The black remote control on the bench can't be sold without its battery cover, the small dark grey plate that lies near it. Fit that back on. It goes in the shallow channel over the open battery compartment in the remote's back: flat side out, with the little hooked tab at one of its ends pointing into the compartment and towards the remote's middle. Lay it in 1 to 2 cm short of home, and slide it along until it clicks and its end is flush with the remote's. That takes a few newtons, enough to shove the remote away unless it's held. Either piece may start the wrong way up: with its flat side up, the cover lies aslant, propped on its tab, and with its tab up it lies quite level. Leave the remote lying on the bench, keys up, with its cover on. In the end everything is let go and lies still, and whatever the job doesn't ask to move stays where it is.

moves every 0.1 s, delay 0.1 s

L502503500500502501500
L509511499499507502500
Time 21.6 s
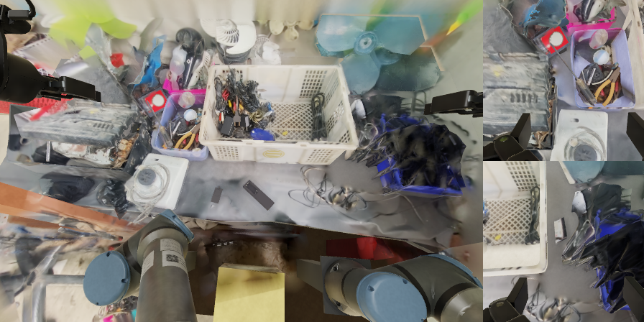C567 R605589315505588547600500491088 L409590330505588547600499492087

L519523498498515505500
L529536495497523508500
L537546492497531510500
L543554488497536512500
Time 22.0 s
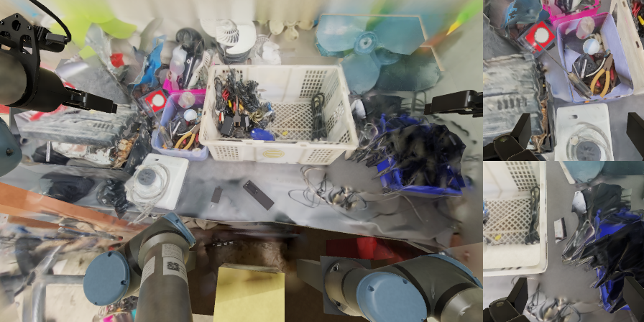C567 R605589315505588547600500491088 L416599328508590543596505472087

L547560483498541512500
L550564477498543513500
L550566472498545513500
L549565468499545513500
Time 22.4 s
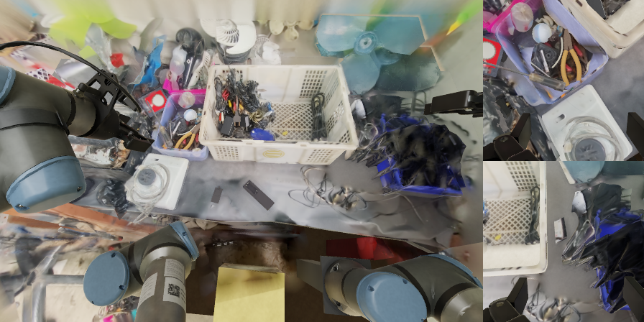C567 R605589315505588547600500491088 L433621322514593535569516429087

L545563465499544512500
L540558463499541511500
L533552465499537509500
L526543468500531507500
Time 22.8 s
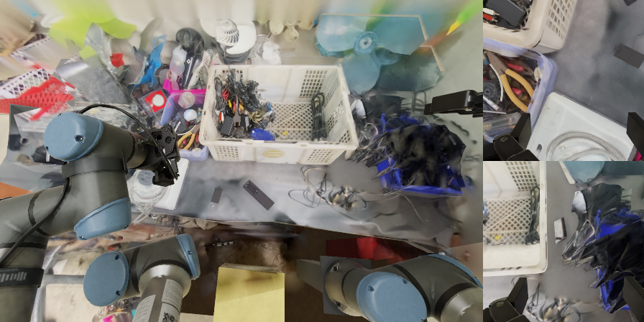C567 R605589315505588547600500491088 L449643309516595525520522404087

L518533475500523505500
L512520484500514504500
L505509493500506502500
L501502498
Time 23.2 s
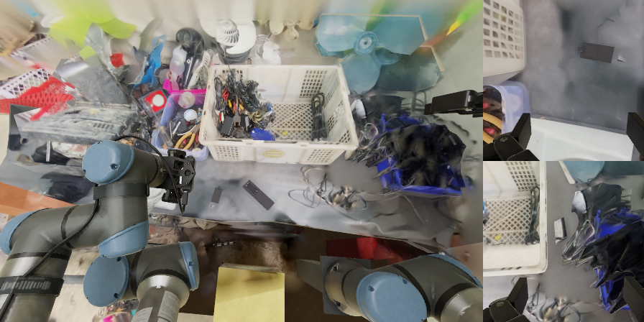C567 R605589315505588547600500491088 L455654301517596521492522403087

hold
hold
hold
hold
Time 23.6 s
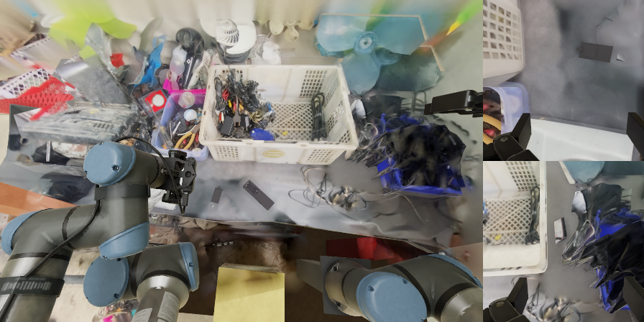C567 R605589315505588547600500491088 L455654301516596521491522403087

L501501500500502500500
L502503501500505501500
L503505503500511502500
L505508504500516504500
L506510506500521506500
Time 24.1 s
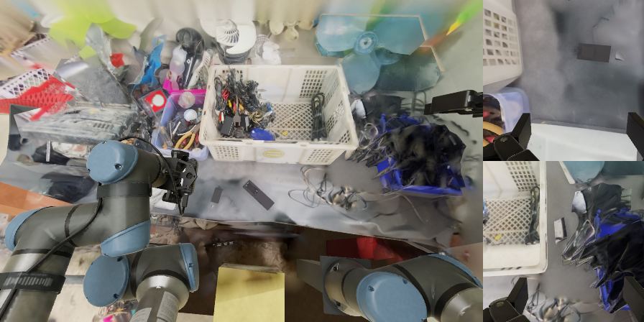C567 R605589315505588547600500491088 L456655301517597519483522404087

L508513507500526507500
L509515508500530507500
L511518507500533507500
L513520507500535507500
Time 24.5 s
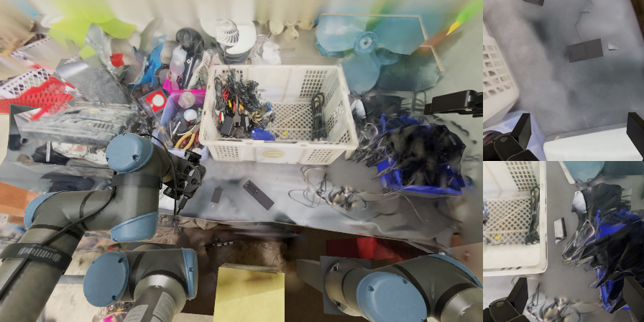C567 R605589315505588547600500491088 L459660303514598514451519415087

L515523507500537508500
L516525506500538508500
L517527505500539508500
L517528503499539507500
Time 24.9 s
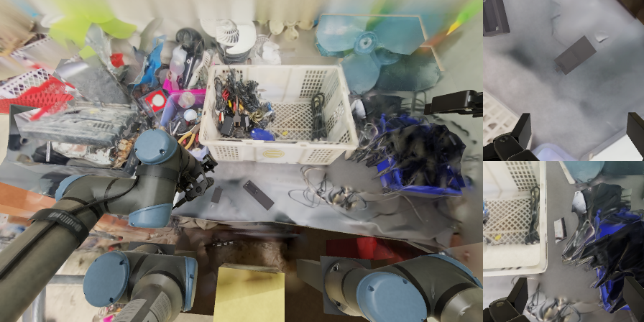C567 R605589315505588547600500491088 L464669305510599508417513446087

L517528502499538506500
L517527500499536506500
L516526500499533505500
L515524499498530505500
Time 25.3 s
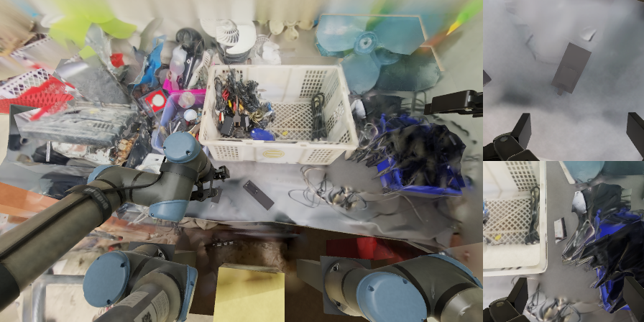C567 R605589315505588547600500491088 L469678305506600504401506485087

L512522498498526504500
L510518498499521503500
L507513499500516502500
L505508499500510501500
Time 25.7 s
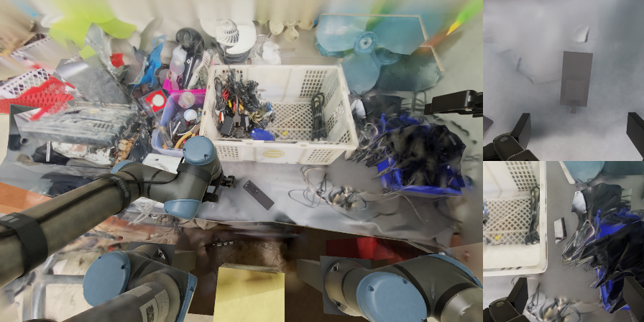C567 R605589315505588547600500491088 L474687304501600500402501521087

L502504499500504501500
hold
hold
hold
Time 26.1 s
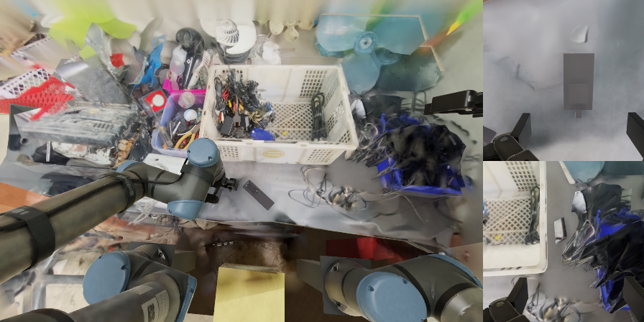C567 R605589315505588547600500491088 L475688303500600500404500527087

hold
L500500501500501500460
L500501500500501500460
L499501500500500500460
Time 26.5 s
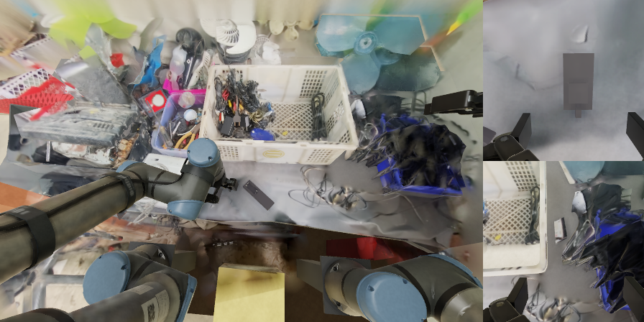C567 R605589315505588547600500491088 L475688303500600500404500527080

L499502499500500500460
L499503499500500500464
L499503499500500500476
L499502499500500500489
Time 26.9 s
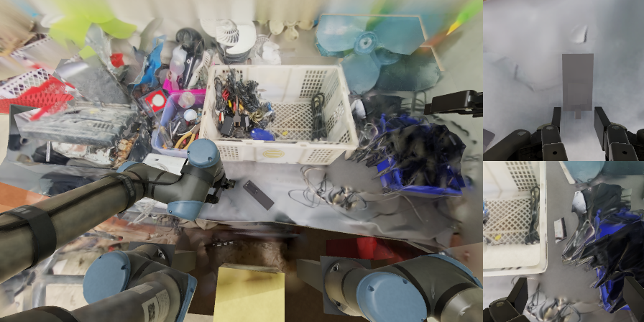C567 R605589315505588547600500491088 L475689303500600500404500527028

L499502499
L500503499
L500503500
hold
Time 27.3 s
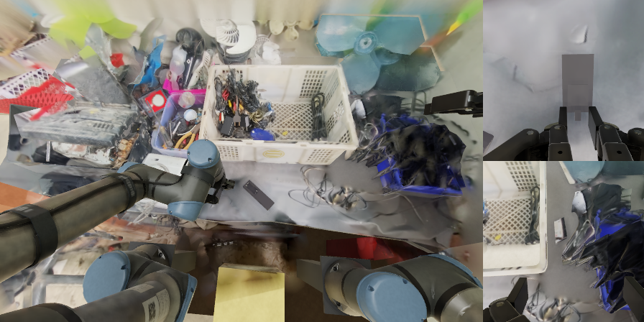C567 R605589315505588547600500491088 L475690303500600500404500527022

hold
hold
hold
L500500499500500500478
L500500499500500500478
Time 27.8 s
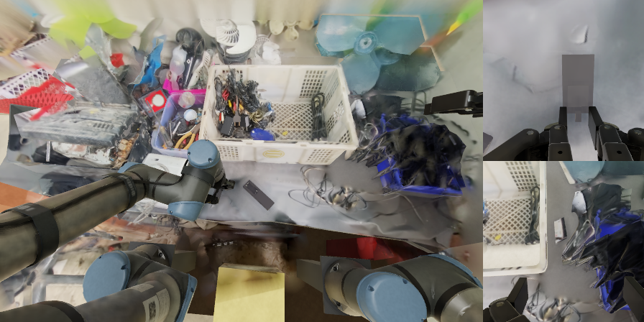C567 R605589315505588547600500491088 L475690303500600500404500527022

L500500499500500500478
L500499500500500500493
hold
hold
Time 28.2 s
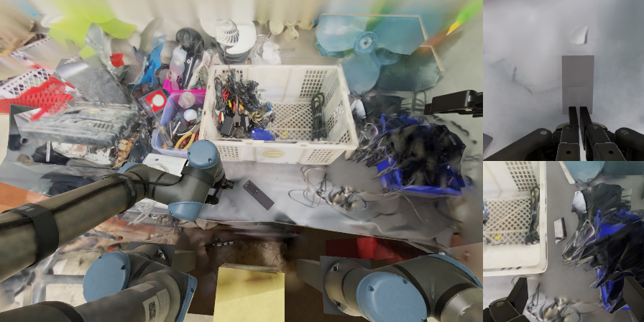C567 R605589315505588547600500491088 L475690303500600500404500527005

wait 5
L503489502500499499496
L505477503500499497496
L517460507501497490496
L525453508502495485496
L534451511503493480496
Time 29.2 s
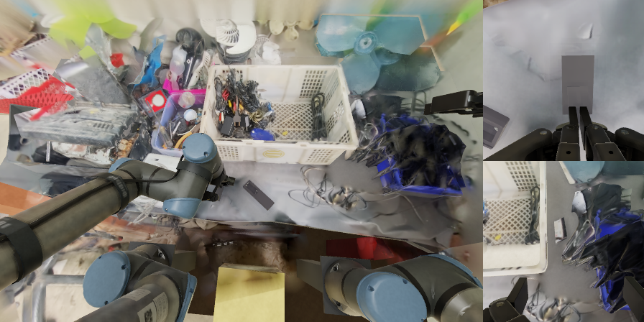C567 R605589315505588547600500491088 L478681304507600501403506525005

L535455510502493479496
L535457511502494478496
L534457511502494479496
L532456511503494479496
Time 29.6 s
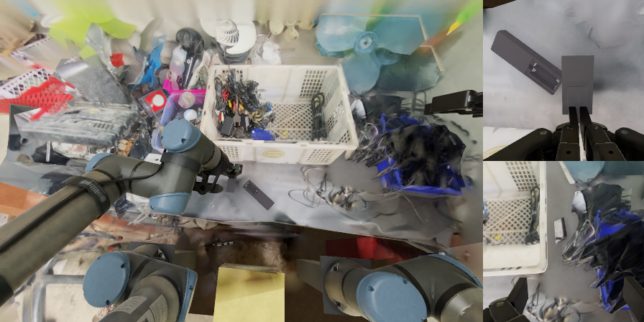C567 R605589315505588547600500491088 L491664308532595505407531518005

L531455511503494478496
L529453511503495478496
L528452510503495478496
L526450508502496478496
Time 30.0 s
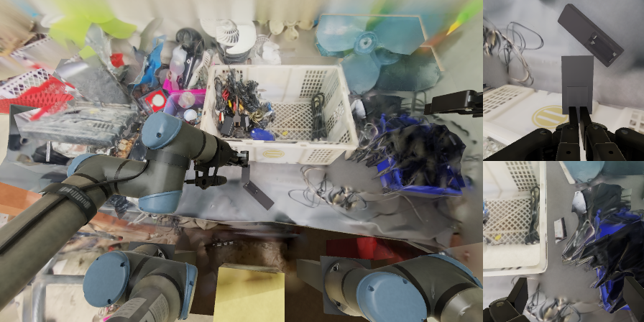C567 R605589315505588547600500491088 L502648312556582511417554513005

L524448507502496477496
L520447506501497477496
L518445506501496478496
L514445505500497478496
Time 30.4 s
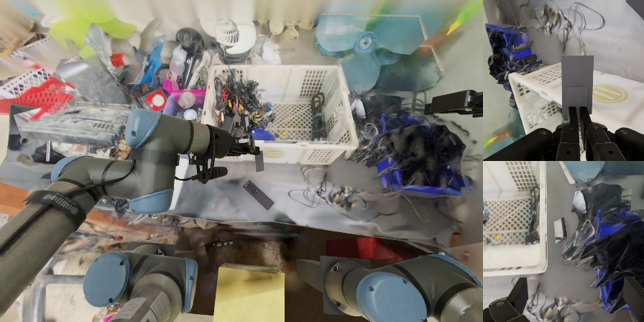C567 R605589315505588547600500491088 L510631314574566515433573511005

L513444505500497478496
L508443505500499477496
L506443504499499477496
L500442504499500477496
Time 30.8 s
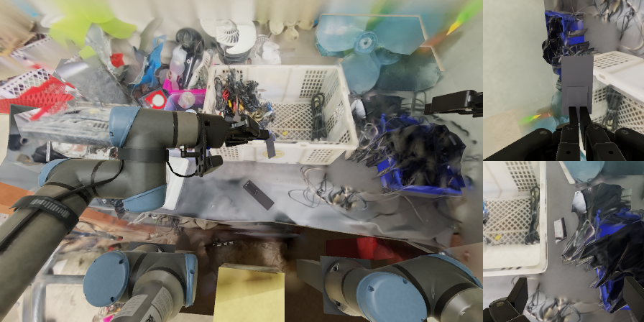C567 R605589315505588547600500491088 L515609316590540517458590509005

L497442503499501478496
L491442502498502478496
L488441501498503478496
L483441500498505478496
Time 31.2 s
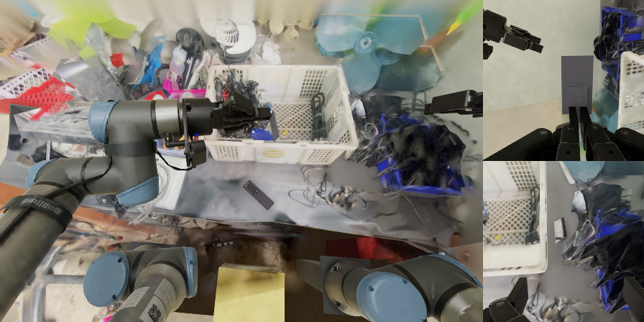C567 R605589315505588547600500491088 L513587316598514515485599507005

L479442498499506478496
L473443496498508479496
L469444495498509480496
L465449494498511482496
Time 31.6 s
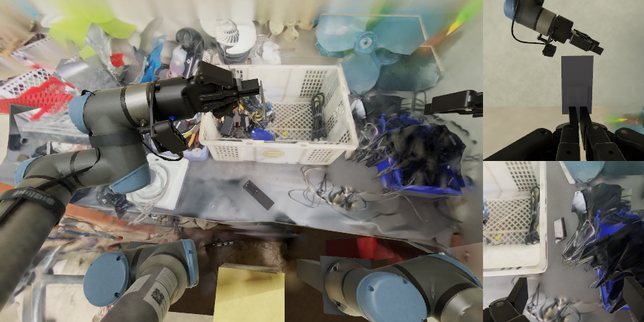C567 R605589315505588547600500491088 L505566316599487507513599504005

L464453494498511483496
L469466495498510487496
L476474497498508491496
L487488499499504496496
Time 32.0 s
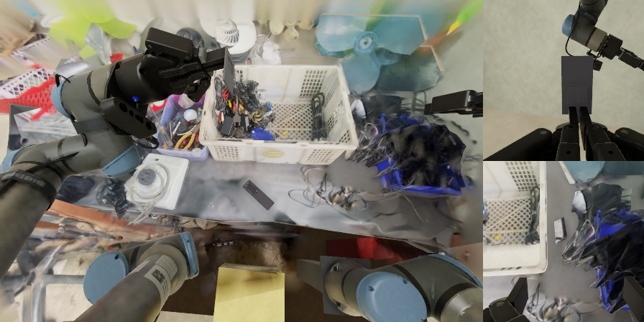C567 R605589315505588547600500491088 L495552314595469496531595499005

L494495500
hold
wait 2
R500489500501502502500
R500479500501504504500
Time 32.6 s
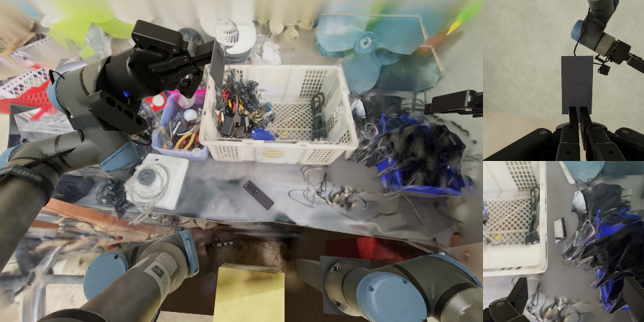C567 R605589315505588547600500491088 L492549313594466493534594497005

R500471500503508510500
R499473501504510513500
R500483500503508510500
R500492501501503504500
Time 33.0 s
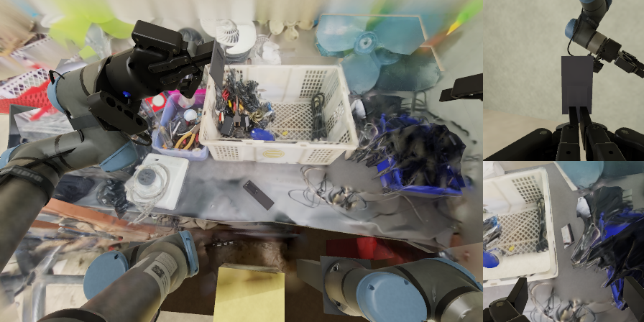C567 R605580315499586551598512482088 L491549313594466493534594497005

hold
hold
R492499504501500503500
R470495515503498509500
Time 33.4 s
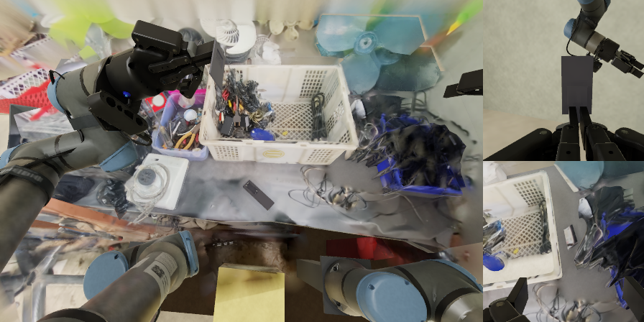C567 R605579315498586551597514480088 L491549313594466493534594497005

R437488528505496519500
R404481535504493528500
R378473532502490535500
R360465521499487539500
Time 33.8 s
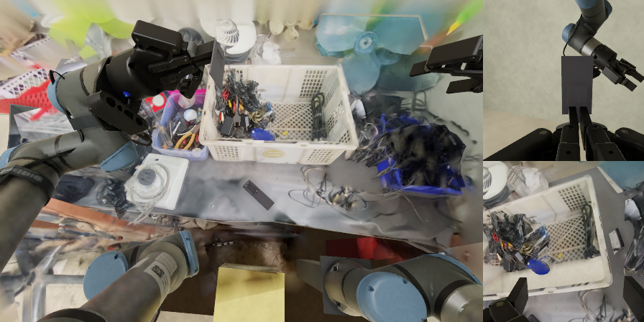C567 R581574325474580554591538487088 L491549313594466493534594497005

R352460503495483541500
R354456483490480541500
R366456464487477537500
R385459452485477531500
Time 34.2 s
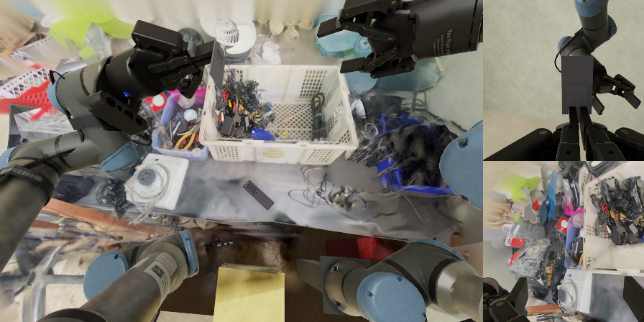C567 R529560326428558539562578500088 L491549313594466493534594497005

R409466448485478524500
R435474454487481517500
R462484468492487510500
R484493485497494504500
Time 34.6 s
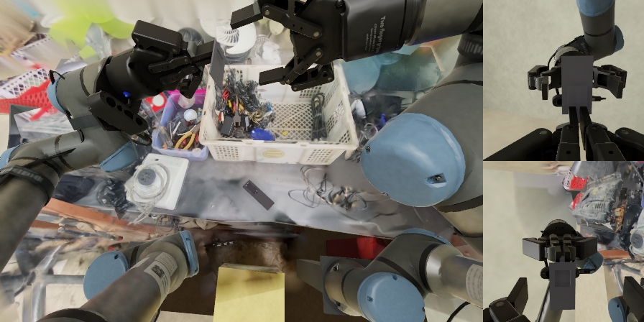C567 R497548309408537509537593498088 L491549313594466493534594497005

R496498496
hold
hold
hold
R499501501500500500465
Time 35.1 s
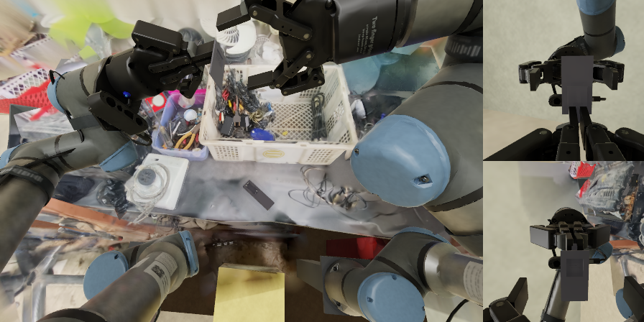C567 R495547307407535506535594498088 L491549313594466493534594497005

R498501502499500501465
R497502502499500501460
R497502502499500500473
R498502501500500500488
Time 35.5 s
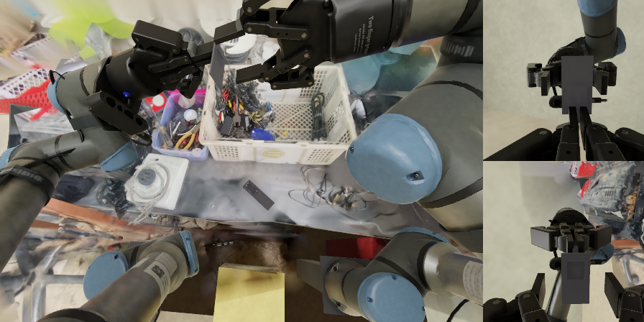C567 R494547307406535506535594497053 L491549313594466493534594497005

R499501501
R499500500
R498502501
R497502501
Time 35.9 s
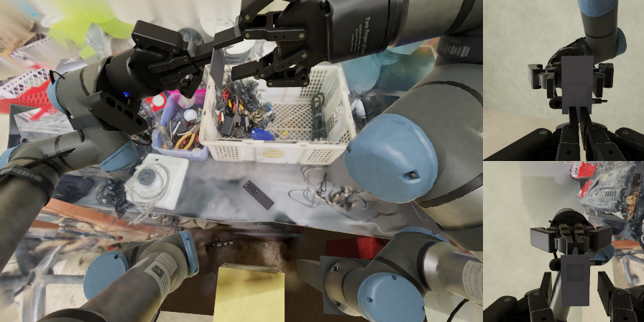C567 R494547307406535506534594497046 L491549313594466493534594497005

R497502501
R498501500
R498501500
R498502500
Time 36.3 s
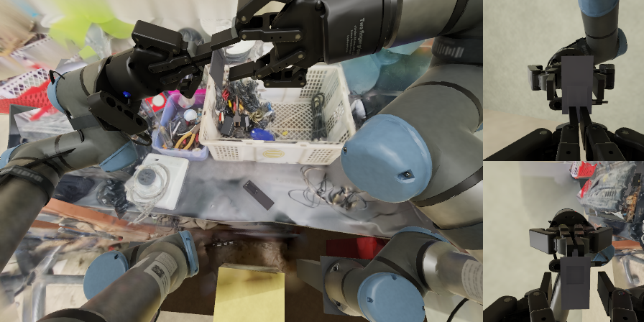C567 R493548308406535506534594497046 L491549313594466493534594497005

R497502500
R497502500
R497501500
hold
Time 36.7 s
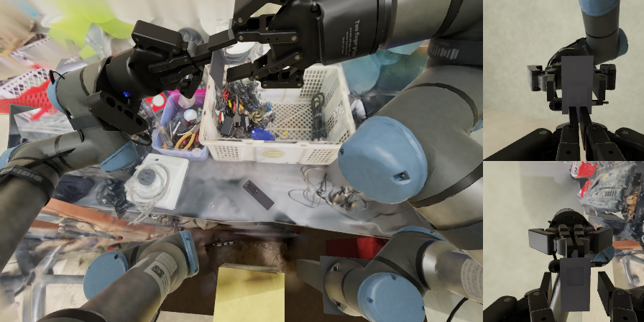C567 R492548308406535506534594497046 L491549313594466493534594497005

hold
R500501500500500500460
R500501500500500500460
R500501500500500500460
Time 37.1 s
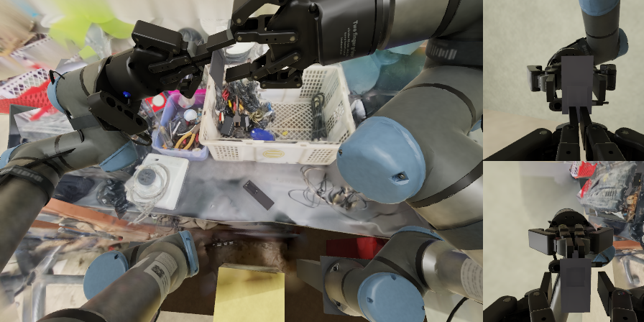C567 R492548308406535506535594497038 L491549313594466493534594497005

R500500501500500500469
R500500500500500500471
R500500500500500500471
R500500500500500500471
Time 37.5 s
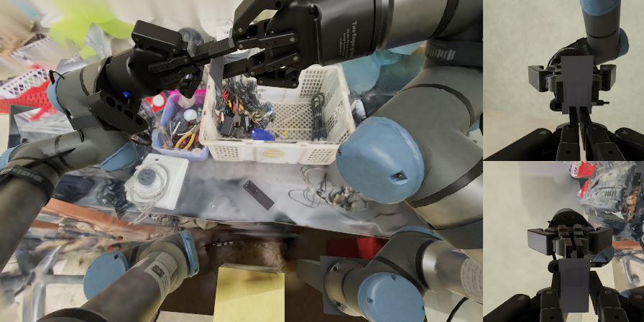C567 R492549308406535506535594497029 L491549314594466493534594497004

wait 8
L500500500500500500518
L500500500500500500518
L500500500500500500518
L500500500500500500507
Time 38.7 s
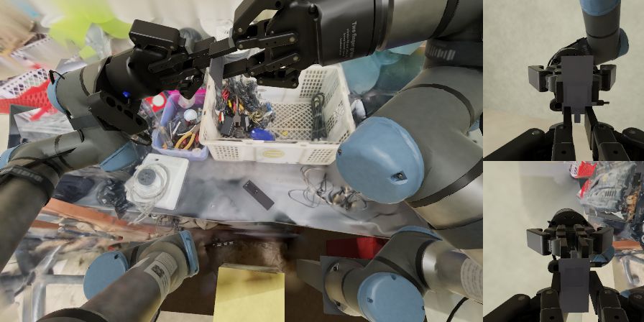C567 R492549308406535506535594497029 L491549314594466493534594497018

hold
hold
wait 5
L496500500500500500540
L491501500500500500540
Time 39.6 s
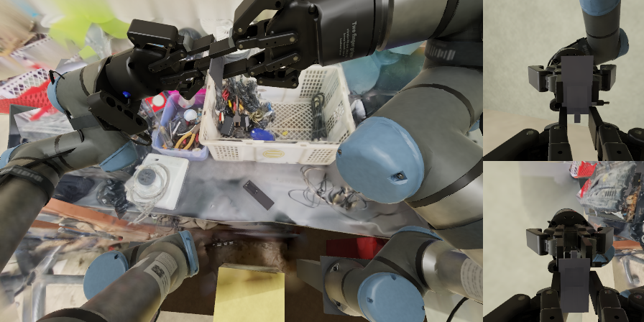C567 R492549308406535506535594497029 L491549313594466493534594497022

L491501500500500500540
L489495501500500500540
L486489501500500500540
L481480501500500500530
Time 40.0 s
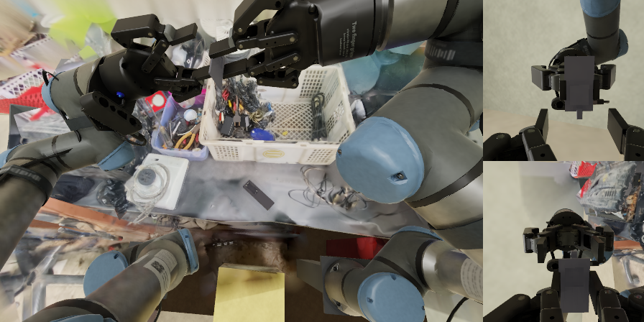C567 R492549308406535506535594497029 L488548314594466493534594497064

L481476500500500500518
L489482500500500500506
L495492500
hold
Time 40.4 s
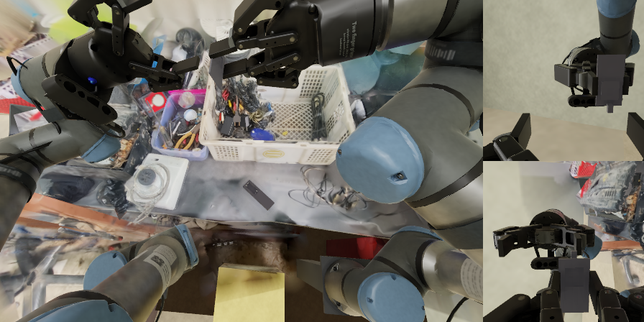C567 R491549308406535506535594497029 L483542314594466493534594497088

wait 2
R501502500498500500490
R504509498494502499490
R508519496488506497490
R512531493481510496490
R516538490476512495490
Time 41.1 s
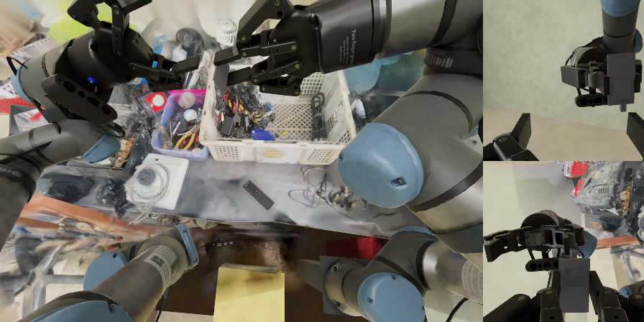C567 R493553307407537506536592486029 L483542314594466493534594497088

R519547488472515495490
R522552487470517494490
R525558486468519493490
R527559485468520493490
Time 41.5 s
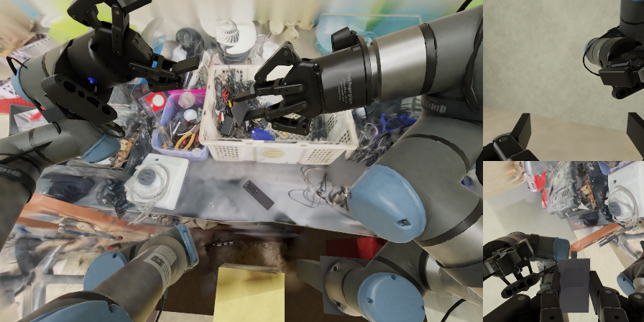C567 R500570303411545509535579449029 L483542314594466493534594497088

R527560484469521493490
R527559484470521494490
R526556485473520495490
R524551486476518495490
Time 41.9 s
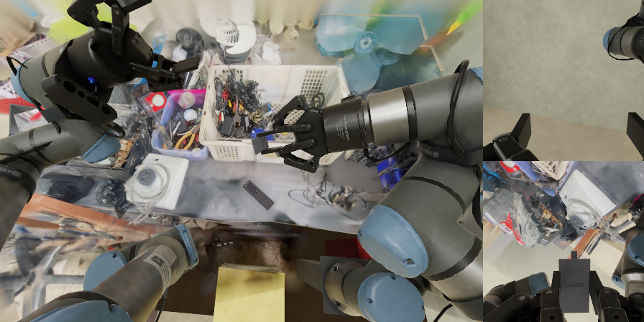C567 R510591297418556511522550416029 L483542314594466493534594497088

R521543488481515496490
R516533491485512497490
R511521494491508498490
R505509498496504499490
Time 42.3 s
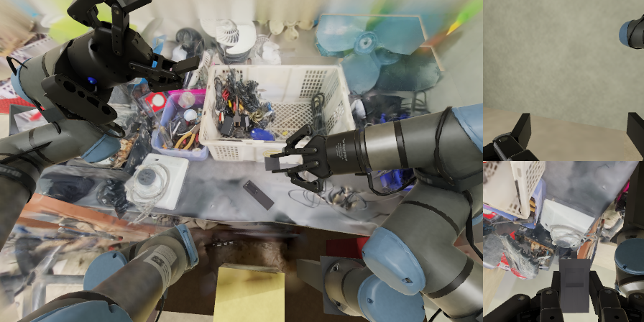C567 R516606293423562512508528404029 L483542314594466493534594497088

R501502499
hold
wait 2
R499504501498501499490
R495513505494503497490
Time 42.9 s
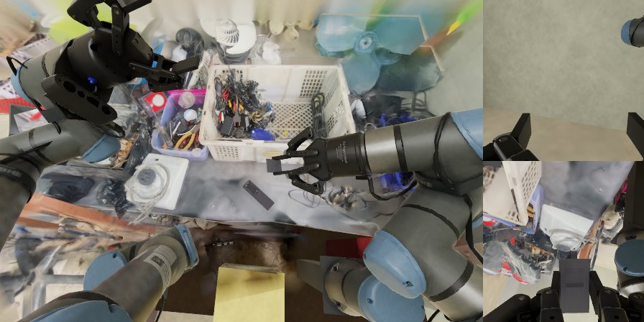C567 R517607293423563512506526404029 L483542314594466493534594497088

R490526511489507493490
R485539516484511489490
R482552518480515485490
R480563518478519481490
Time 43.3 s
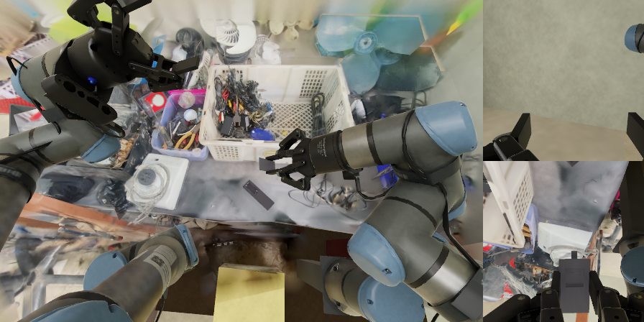C567 R514615296429569510500514401029 L483542314594466493534594497088

R480571517478521478490
R482575514479523476490
R485578511482524475490
R488577508486524474490
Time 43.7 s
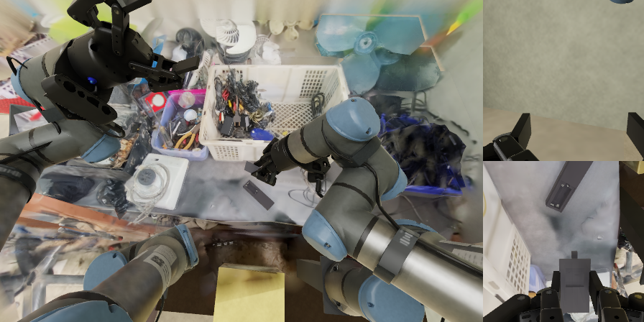C567 R507643303454589503471488405029 L483542314594466493534594497088

R492574505490523475490
R495567503493521476490
R498559501496519479490
R499548501498516482490
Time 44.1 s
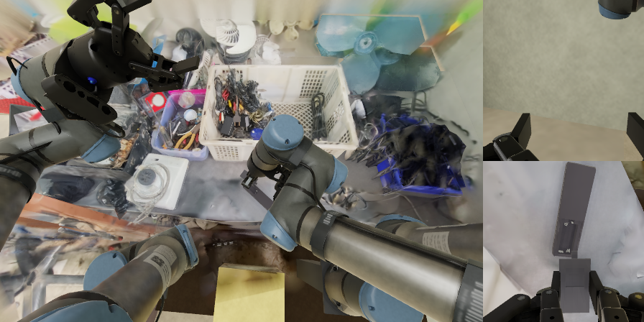C567 R504668304484599500442490419029 L483542314594466493534594497088

R501537500500512486490
R501522500500507491490
R501510499500502496490
hold
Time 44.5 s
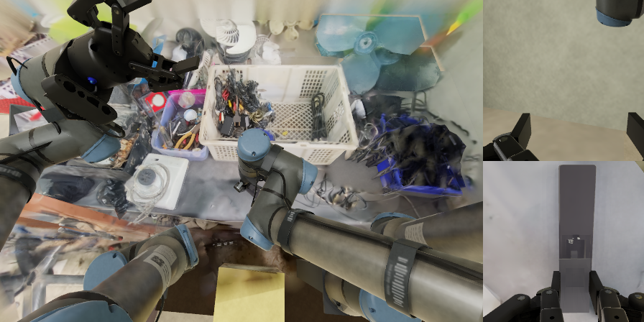C567 R504681304500600500431500428029 L483542314594466493534594497088

hold
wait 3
R500502499501501499490
R501502499
R501503499
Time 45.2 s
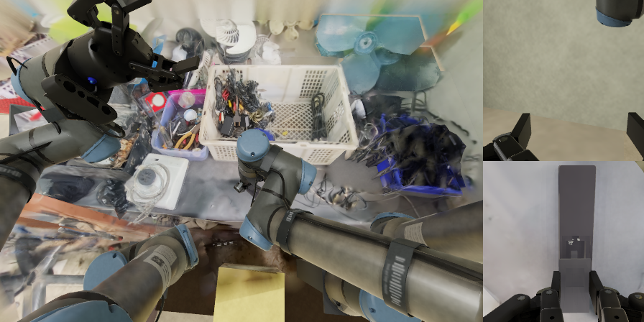C567 R504681304500600500431500428029 L483542314594466493534594497088

R501503499
R501503499501500499490
R501502499
R501502500
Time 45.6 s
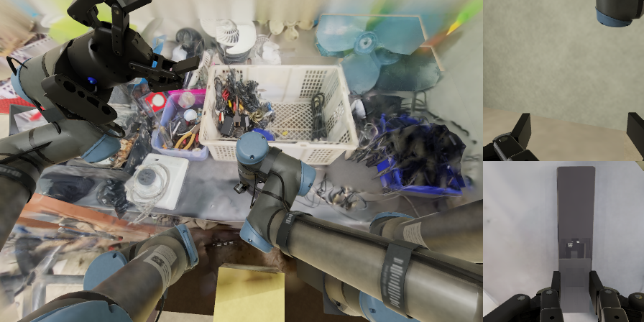C567 R505682304501600501430501428029 L483542314594466493534594497088

R501503500
R501504500
R501504500
R500503500501501500490
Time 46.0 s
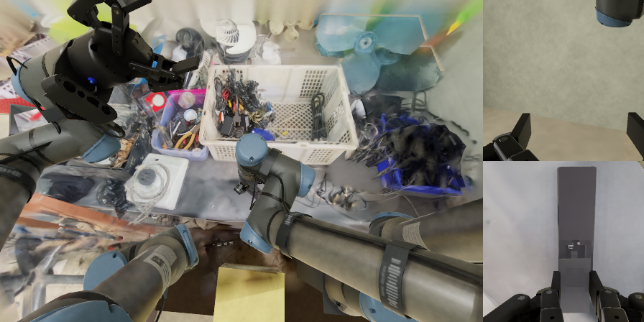C567 R505683304501600501430502428029 L483542314594466493534594497088

R500503500
R500503500
R501503500
R501503500
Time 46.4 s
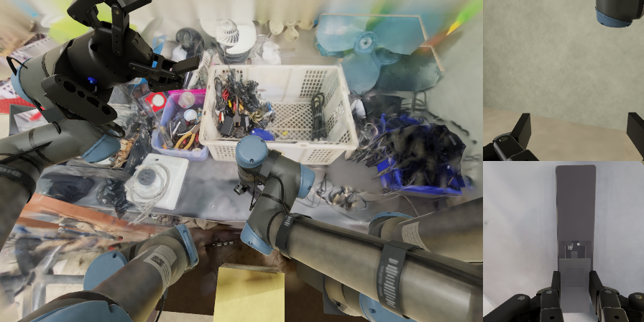C567 R505684304501600502430502429029 L483542314594466493534594497088

R501503500
R500502500
R500502500
R500502500
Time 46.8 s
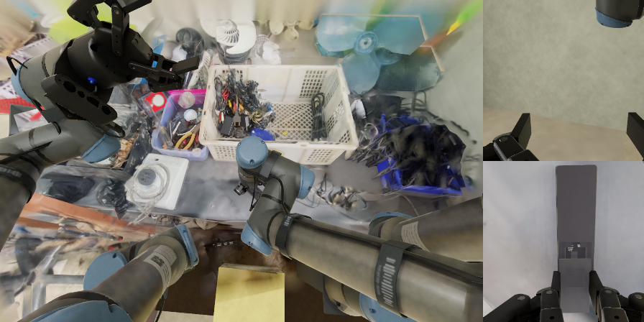C567 R505685304501600502430502429029 L483542314594466493534594497088

R500502500
R501502500
R501502500
R501503501
R500503501
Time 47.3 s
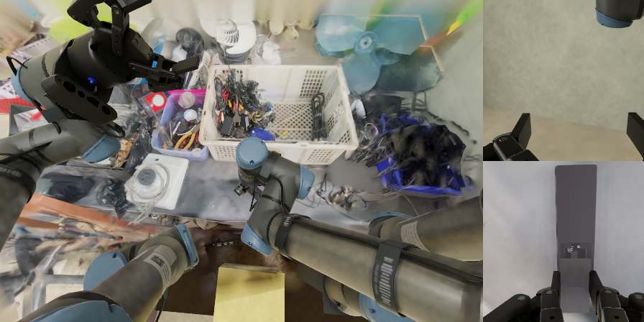C567 R505685303501600502430502429029 L483542314594466493534594497088

R500502501
R500500500
hold
R500499500
R500498500
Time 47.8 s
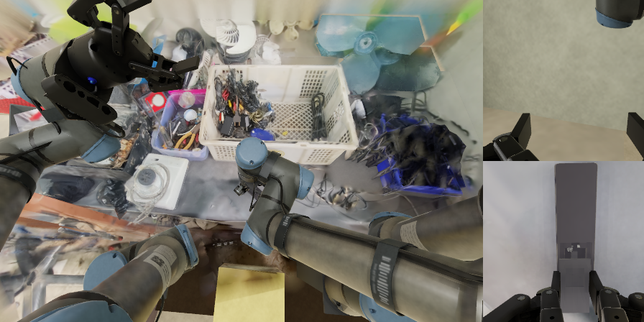C567 R505686304501600502430502429029 L483542314594466493534594497088

R500497500
R500498501
R499498501
R499499501
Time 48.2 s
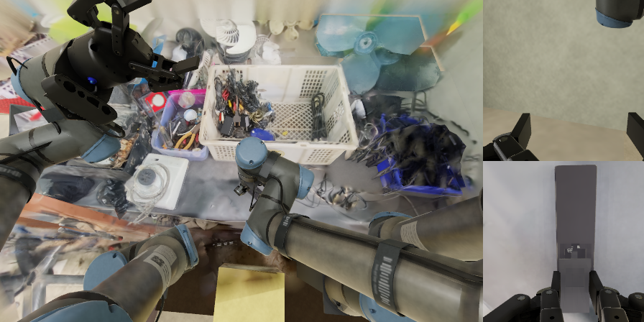C567 R505685303502600502430503429029 L483542314594466493534594497088

hold
R499499501500500501523
R500499501500500501523
R500499500500500500523
R501500499500500500518
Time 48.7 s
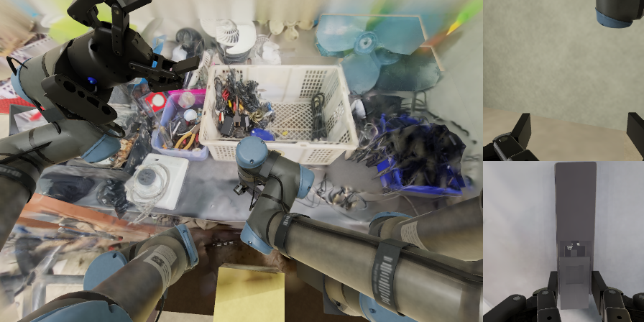C567 R504685304501600502430502429040 L483542314594466493534594497088

R500500499500500500506
R500500501
hold
hold
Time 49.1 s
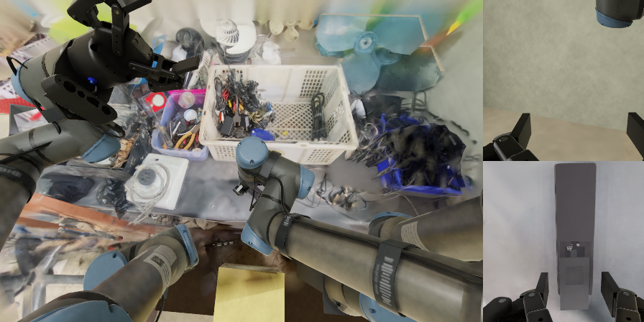C567 R505685304501600502430502429052 L483542314594466493534594497088

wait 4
R499502500
R499505500
R499507500499500500500
R499508500
R500507501499500501500
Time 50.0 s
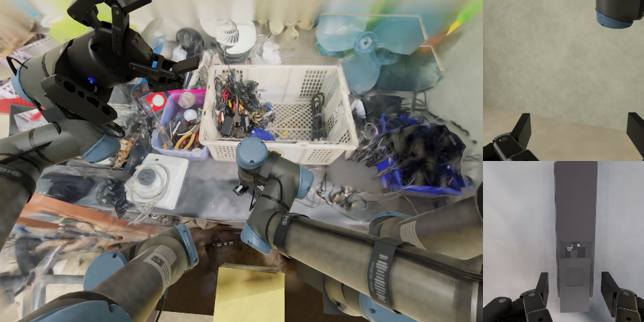C567 R504687304501600502430502429052 L483542314594466493534594497088

R499506501
R500504501
R500504500499500500500
R500502500
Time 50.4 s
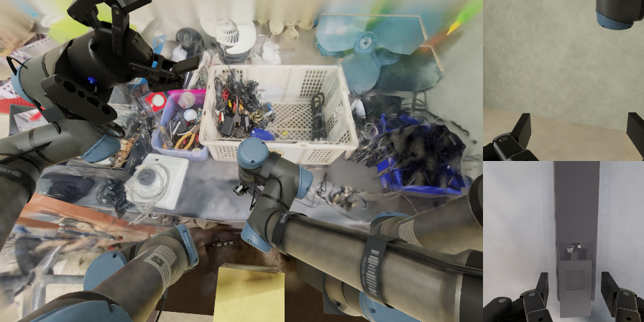C567 R504688304500600501430501429052 L483542314594466493534594497088

hold
R499500501500500500460
R499500501500500500460
R499500500500500500460
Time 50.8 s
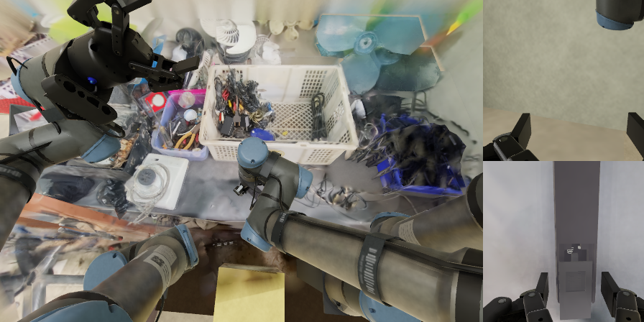C567 R504689304500600500430500429045 L483542314594466493534594497088

R500500500500500500462
R501500500500500500463
R501500500500500500463
hold
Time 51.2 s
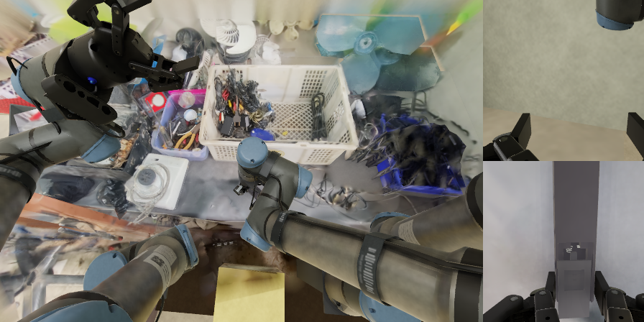C567 R504689304500600500430500429038 L483542314594466493534594497088

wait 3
R501488500499502500490
R502476501499504500490
R505463502498512502490
R509460502497518502490
R512463502496522503490
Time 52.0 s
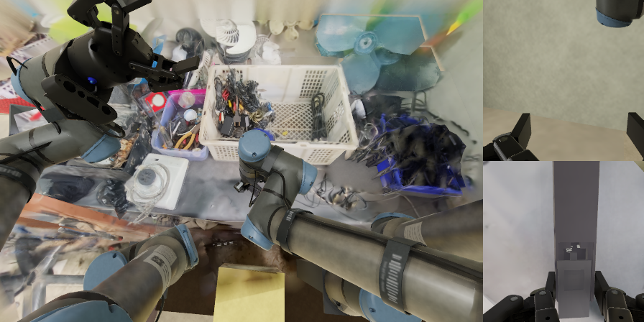C567 R506681304499600498424498435038 L483542314594466493534594497088

R512468502496522502490
R508482501498514502490
R502491501499507501490
hold
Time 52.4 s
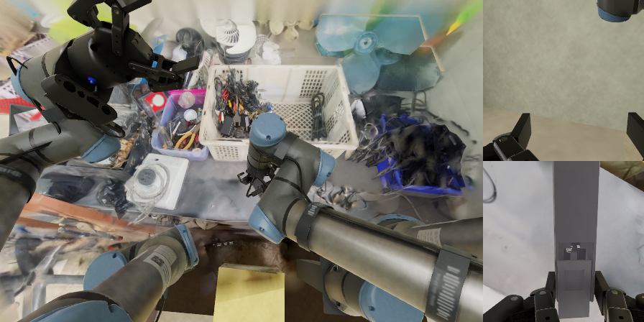C567 R510671305496600495411494454038 L483542314594466493534594497088

hold
R504491500499508500490
R509483501497516501490
R513477501496522502490
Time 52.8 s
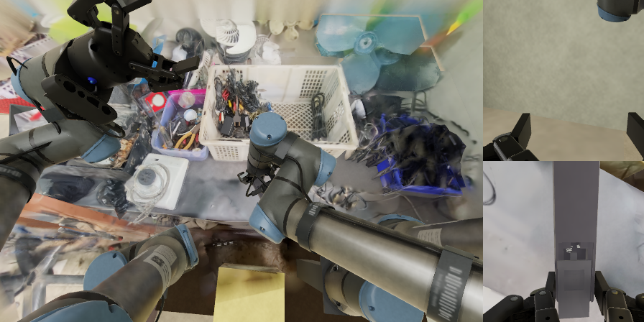C567 R510671305496600495411494456038 L483542314594466493534594497088

R513477501496522502490
R512477500496522502490
R511476500496523502490
R512474500496523502490
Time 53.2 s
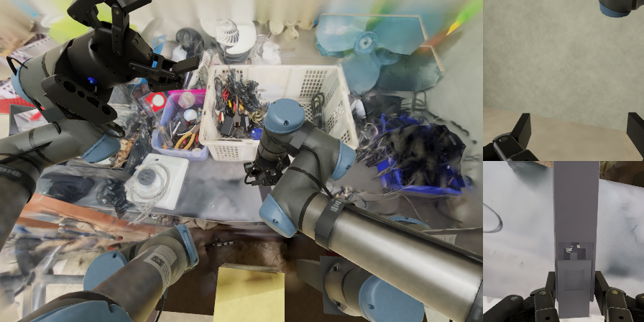C567 R515662305492599491401490486038 L483542314594466493534594497088

R512473500496523502490
R512471499496522502490
R512470499496522503490
R512468498497522502490
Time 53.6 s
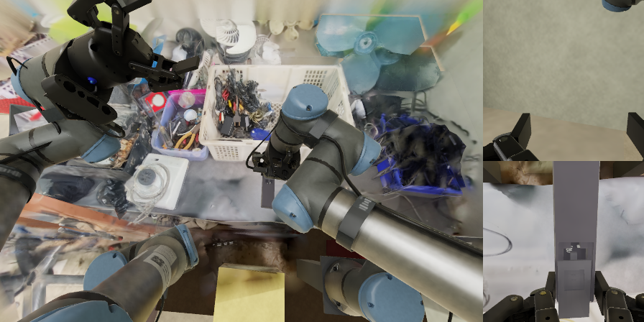C567 R520652304486598489402488514038 L483542314594466493534594497088

R513467498497523502490
R513466497497523502490
R514465497496523503490
R514464496496522503490
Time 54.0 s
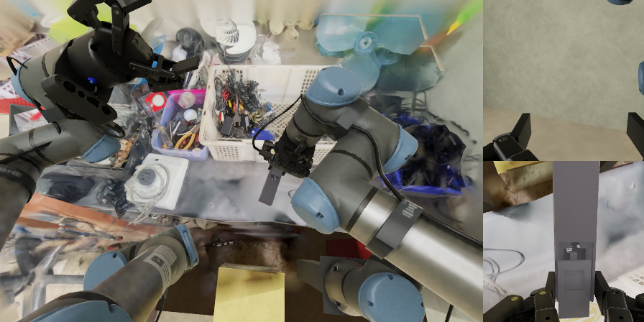C567 R524641303481598489410487542038 L483542314594466493534594497088

R514464495497522503490
R514465494497522502490
R515466494497523502490
R515467493496523502490
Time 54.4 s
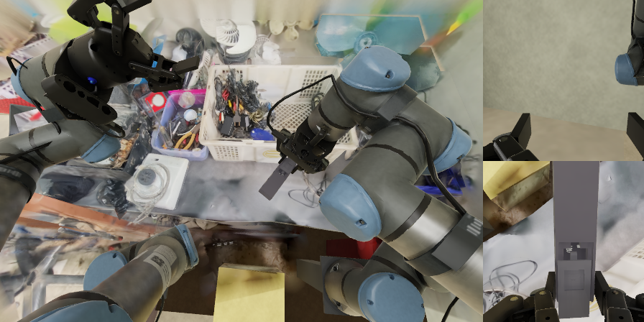C567 R530629301475597491426487566038 L483542314594466493534594497088

R515467493496523503490
R515468492496522503490
R516468492496522502490
R516469491496522502490
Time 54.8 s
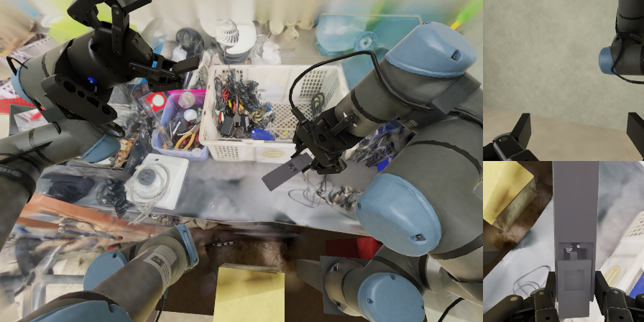C567 R535617299470595494447489584038 L483542314594466493534594497088

R516470491496523502490
R516471490496523502490
R517471490495522502490
R517472489495522502490
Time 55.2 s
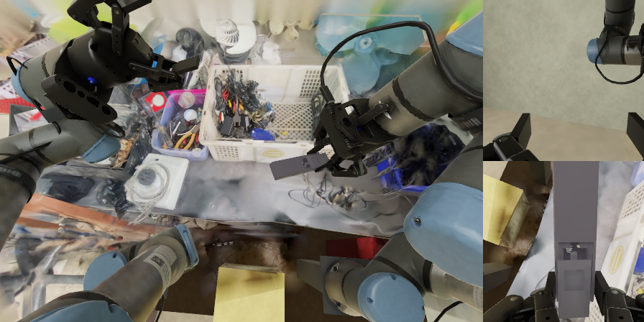C567 R541607295467595498473493596038 L483542314594466493534594497088

R517472489495522502490
R515475489496521501490
R515476490496519501490
R509486494498512500490
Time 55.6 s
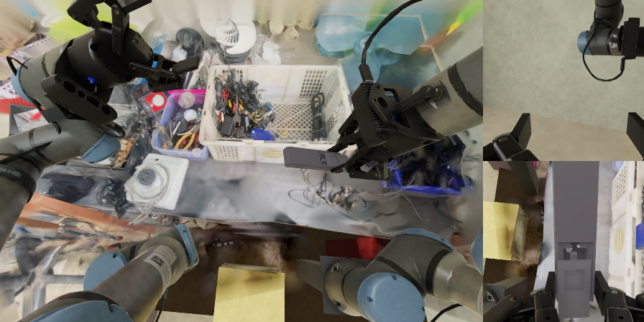C567 R547598291466594501500499600038 L483542314594466493534594497088

R504493497499505500490
hold
hold
hold
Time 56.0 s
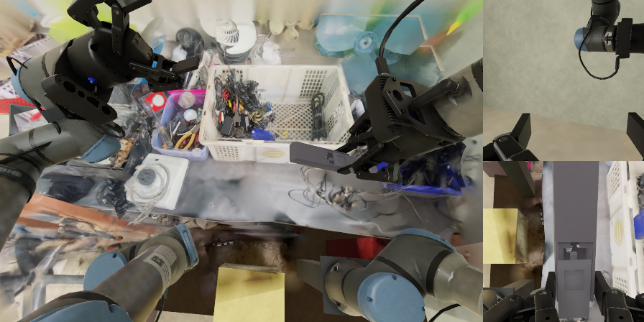C567 R549595290466594502507500600038 L483542314594466493534594497088

hold
L504506491500505497500
L515520465499516491500
L523536430497530482500
L522545401494539475500
L509542392491540472500
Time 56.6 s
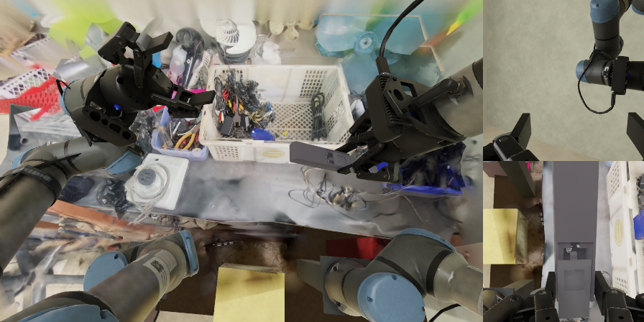C567 R548595290466594502507500600038 L488550298584453473545588486088

L496533403490534474500
L490520434492523482500
L493509470496511491500
L498502493499503498500
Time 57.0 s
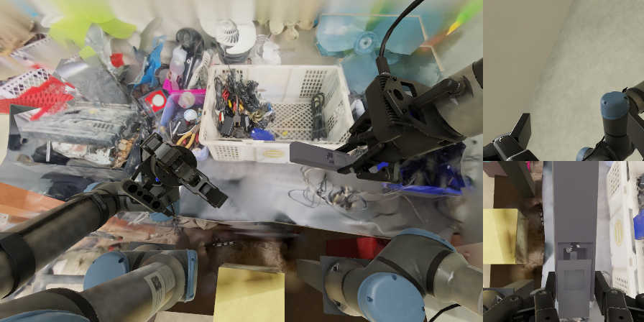C567 R548595290466594502507500600038 L487560268553429453557571457088

hold
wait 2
L501499503497503499500
L504500514490510498500
L511503530480521496500
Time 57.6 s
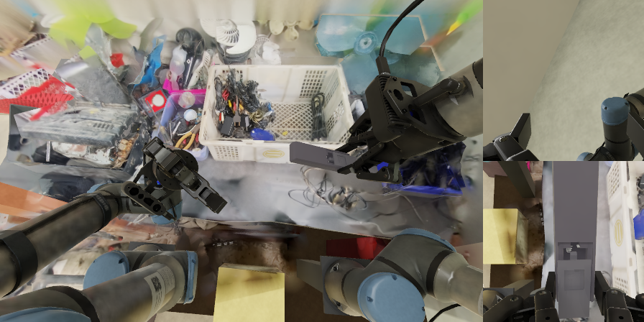C567 R548595290466594502507500600038 L487561267550427453556569454088

L524511545470530496500
L542525552463536497500
L561542551459538500500
L576558542460537503500
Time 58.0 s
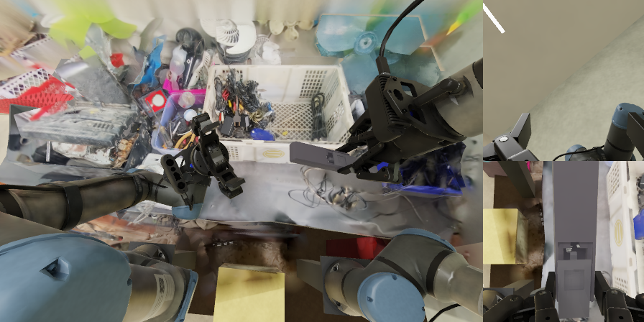C567 R548595290466594502507500600038 L497566283533411469534542416088

L581566527464532505500
L571562512471525505500
L548545503481515504500
L522522500491507502500
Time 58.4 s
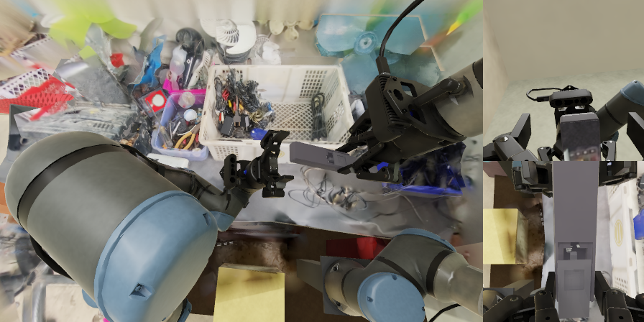C567 R548595290466594502507500600038 L524588292531405497497503400088

L506506500
hold
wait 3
L501495499
L503490499
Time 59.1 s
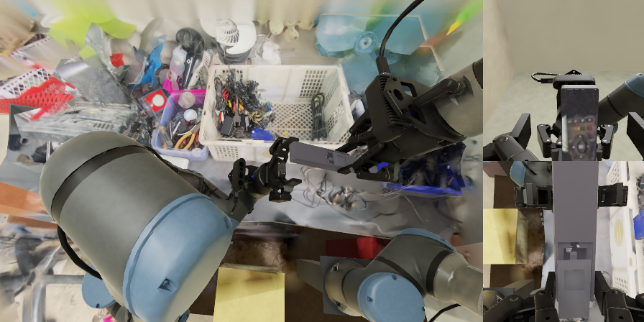C567 R548595290466594502507500600038 L527591291533405500493497400088

L504487498501500500468
L503488498501500500468
L502492498501500500469
L502493498500500500484
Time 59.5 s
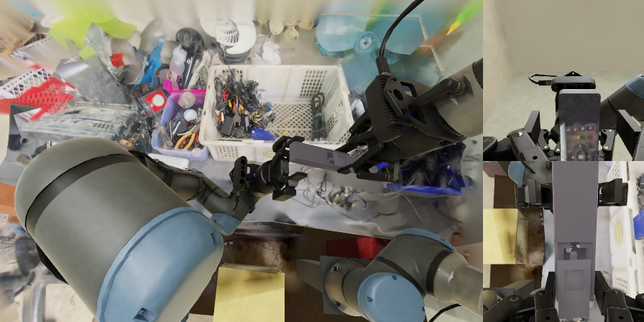C567 R548595290466594502507500600038 L528587291532405500493498400065

L502497499
L501498499
L500500500500500500460
L500500500500500500460
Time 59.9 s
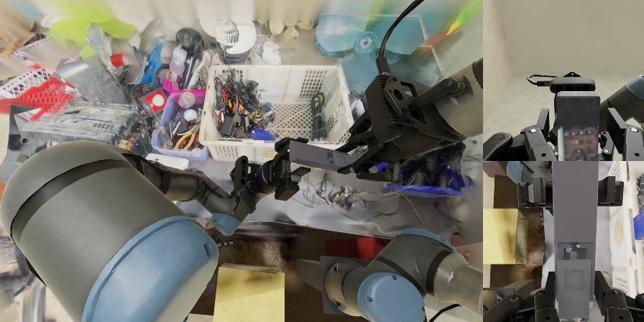C567 R548595290466594502507500600038 L529586291533405500493498400056

L500500500500500500460
L500500500500500500460
L500500500500500500462
L500500500500500500462
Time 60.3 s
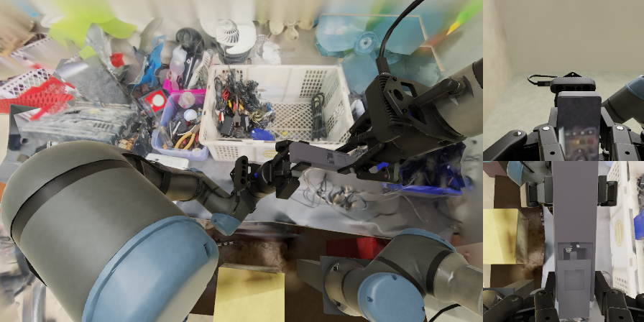C567 R548595290466594502507500600038 L529586291532405500493498400038

L500500500500500500462
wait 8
R500500500501500500514
R500500500501500500509
R500500500500500500508
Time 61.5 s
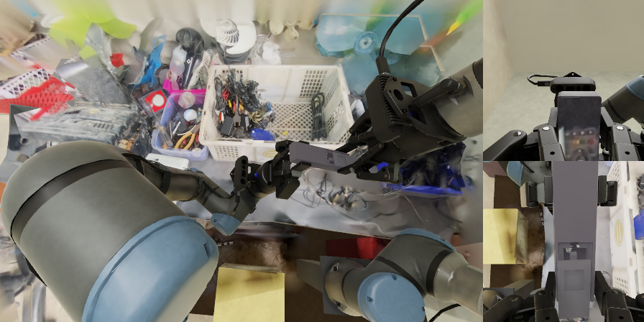C567 R548595290466594503507500600039 L529586291532405500493498400038

R500500500499500500505
hold
hold
hold
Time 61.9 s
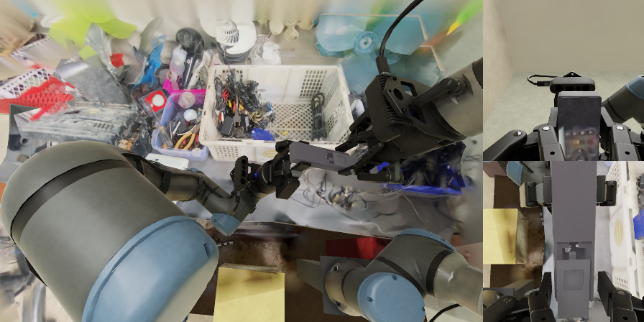C567 R548595290466594502507500600046 L529586291532405500493498400038

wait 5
R502495500
R504491500499500499500
R504487499
R503488498498500499500
R501492498
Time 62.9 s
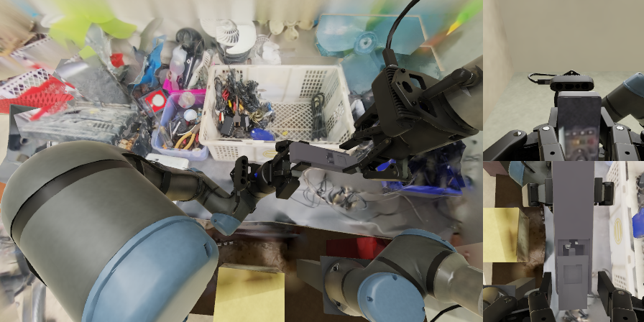C567 R550592290466594502507501600046 L529586291532405500493498400038

R501497499
hold
hold
R500502500499499501487
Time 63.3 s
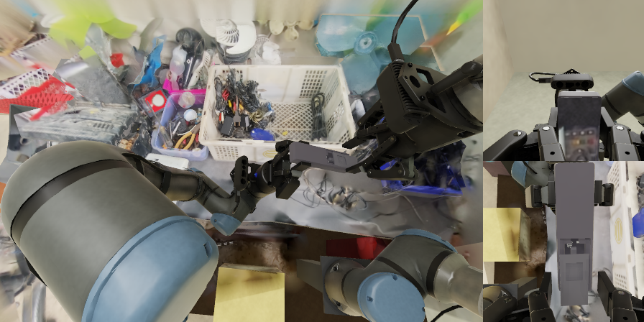C567 R550590289467594501507502600046 L529586291532405500493498400038

R500503500498499501487
R499505500498499502487
R499505500498499502500
R499505500
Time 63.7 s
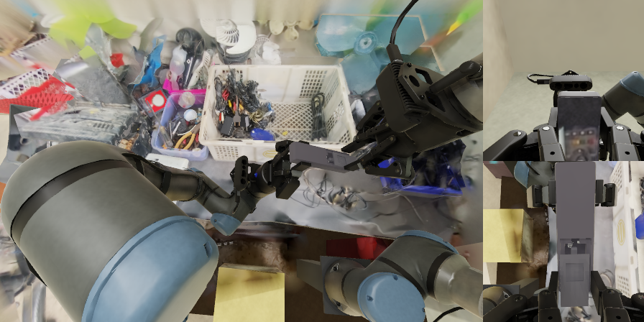C567 R550591289465594499506503600032 L529586291532405500493498400038

R499504500
R498504501
R499503501
R500502502
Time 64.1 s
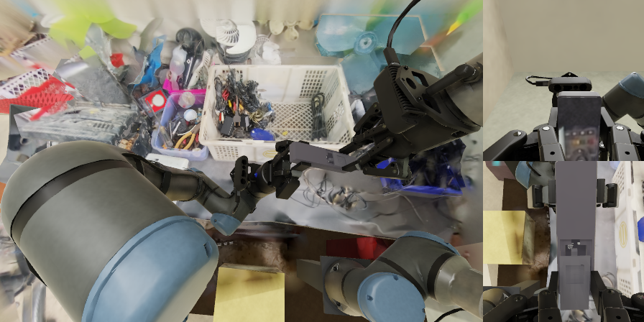C567 R549592290464593498505504600032 L529586291532405500493498400038

R500502502
R500502503
R499501503
R500501503
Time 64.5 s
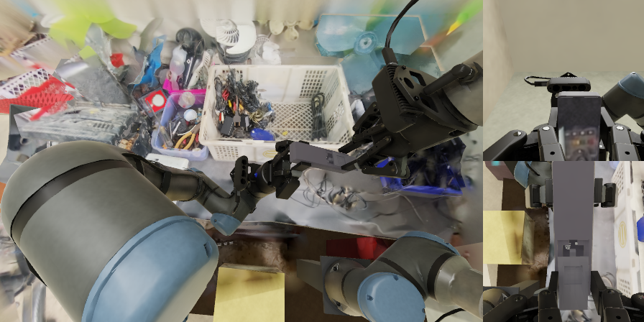C567 R549593290464593498505504600032 L529586291532405500493498400038

R500501502
R500500501
R499499499
R499499497
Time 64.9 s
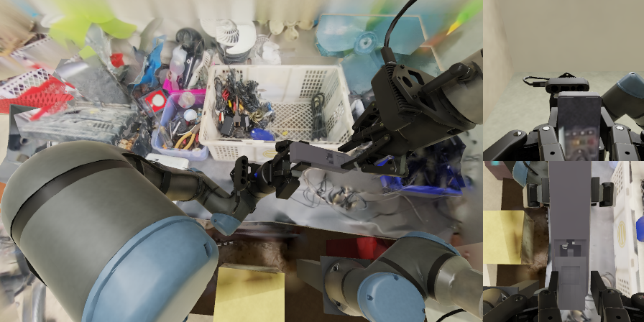C567 R549593291464593498505504600032 L529586291532405500493498400038

R500499496
R501499497
R502496498
R504492498
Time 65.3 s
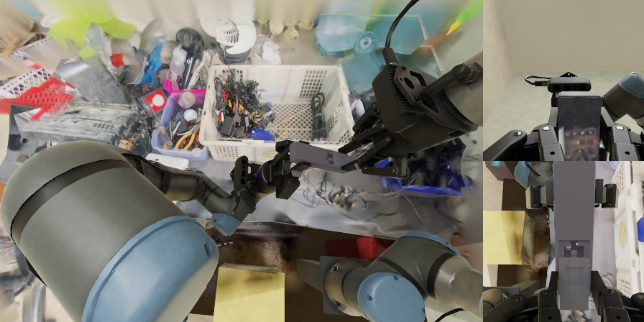C567 R549593290464593498505504600032 L529586291532405500493498400038

R503492499
R502496499
hold
hold
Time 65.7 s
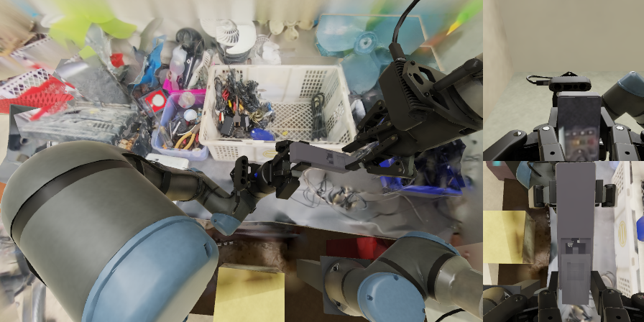C567 R550591289464593498505504600032 L529586291532405500493498400038

R505501500500501502480
R509503500501501503480
R513505500501501504481
R513505499501500504495
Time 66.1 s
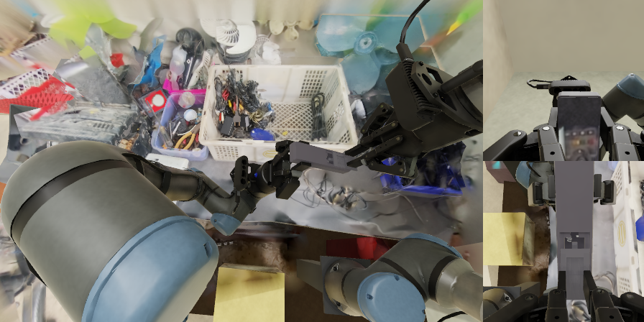C567 R552591289462592499506504600015 L529586291532405500493498400038

R513505499501500504500
R513505499502500504500
R513506500502501504500
R513506500501501504500
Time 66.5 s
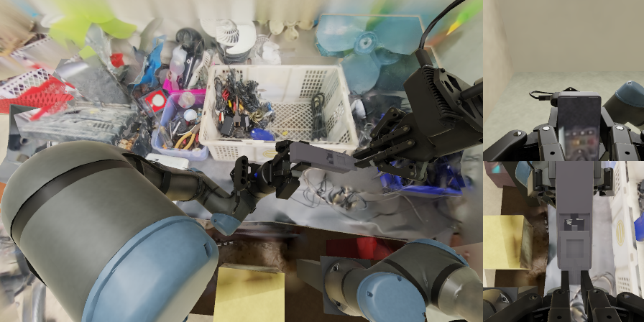C567 R557593289457590500506502600013 L529586291532405500493498400038

R512507500
R511508499
R508511499
R506513499
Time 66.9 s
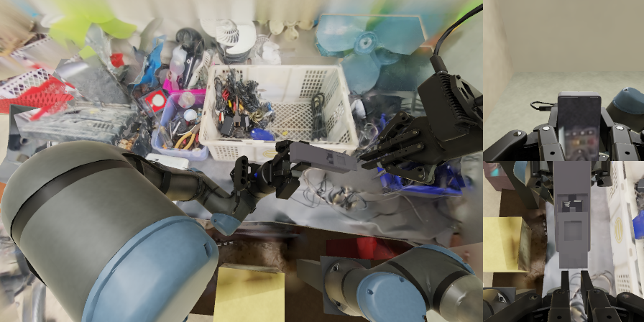C567 R561595289455589501507502600013 L529586291532405500493498400038

R501514499
R499514499
R496514499
R495513500
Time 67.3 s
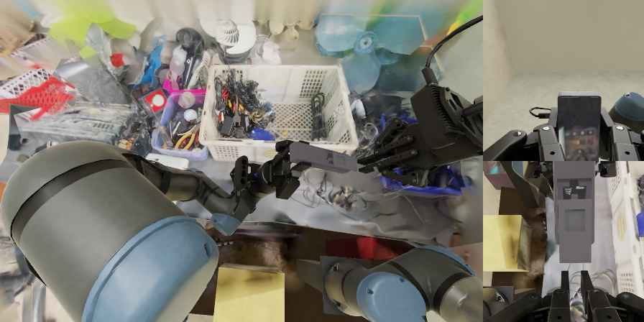C567 R561599289455589501507502600013 L529586291532405500493498400038

R494506500
R494499501
R494495501
R493494501
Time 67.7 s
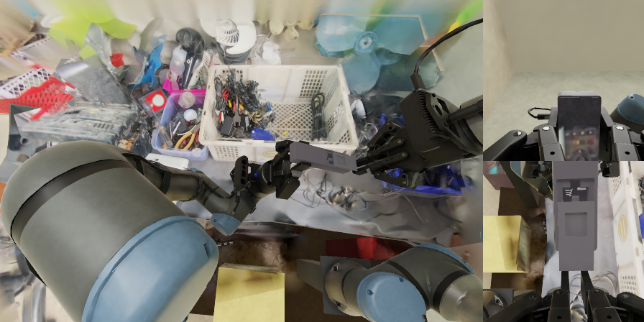C567 R559602289455589501507502600013 L529586291532405500493498400038

R493494500
R493493501
R494494501
R494494501
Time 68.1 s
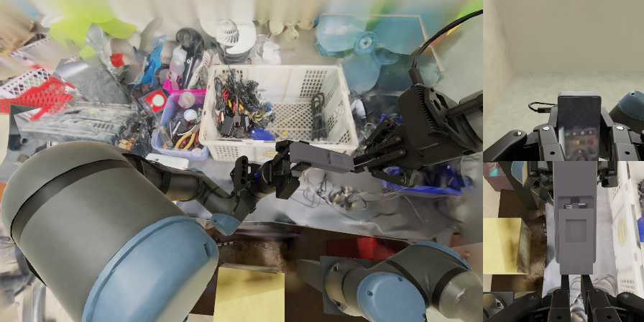C567 R557599289455589501507502600013 L529586291532405500493498400038

R495496500
R495497500
R497499500
R498499501
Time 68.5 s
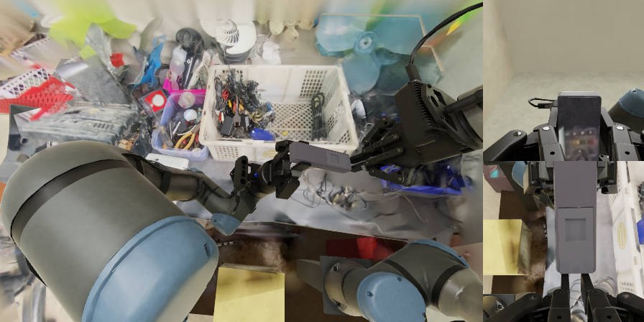C567 R555598289455589501507502600013 L529586291532405500493498400038

R504499501
R508500500
R512494500
R512489499
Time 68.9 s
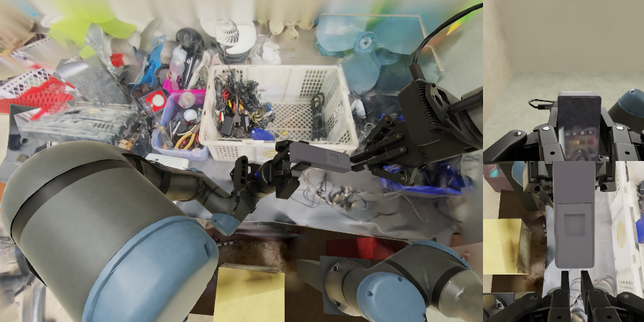C567 R556598289455589501507502600013 L529586291532405500493498400038

R517476500
R522470499
R525466500
R524468499
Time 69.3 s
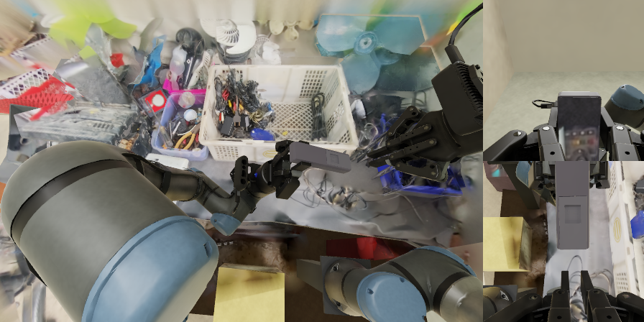C567 R563590289455589501507502600013 L529586291532405500493498400038

R515480500
R506491500
hold
hold
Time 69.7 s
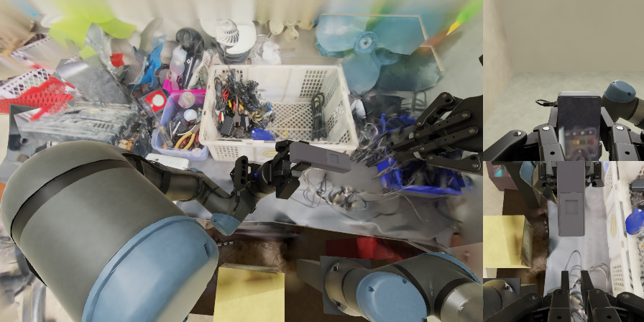C567 R568583289455589501507502600013 L529586291533405500493498400038

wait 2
L501500499501500501490
L503499497502500502490
L507497495504501505490
L510495492506501508490
L514495490508502511490
L516497488509502513490
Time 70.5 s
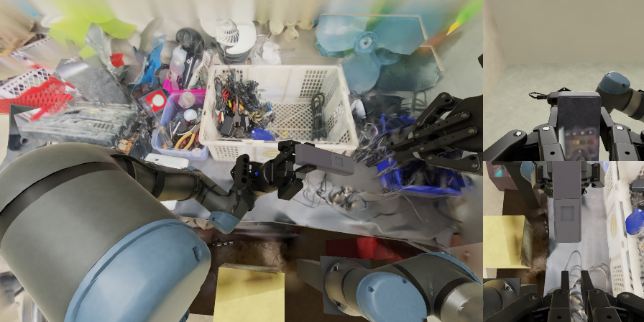C567 R568583289455589501507502600013 L532585289539408494492503400038

L519499487510503515490
L520502486511503518490
L521506486512503521490
L520512488512503523490
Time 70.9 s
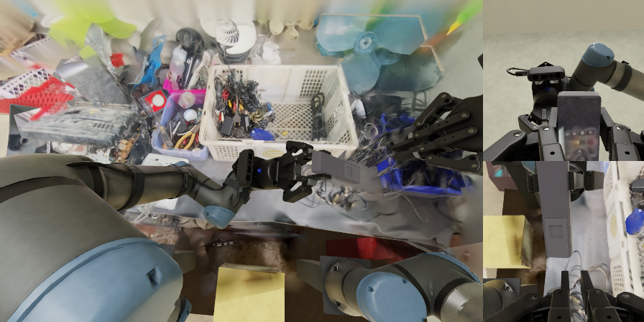C567 R568583289455589501507502600013 L539585284556419481486514402038

L518518490512502524490
L515524492511502526490
L512528494511501528490
L508533497510500529490
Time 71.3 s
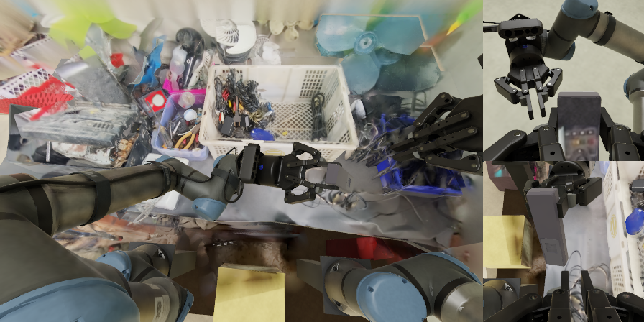C567 R568583289455589501507502600013 L545592280577444468478523405038

L503538500510499529490
L497542503508498530490
L491544506507498530490
L485545508506497530490
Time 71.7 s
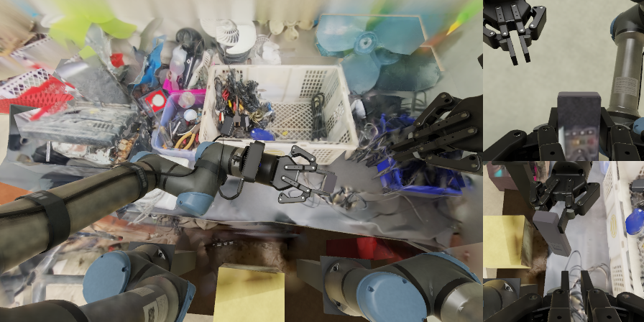C567 R568583289455589501507502600013 L546606280591480465470524408038

L480546510505496529490
L475543511505495528490
L471541511504495526490
L469537511503495525490
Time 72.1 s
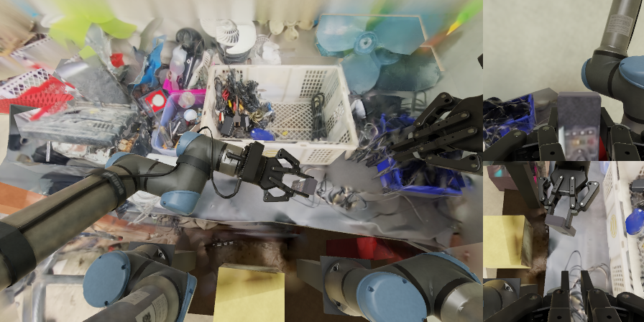C567 R568583289455589501507502600013 L539622284594516469466519408038

L469533511502495522490
L470529510502494520490
L473524508502495516490
L476519506501496514490
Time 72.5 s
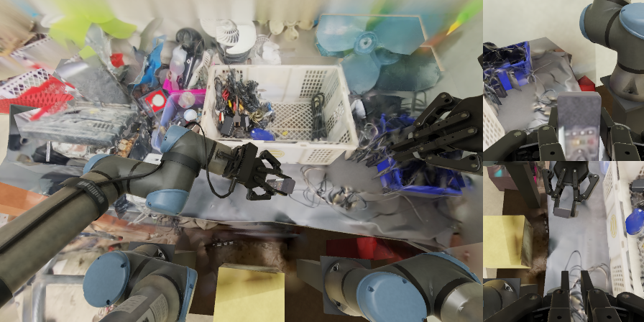C567 R568583289455589501507502600013 L528634288587542476468513406038

L482513505501497510490
L488508503501498506490
L495503502
hold
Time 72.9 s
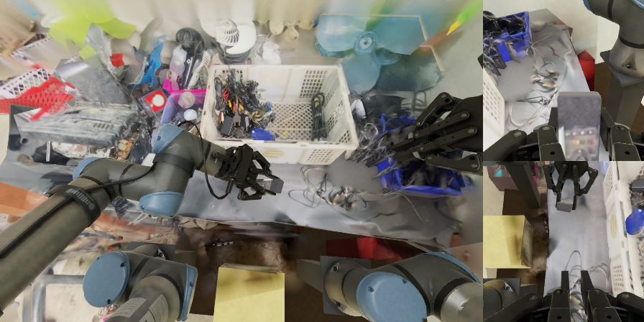C567 R568583289455589501507502600013 L522638289583553480470511405038

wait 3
L501503499500501501490
L501511497500503505490
L501523493501505511490
L500534491502508516490
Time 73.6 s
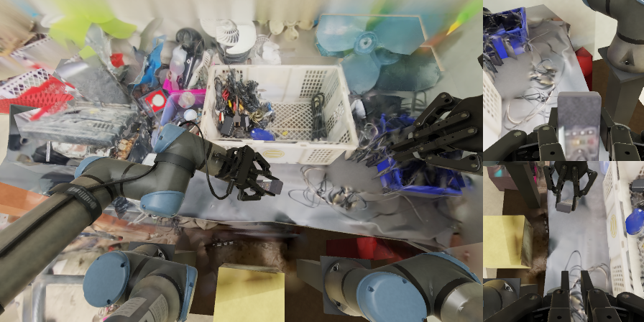C567 R568583289455589501507502600013 L522641288580556478467510406038

L499544490504510520490
L497550491505512524490
L495554493508512526490
L494554496510512527490
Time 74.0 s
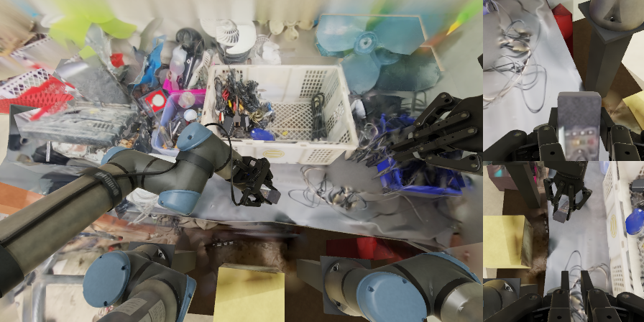C567 R568583289455589501507502600013 L521657285560575473454504411038

L494552501512512527490
L496548504513512527490
L497543508515511525490
L499537509516510521490
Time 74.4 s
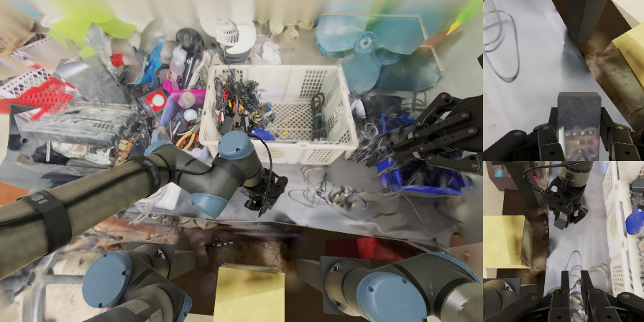C567 R568583289455589501507502600013 L519675285527594479441500420038

L501530510515509518490
L503523509513508514490
L504516507510506511490
L503509505507503506490
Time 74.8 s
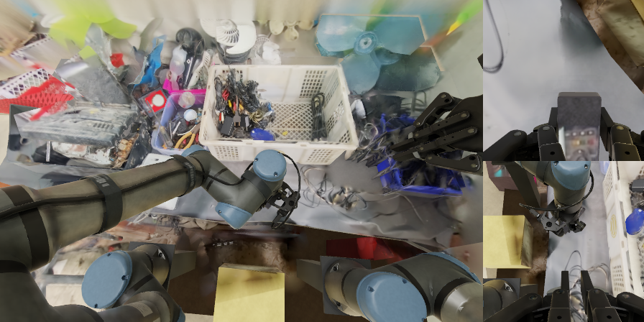C567 R568583289455589501507502600013 L519686289504600495432500427038

L502503502503501503490
hold
hold
hold
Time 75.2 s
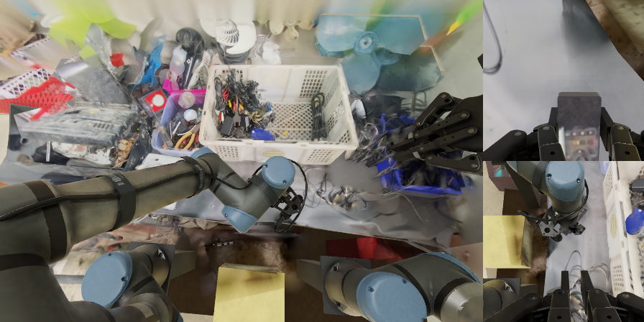C567 R568583289455589501507502600013 L519687290500600500431500428038

hold
L501501500
L501502500
L501503500
L500503500
L500503500
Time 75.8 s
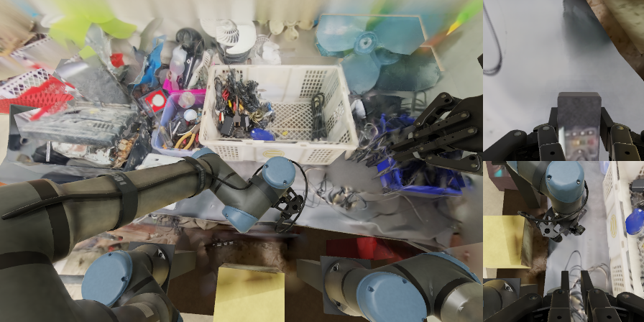C567 R568583289455589501507502600013 L520688290500600500431500428038

L500503500
L500503499
L499503499
L499502499
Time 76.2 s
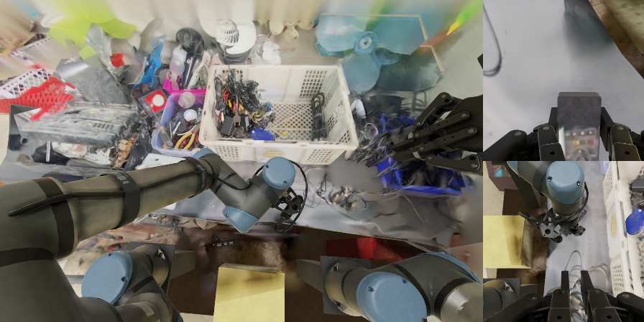C567 R568583289455589501507502600013 L520689290500600500431500428038

L499502500
L500502500
L500502500
L500502500
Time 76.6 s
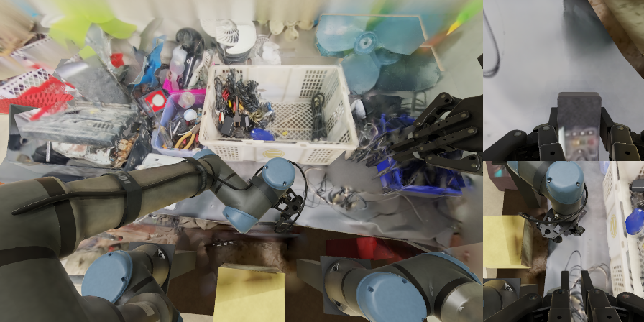C567 R568583289455589501507502600013 L520689290500600500431500428038

hold
L499502500
L499502500
L499502499
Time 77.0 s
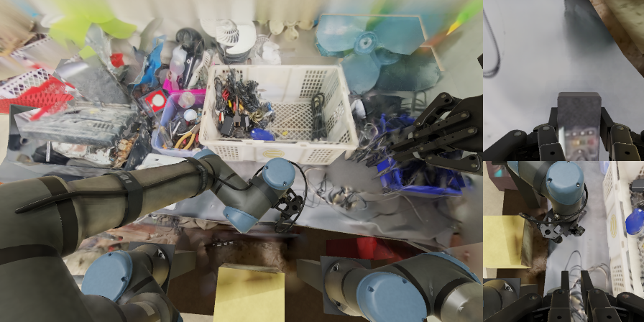C567 R568583289455589501507502600013 L520690290500600500431500428038

L499502499
L500500500
hold
hold
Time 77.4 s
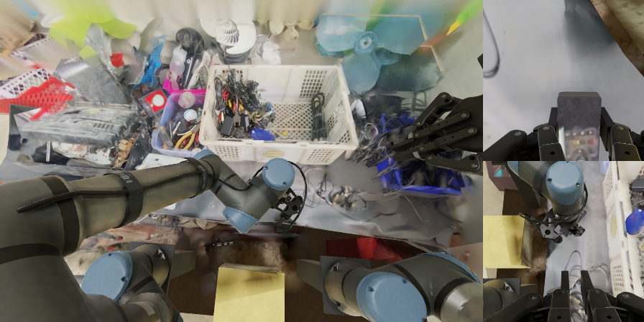C567 R568583289455589501507502600013 L520690290501600500431500428038

hold
L500500500500500500517
L500500500500500500517
L500500500500500500517
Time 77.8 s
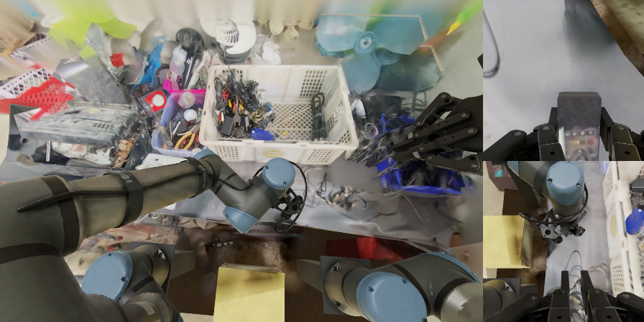C567 R568583289455589501507502600013 L520690290500600500431500428040

L500500500500500500513
hold
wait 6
L500494500
L500488500
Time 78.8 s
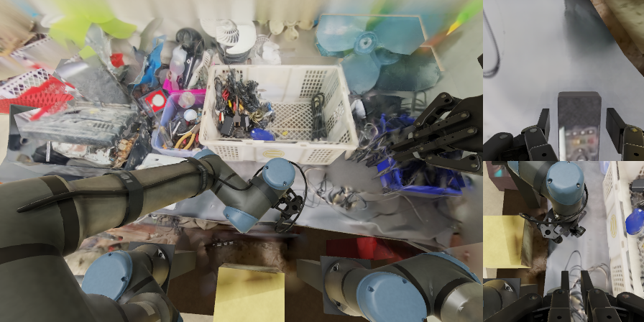C567 R568583289455589501507502600013 L520690290500600500431500428055

L500472500500500500533
L500461500500500500533
L500447500501500499532
L500441500501500499520
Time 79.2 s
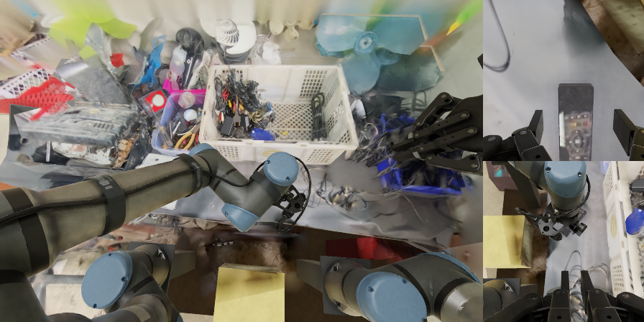C567 R568583289455589501507502600013 L520680290500600499431500428073

L500459501501500500508
L500481501
hold
hold
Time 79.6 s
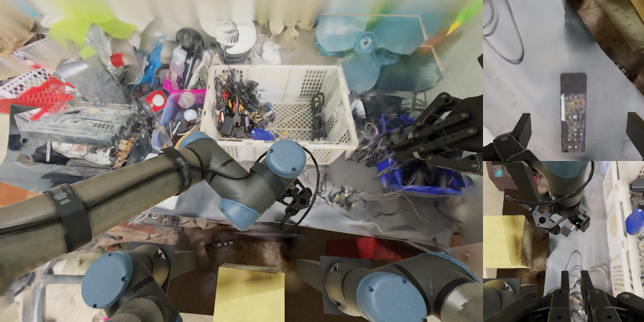C567 R568583289455589501507502600013 L520667290500600500431500428087

hold
hold
hold
hold
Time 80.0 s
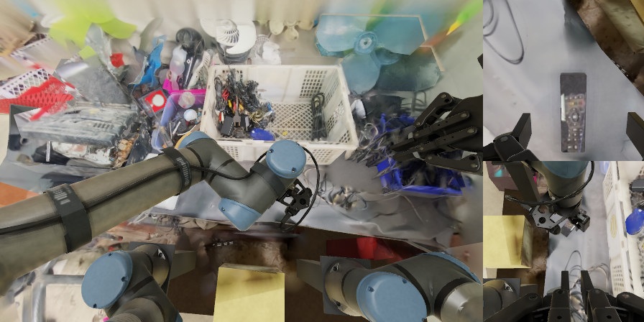C567 R568583289455589501507502600013 L520667290500600500431500428087

hold
hold
hold
hold
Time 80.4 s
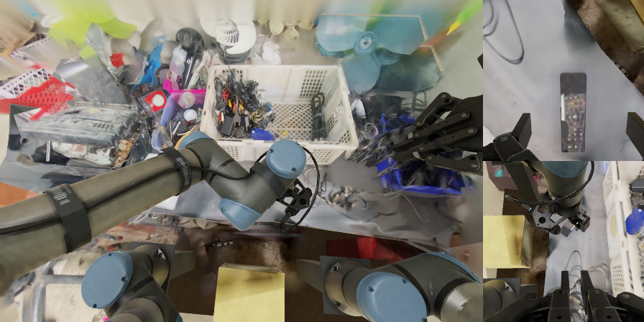C567 R568583289455589501507502600013 L520667290500600500431500428087

hold
hold
hold
hold
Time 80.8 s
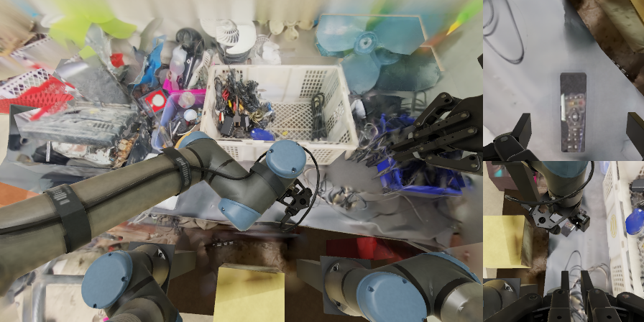C567 R568583289455589501507502600013 L520667290500600500431500428087

done
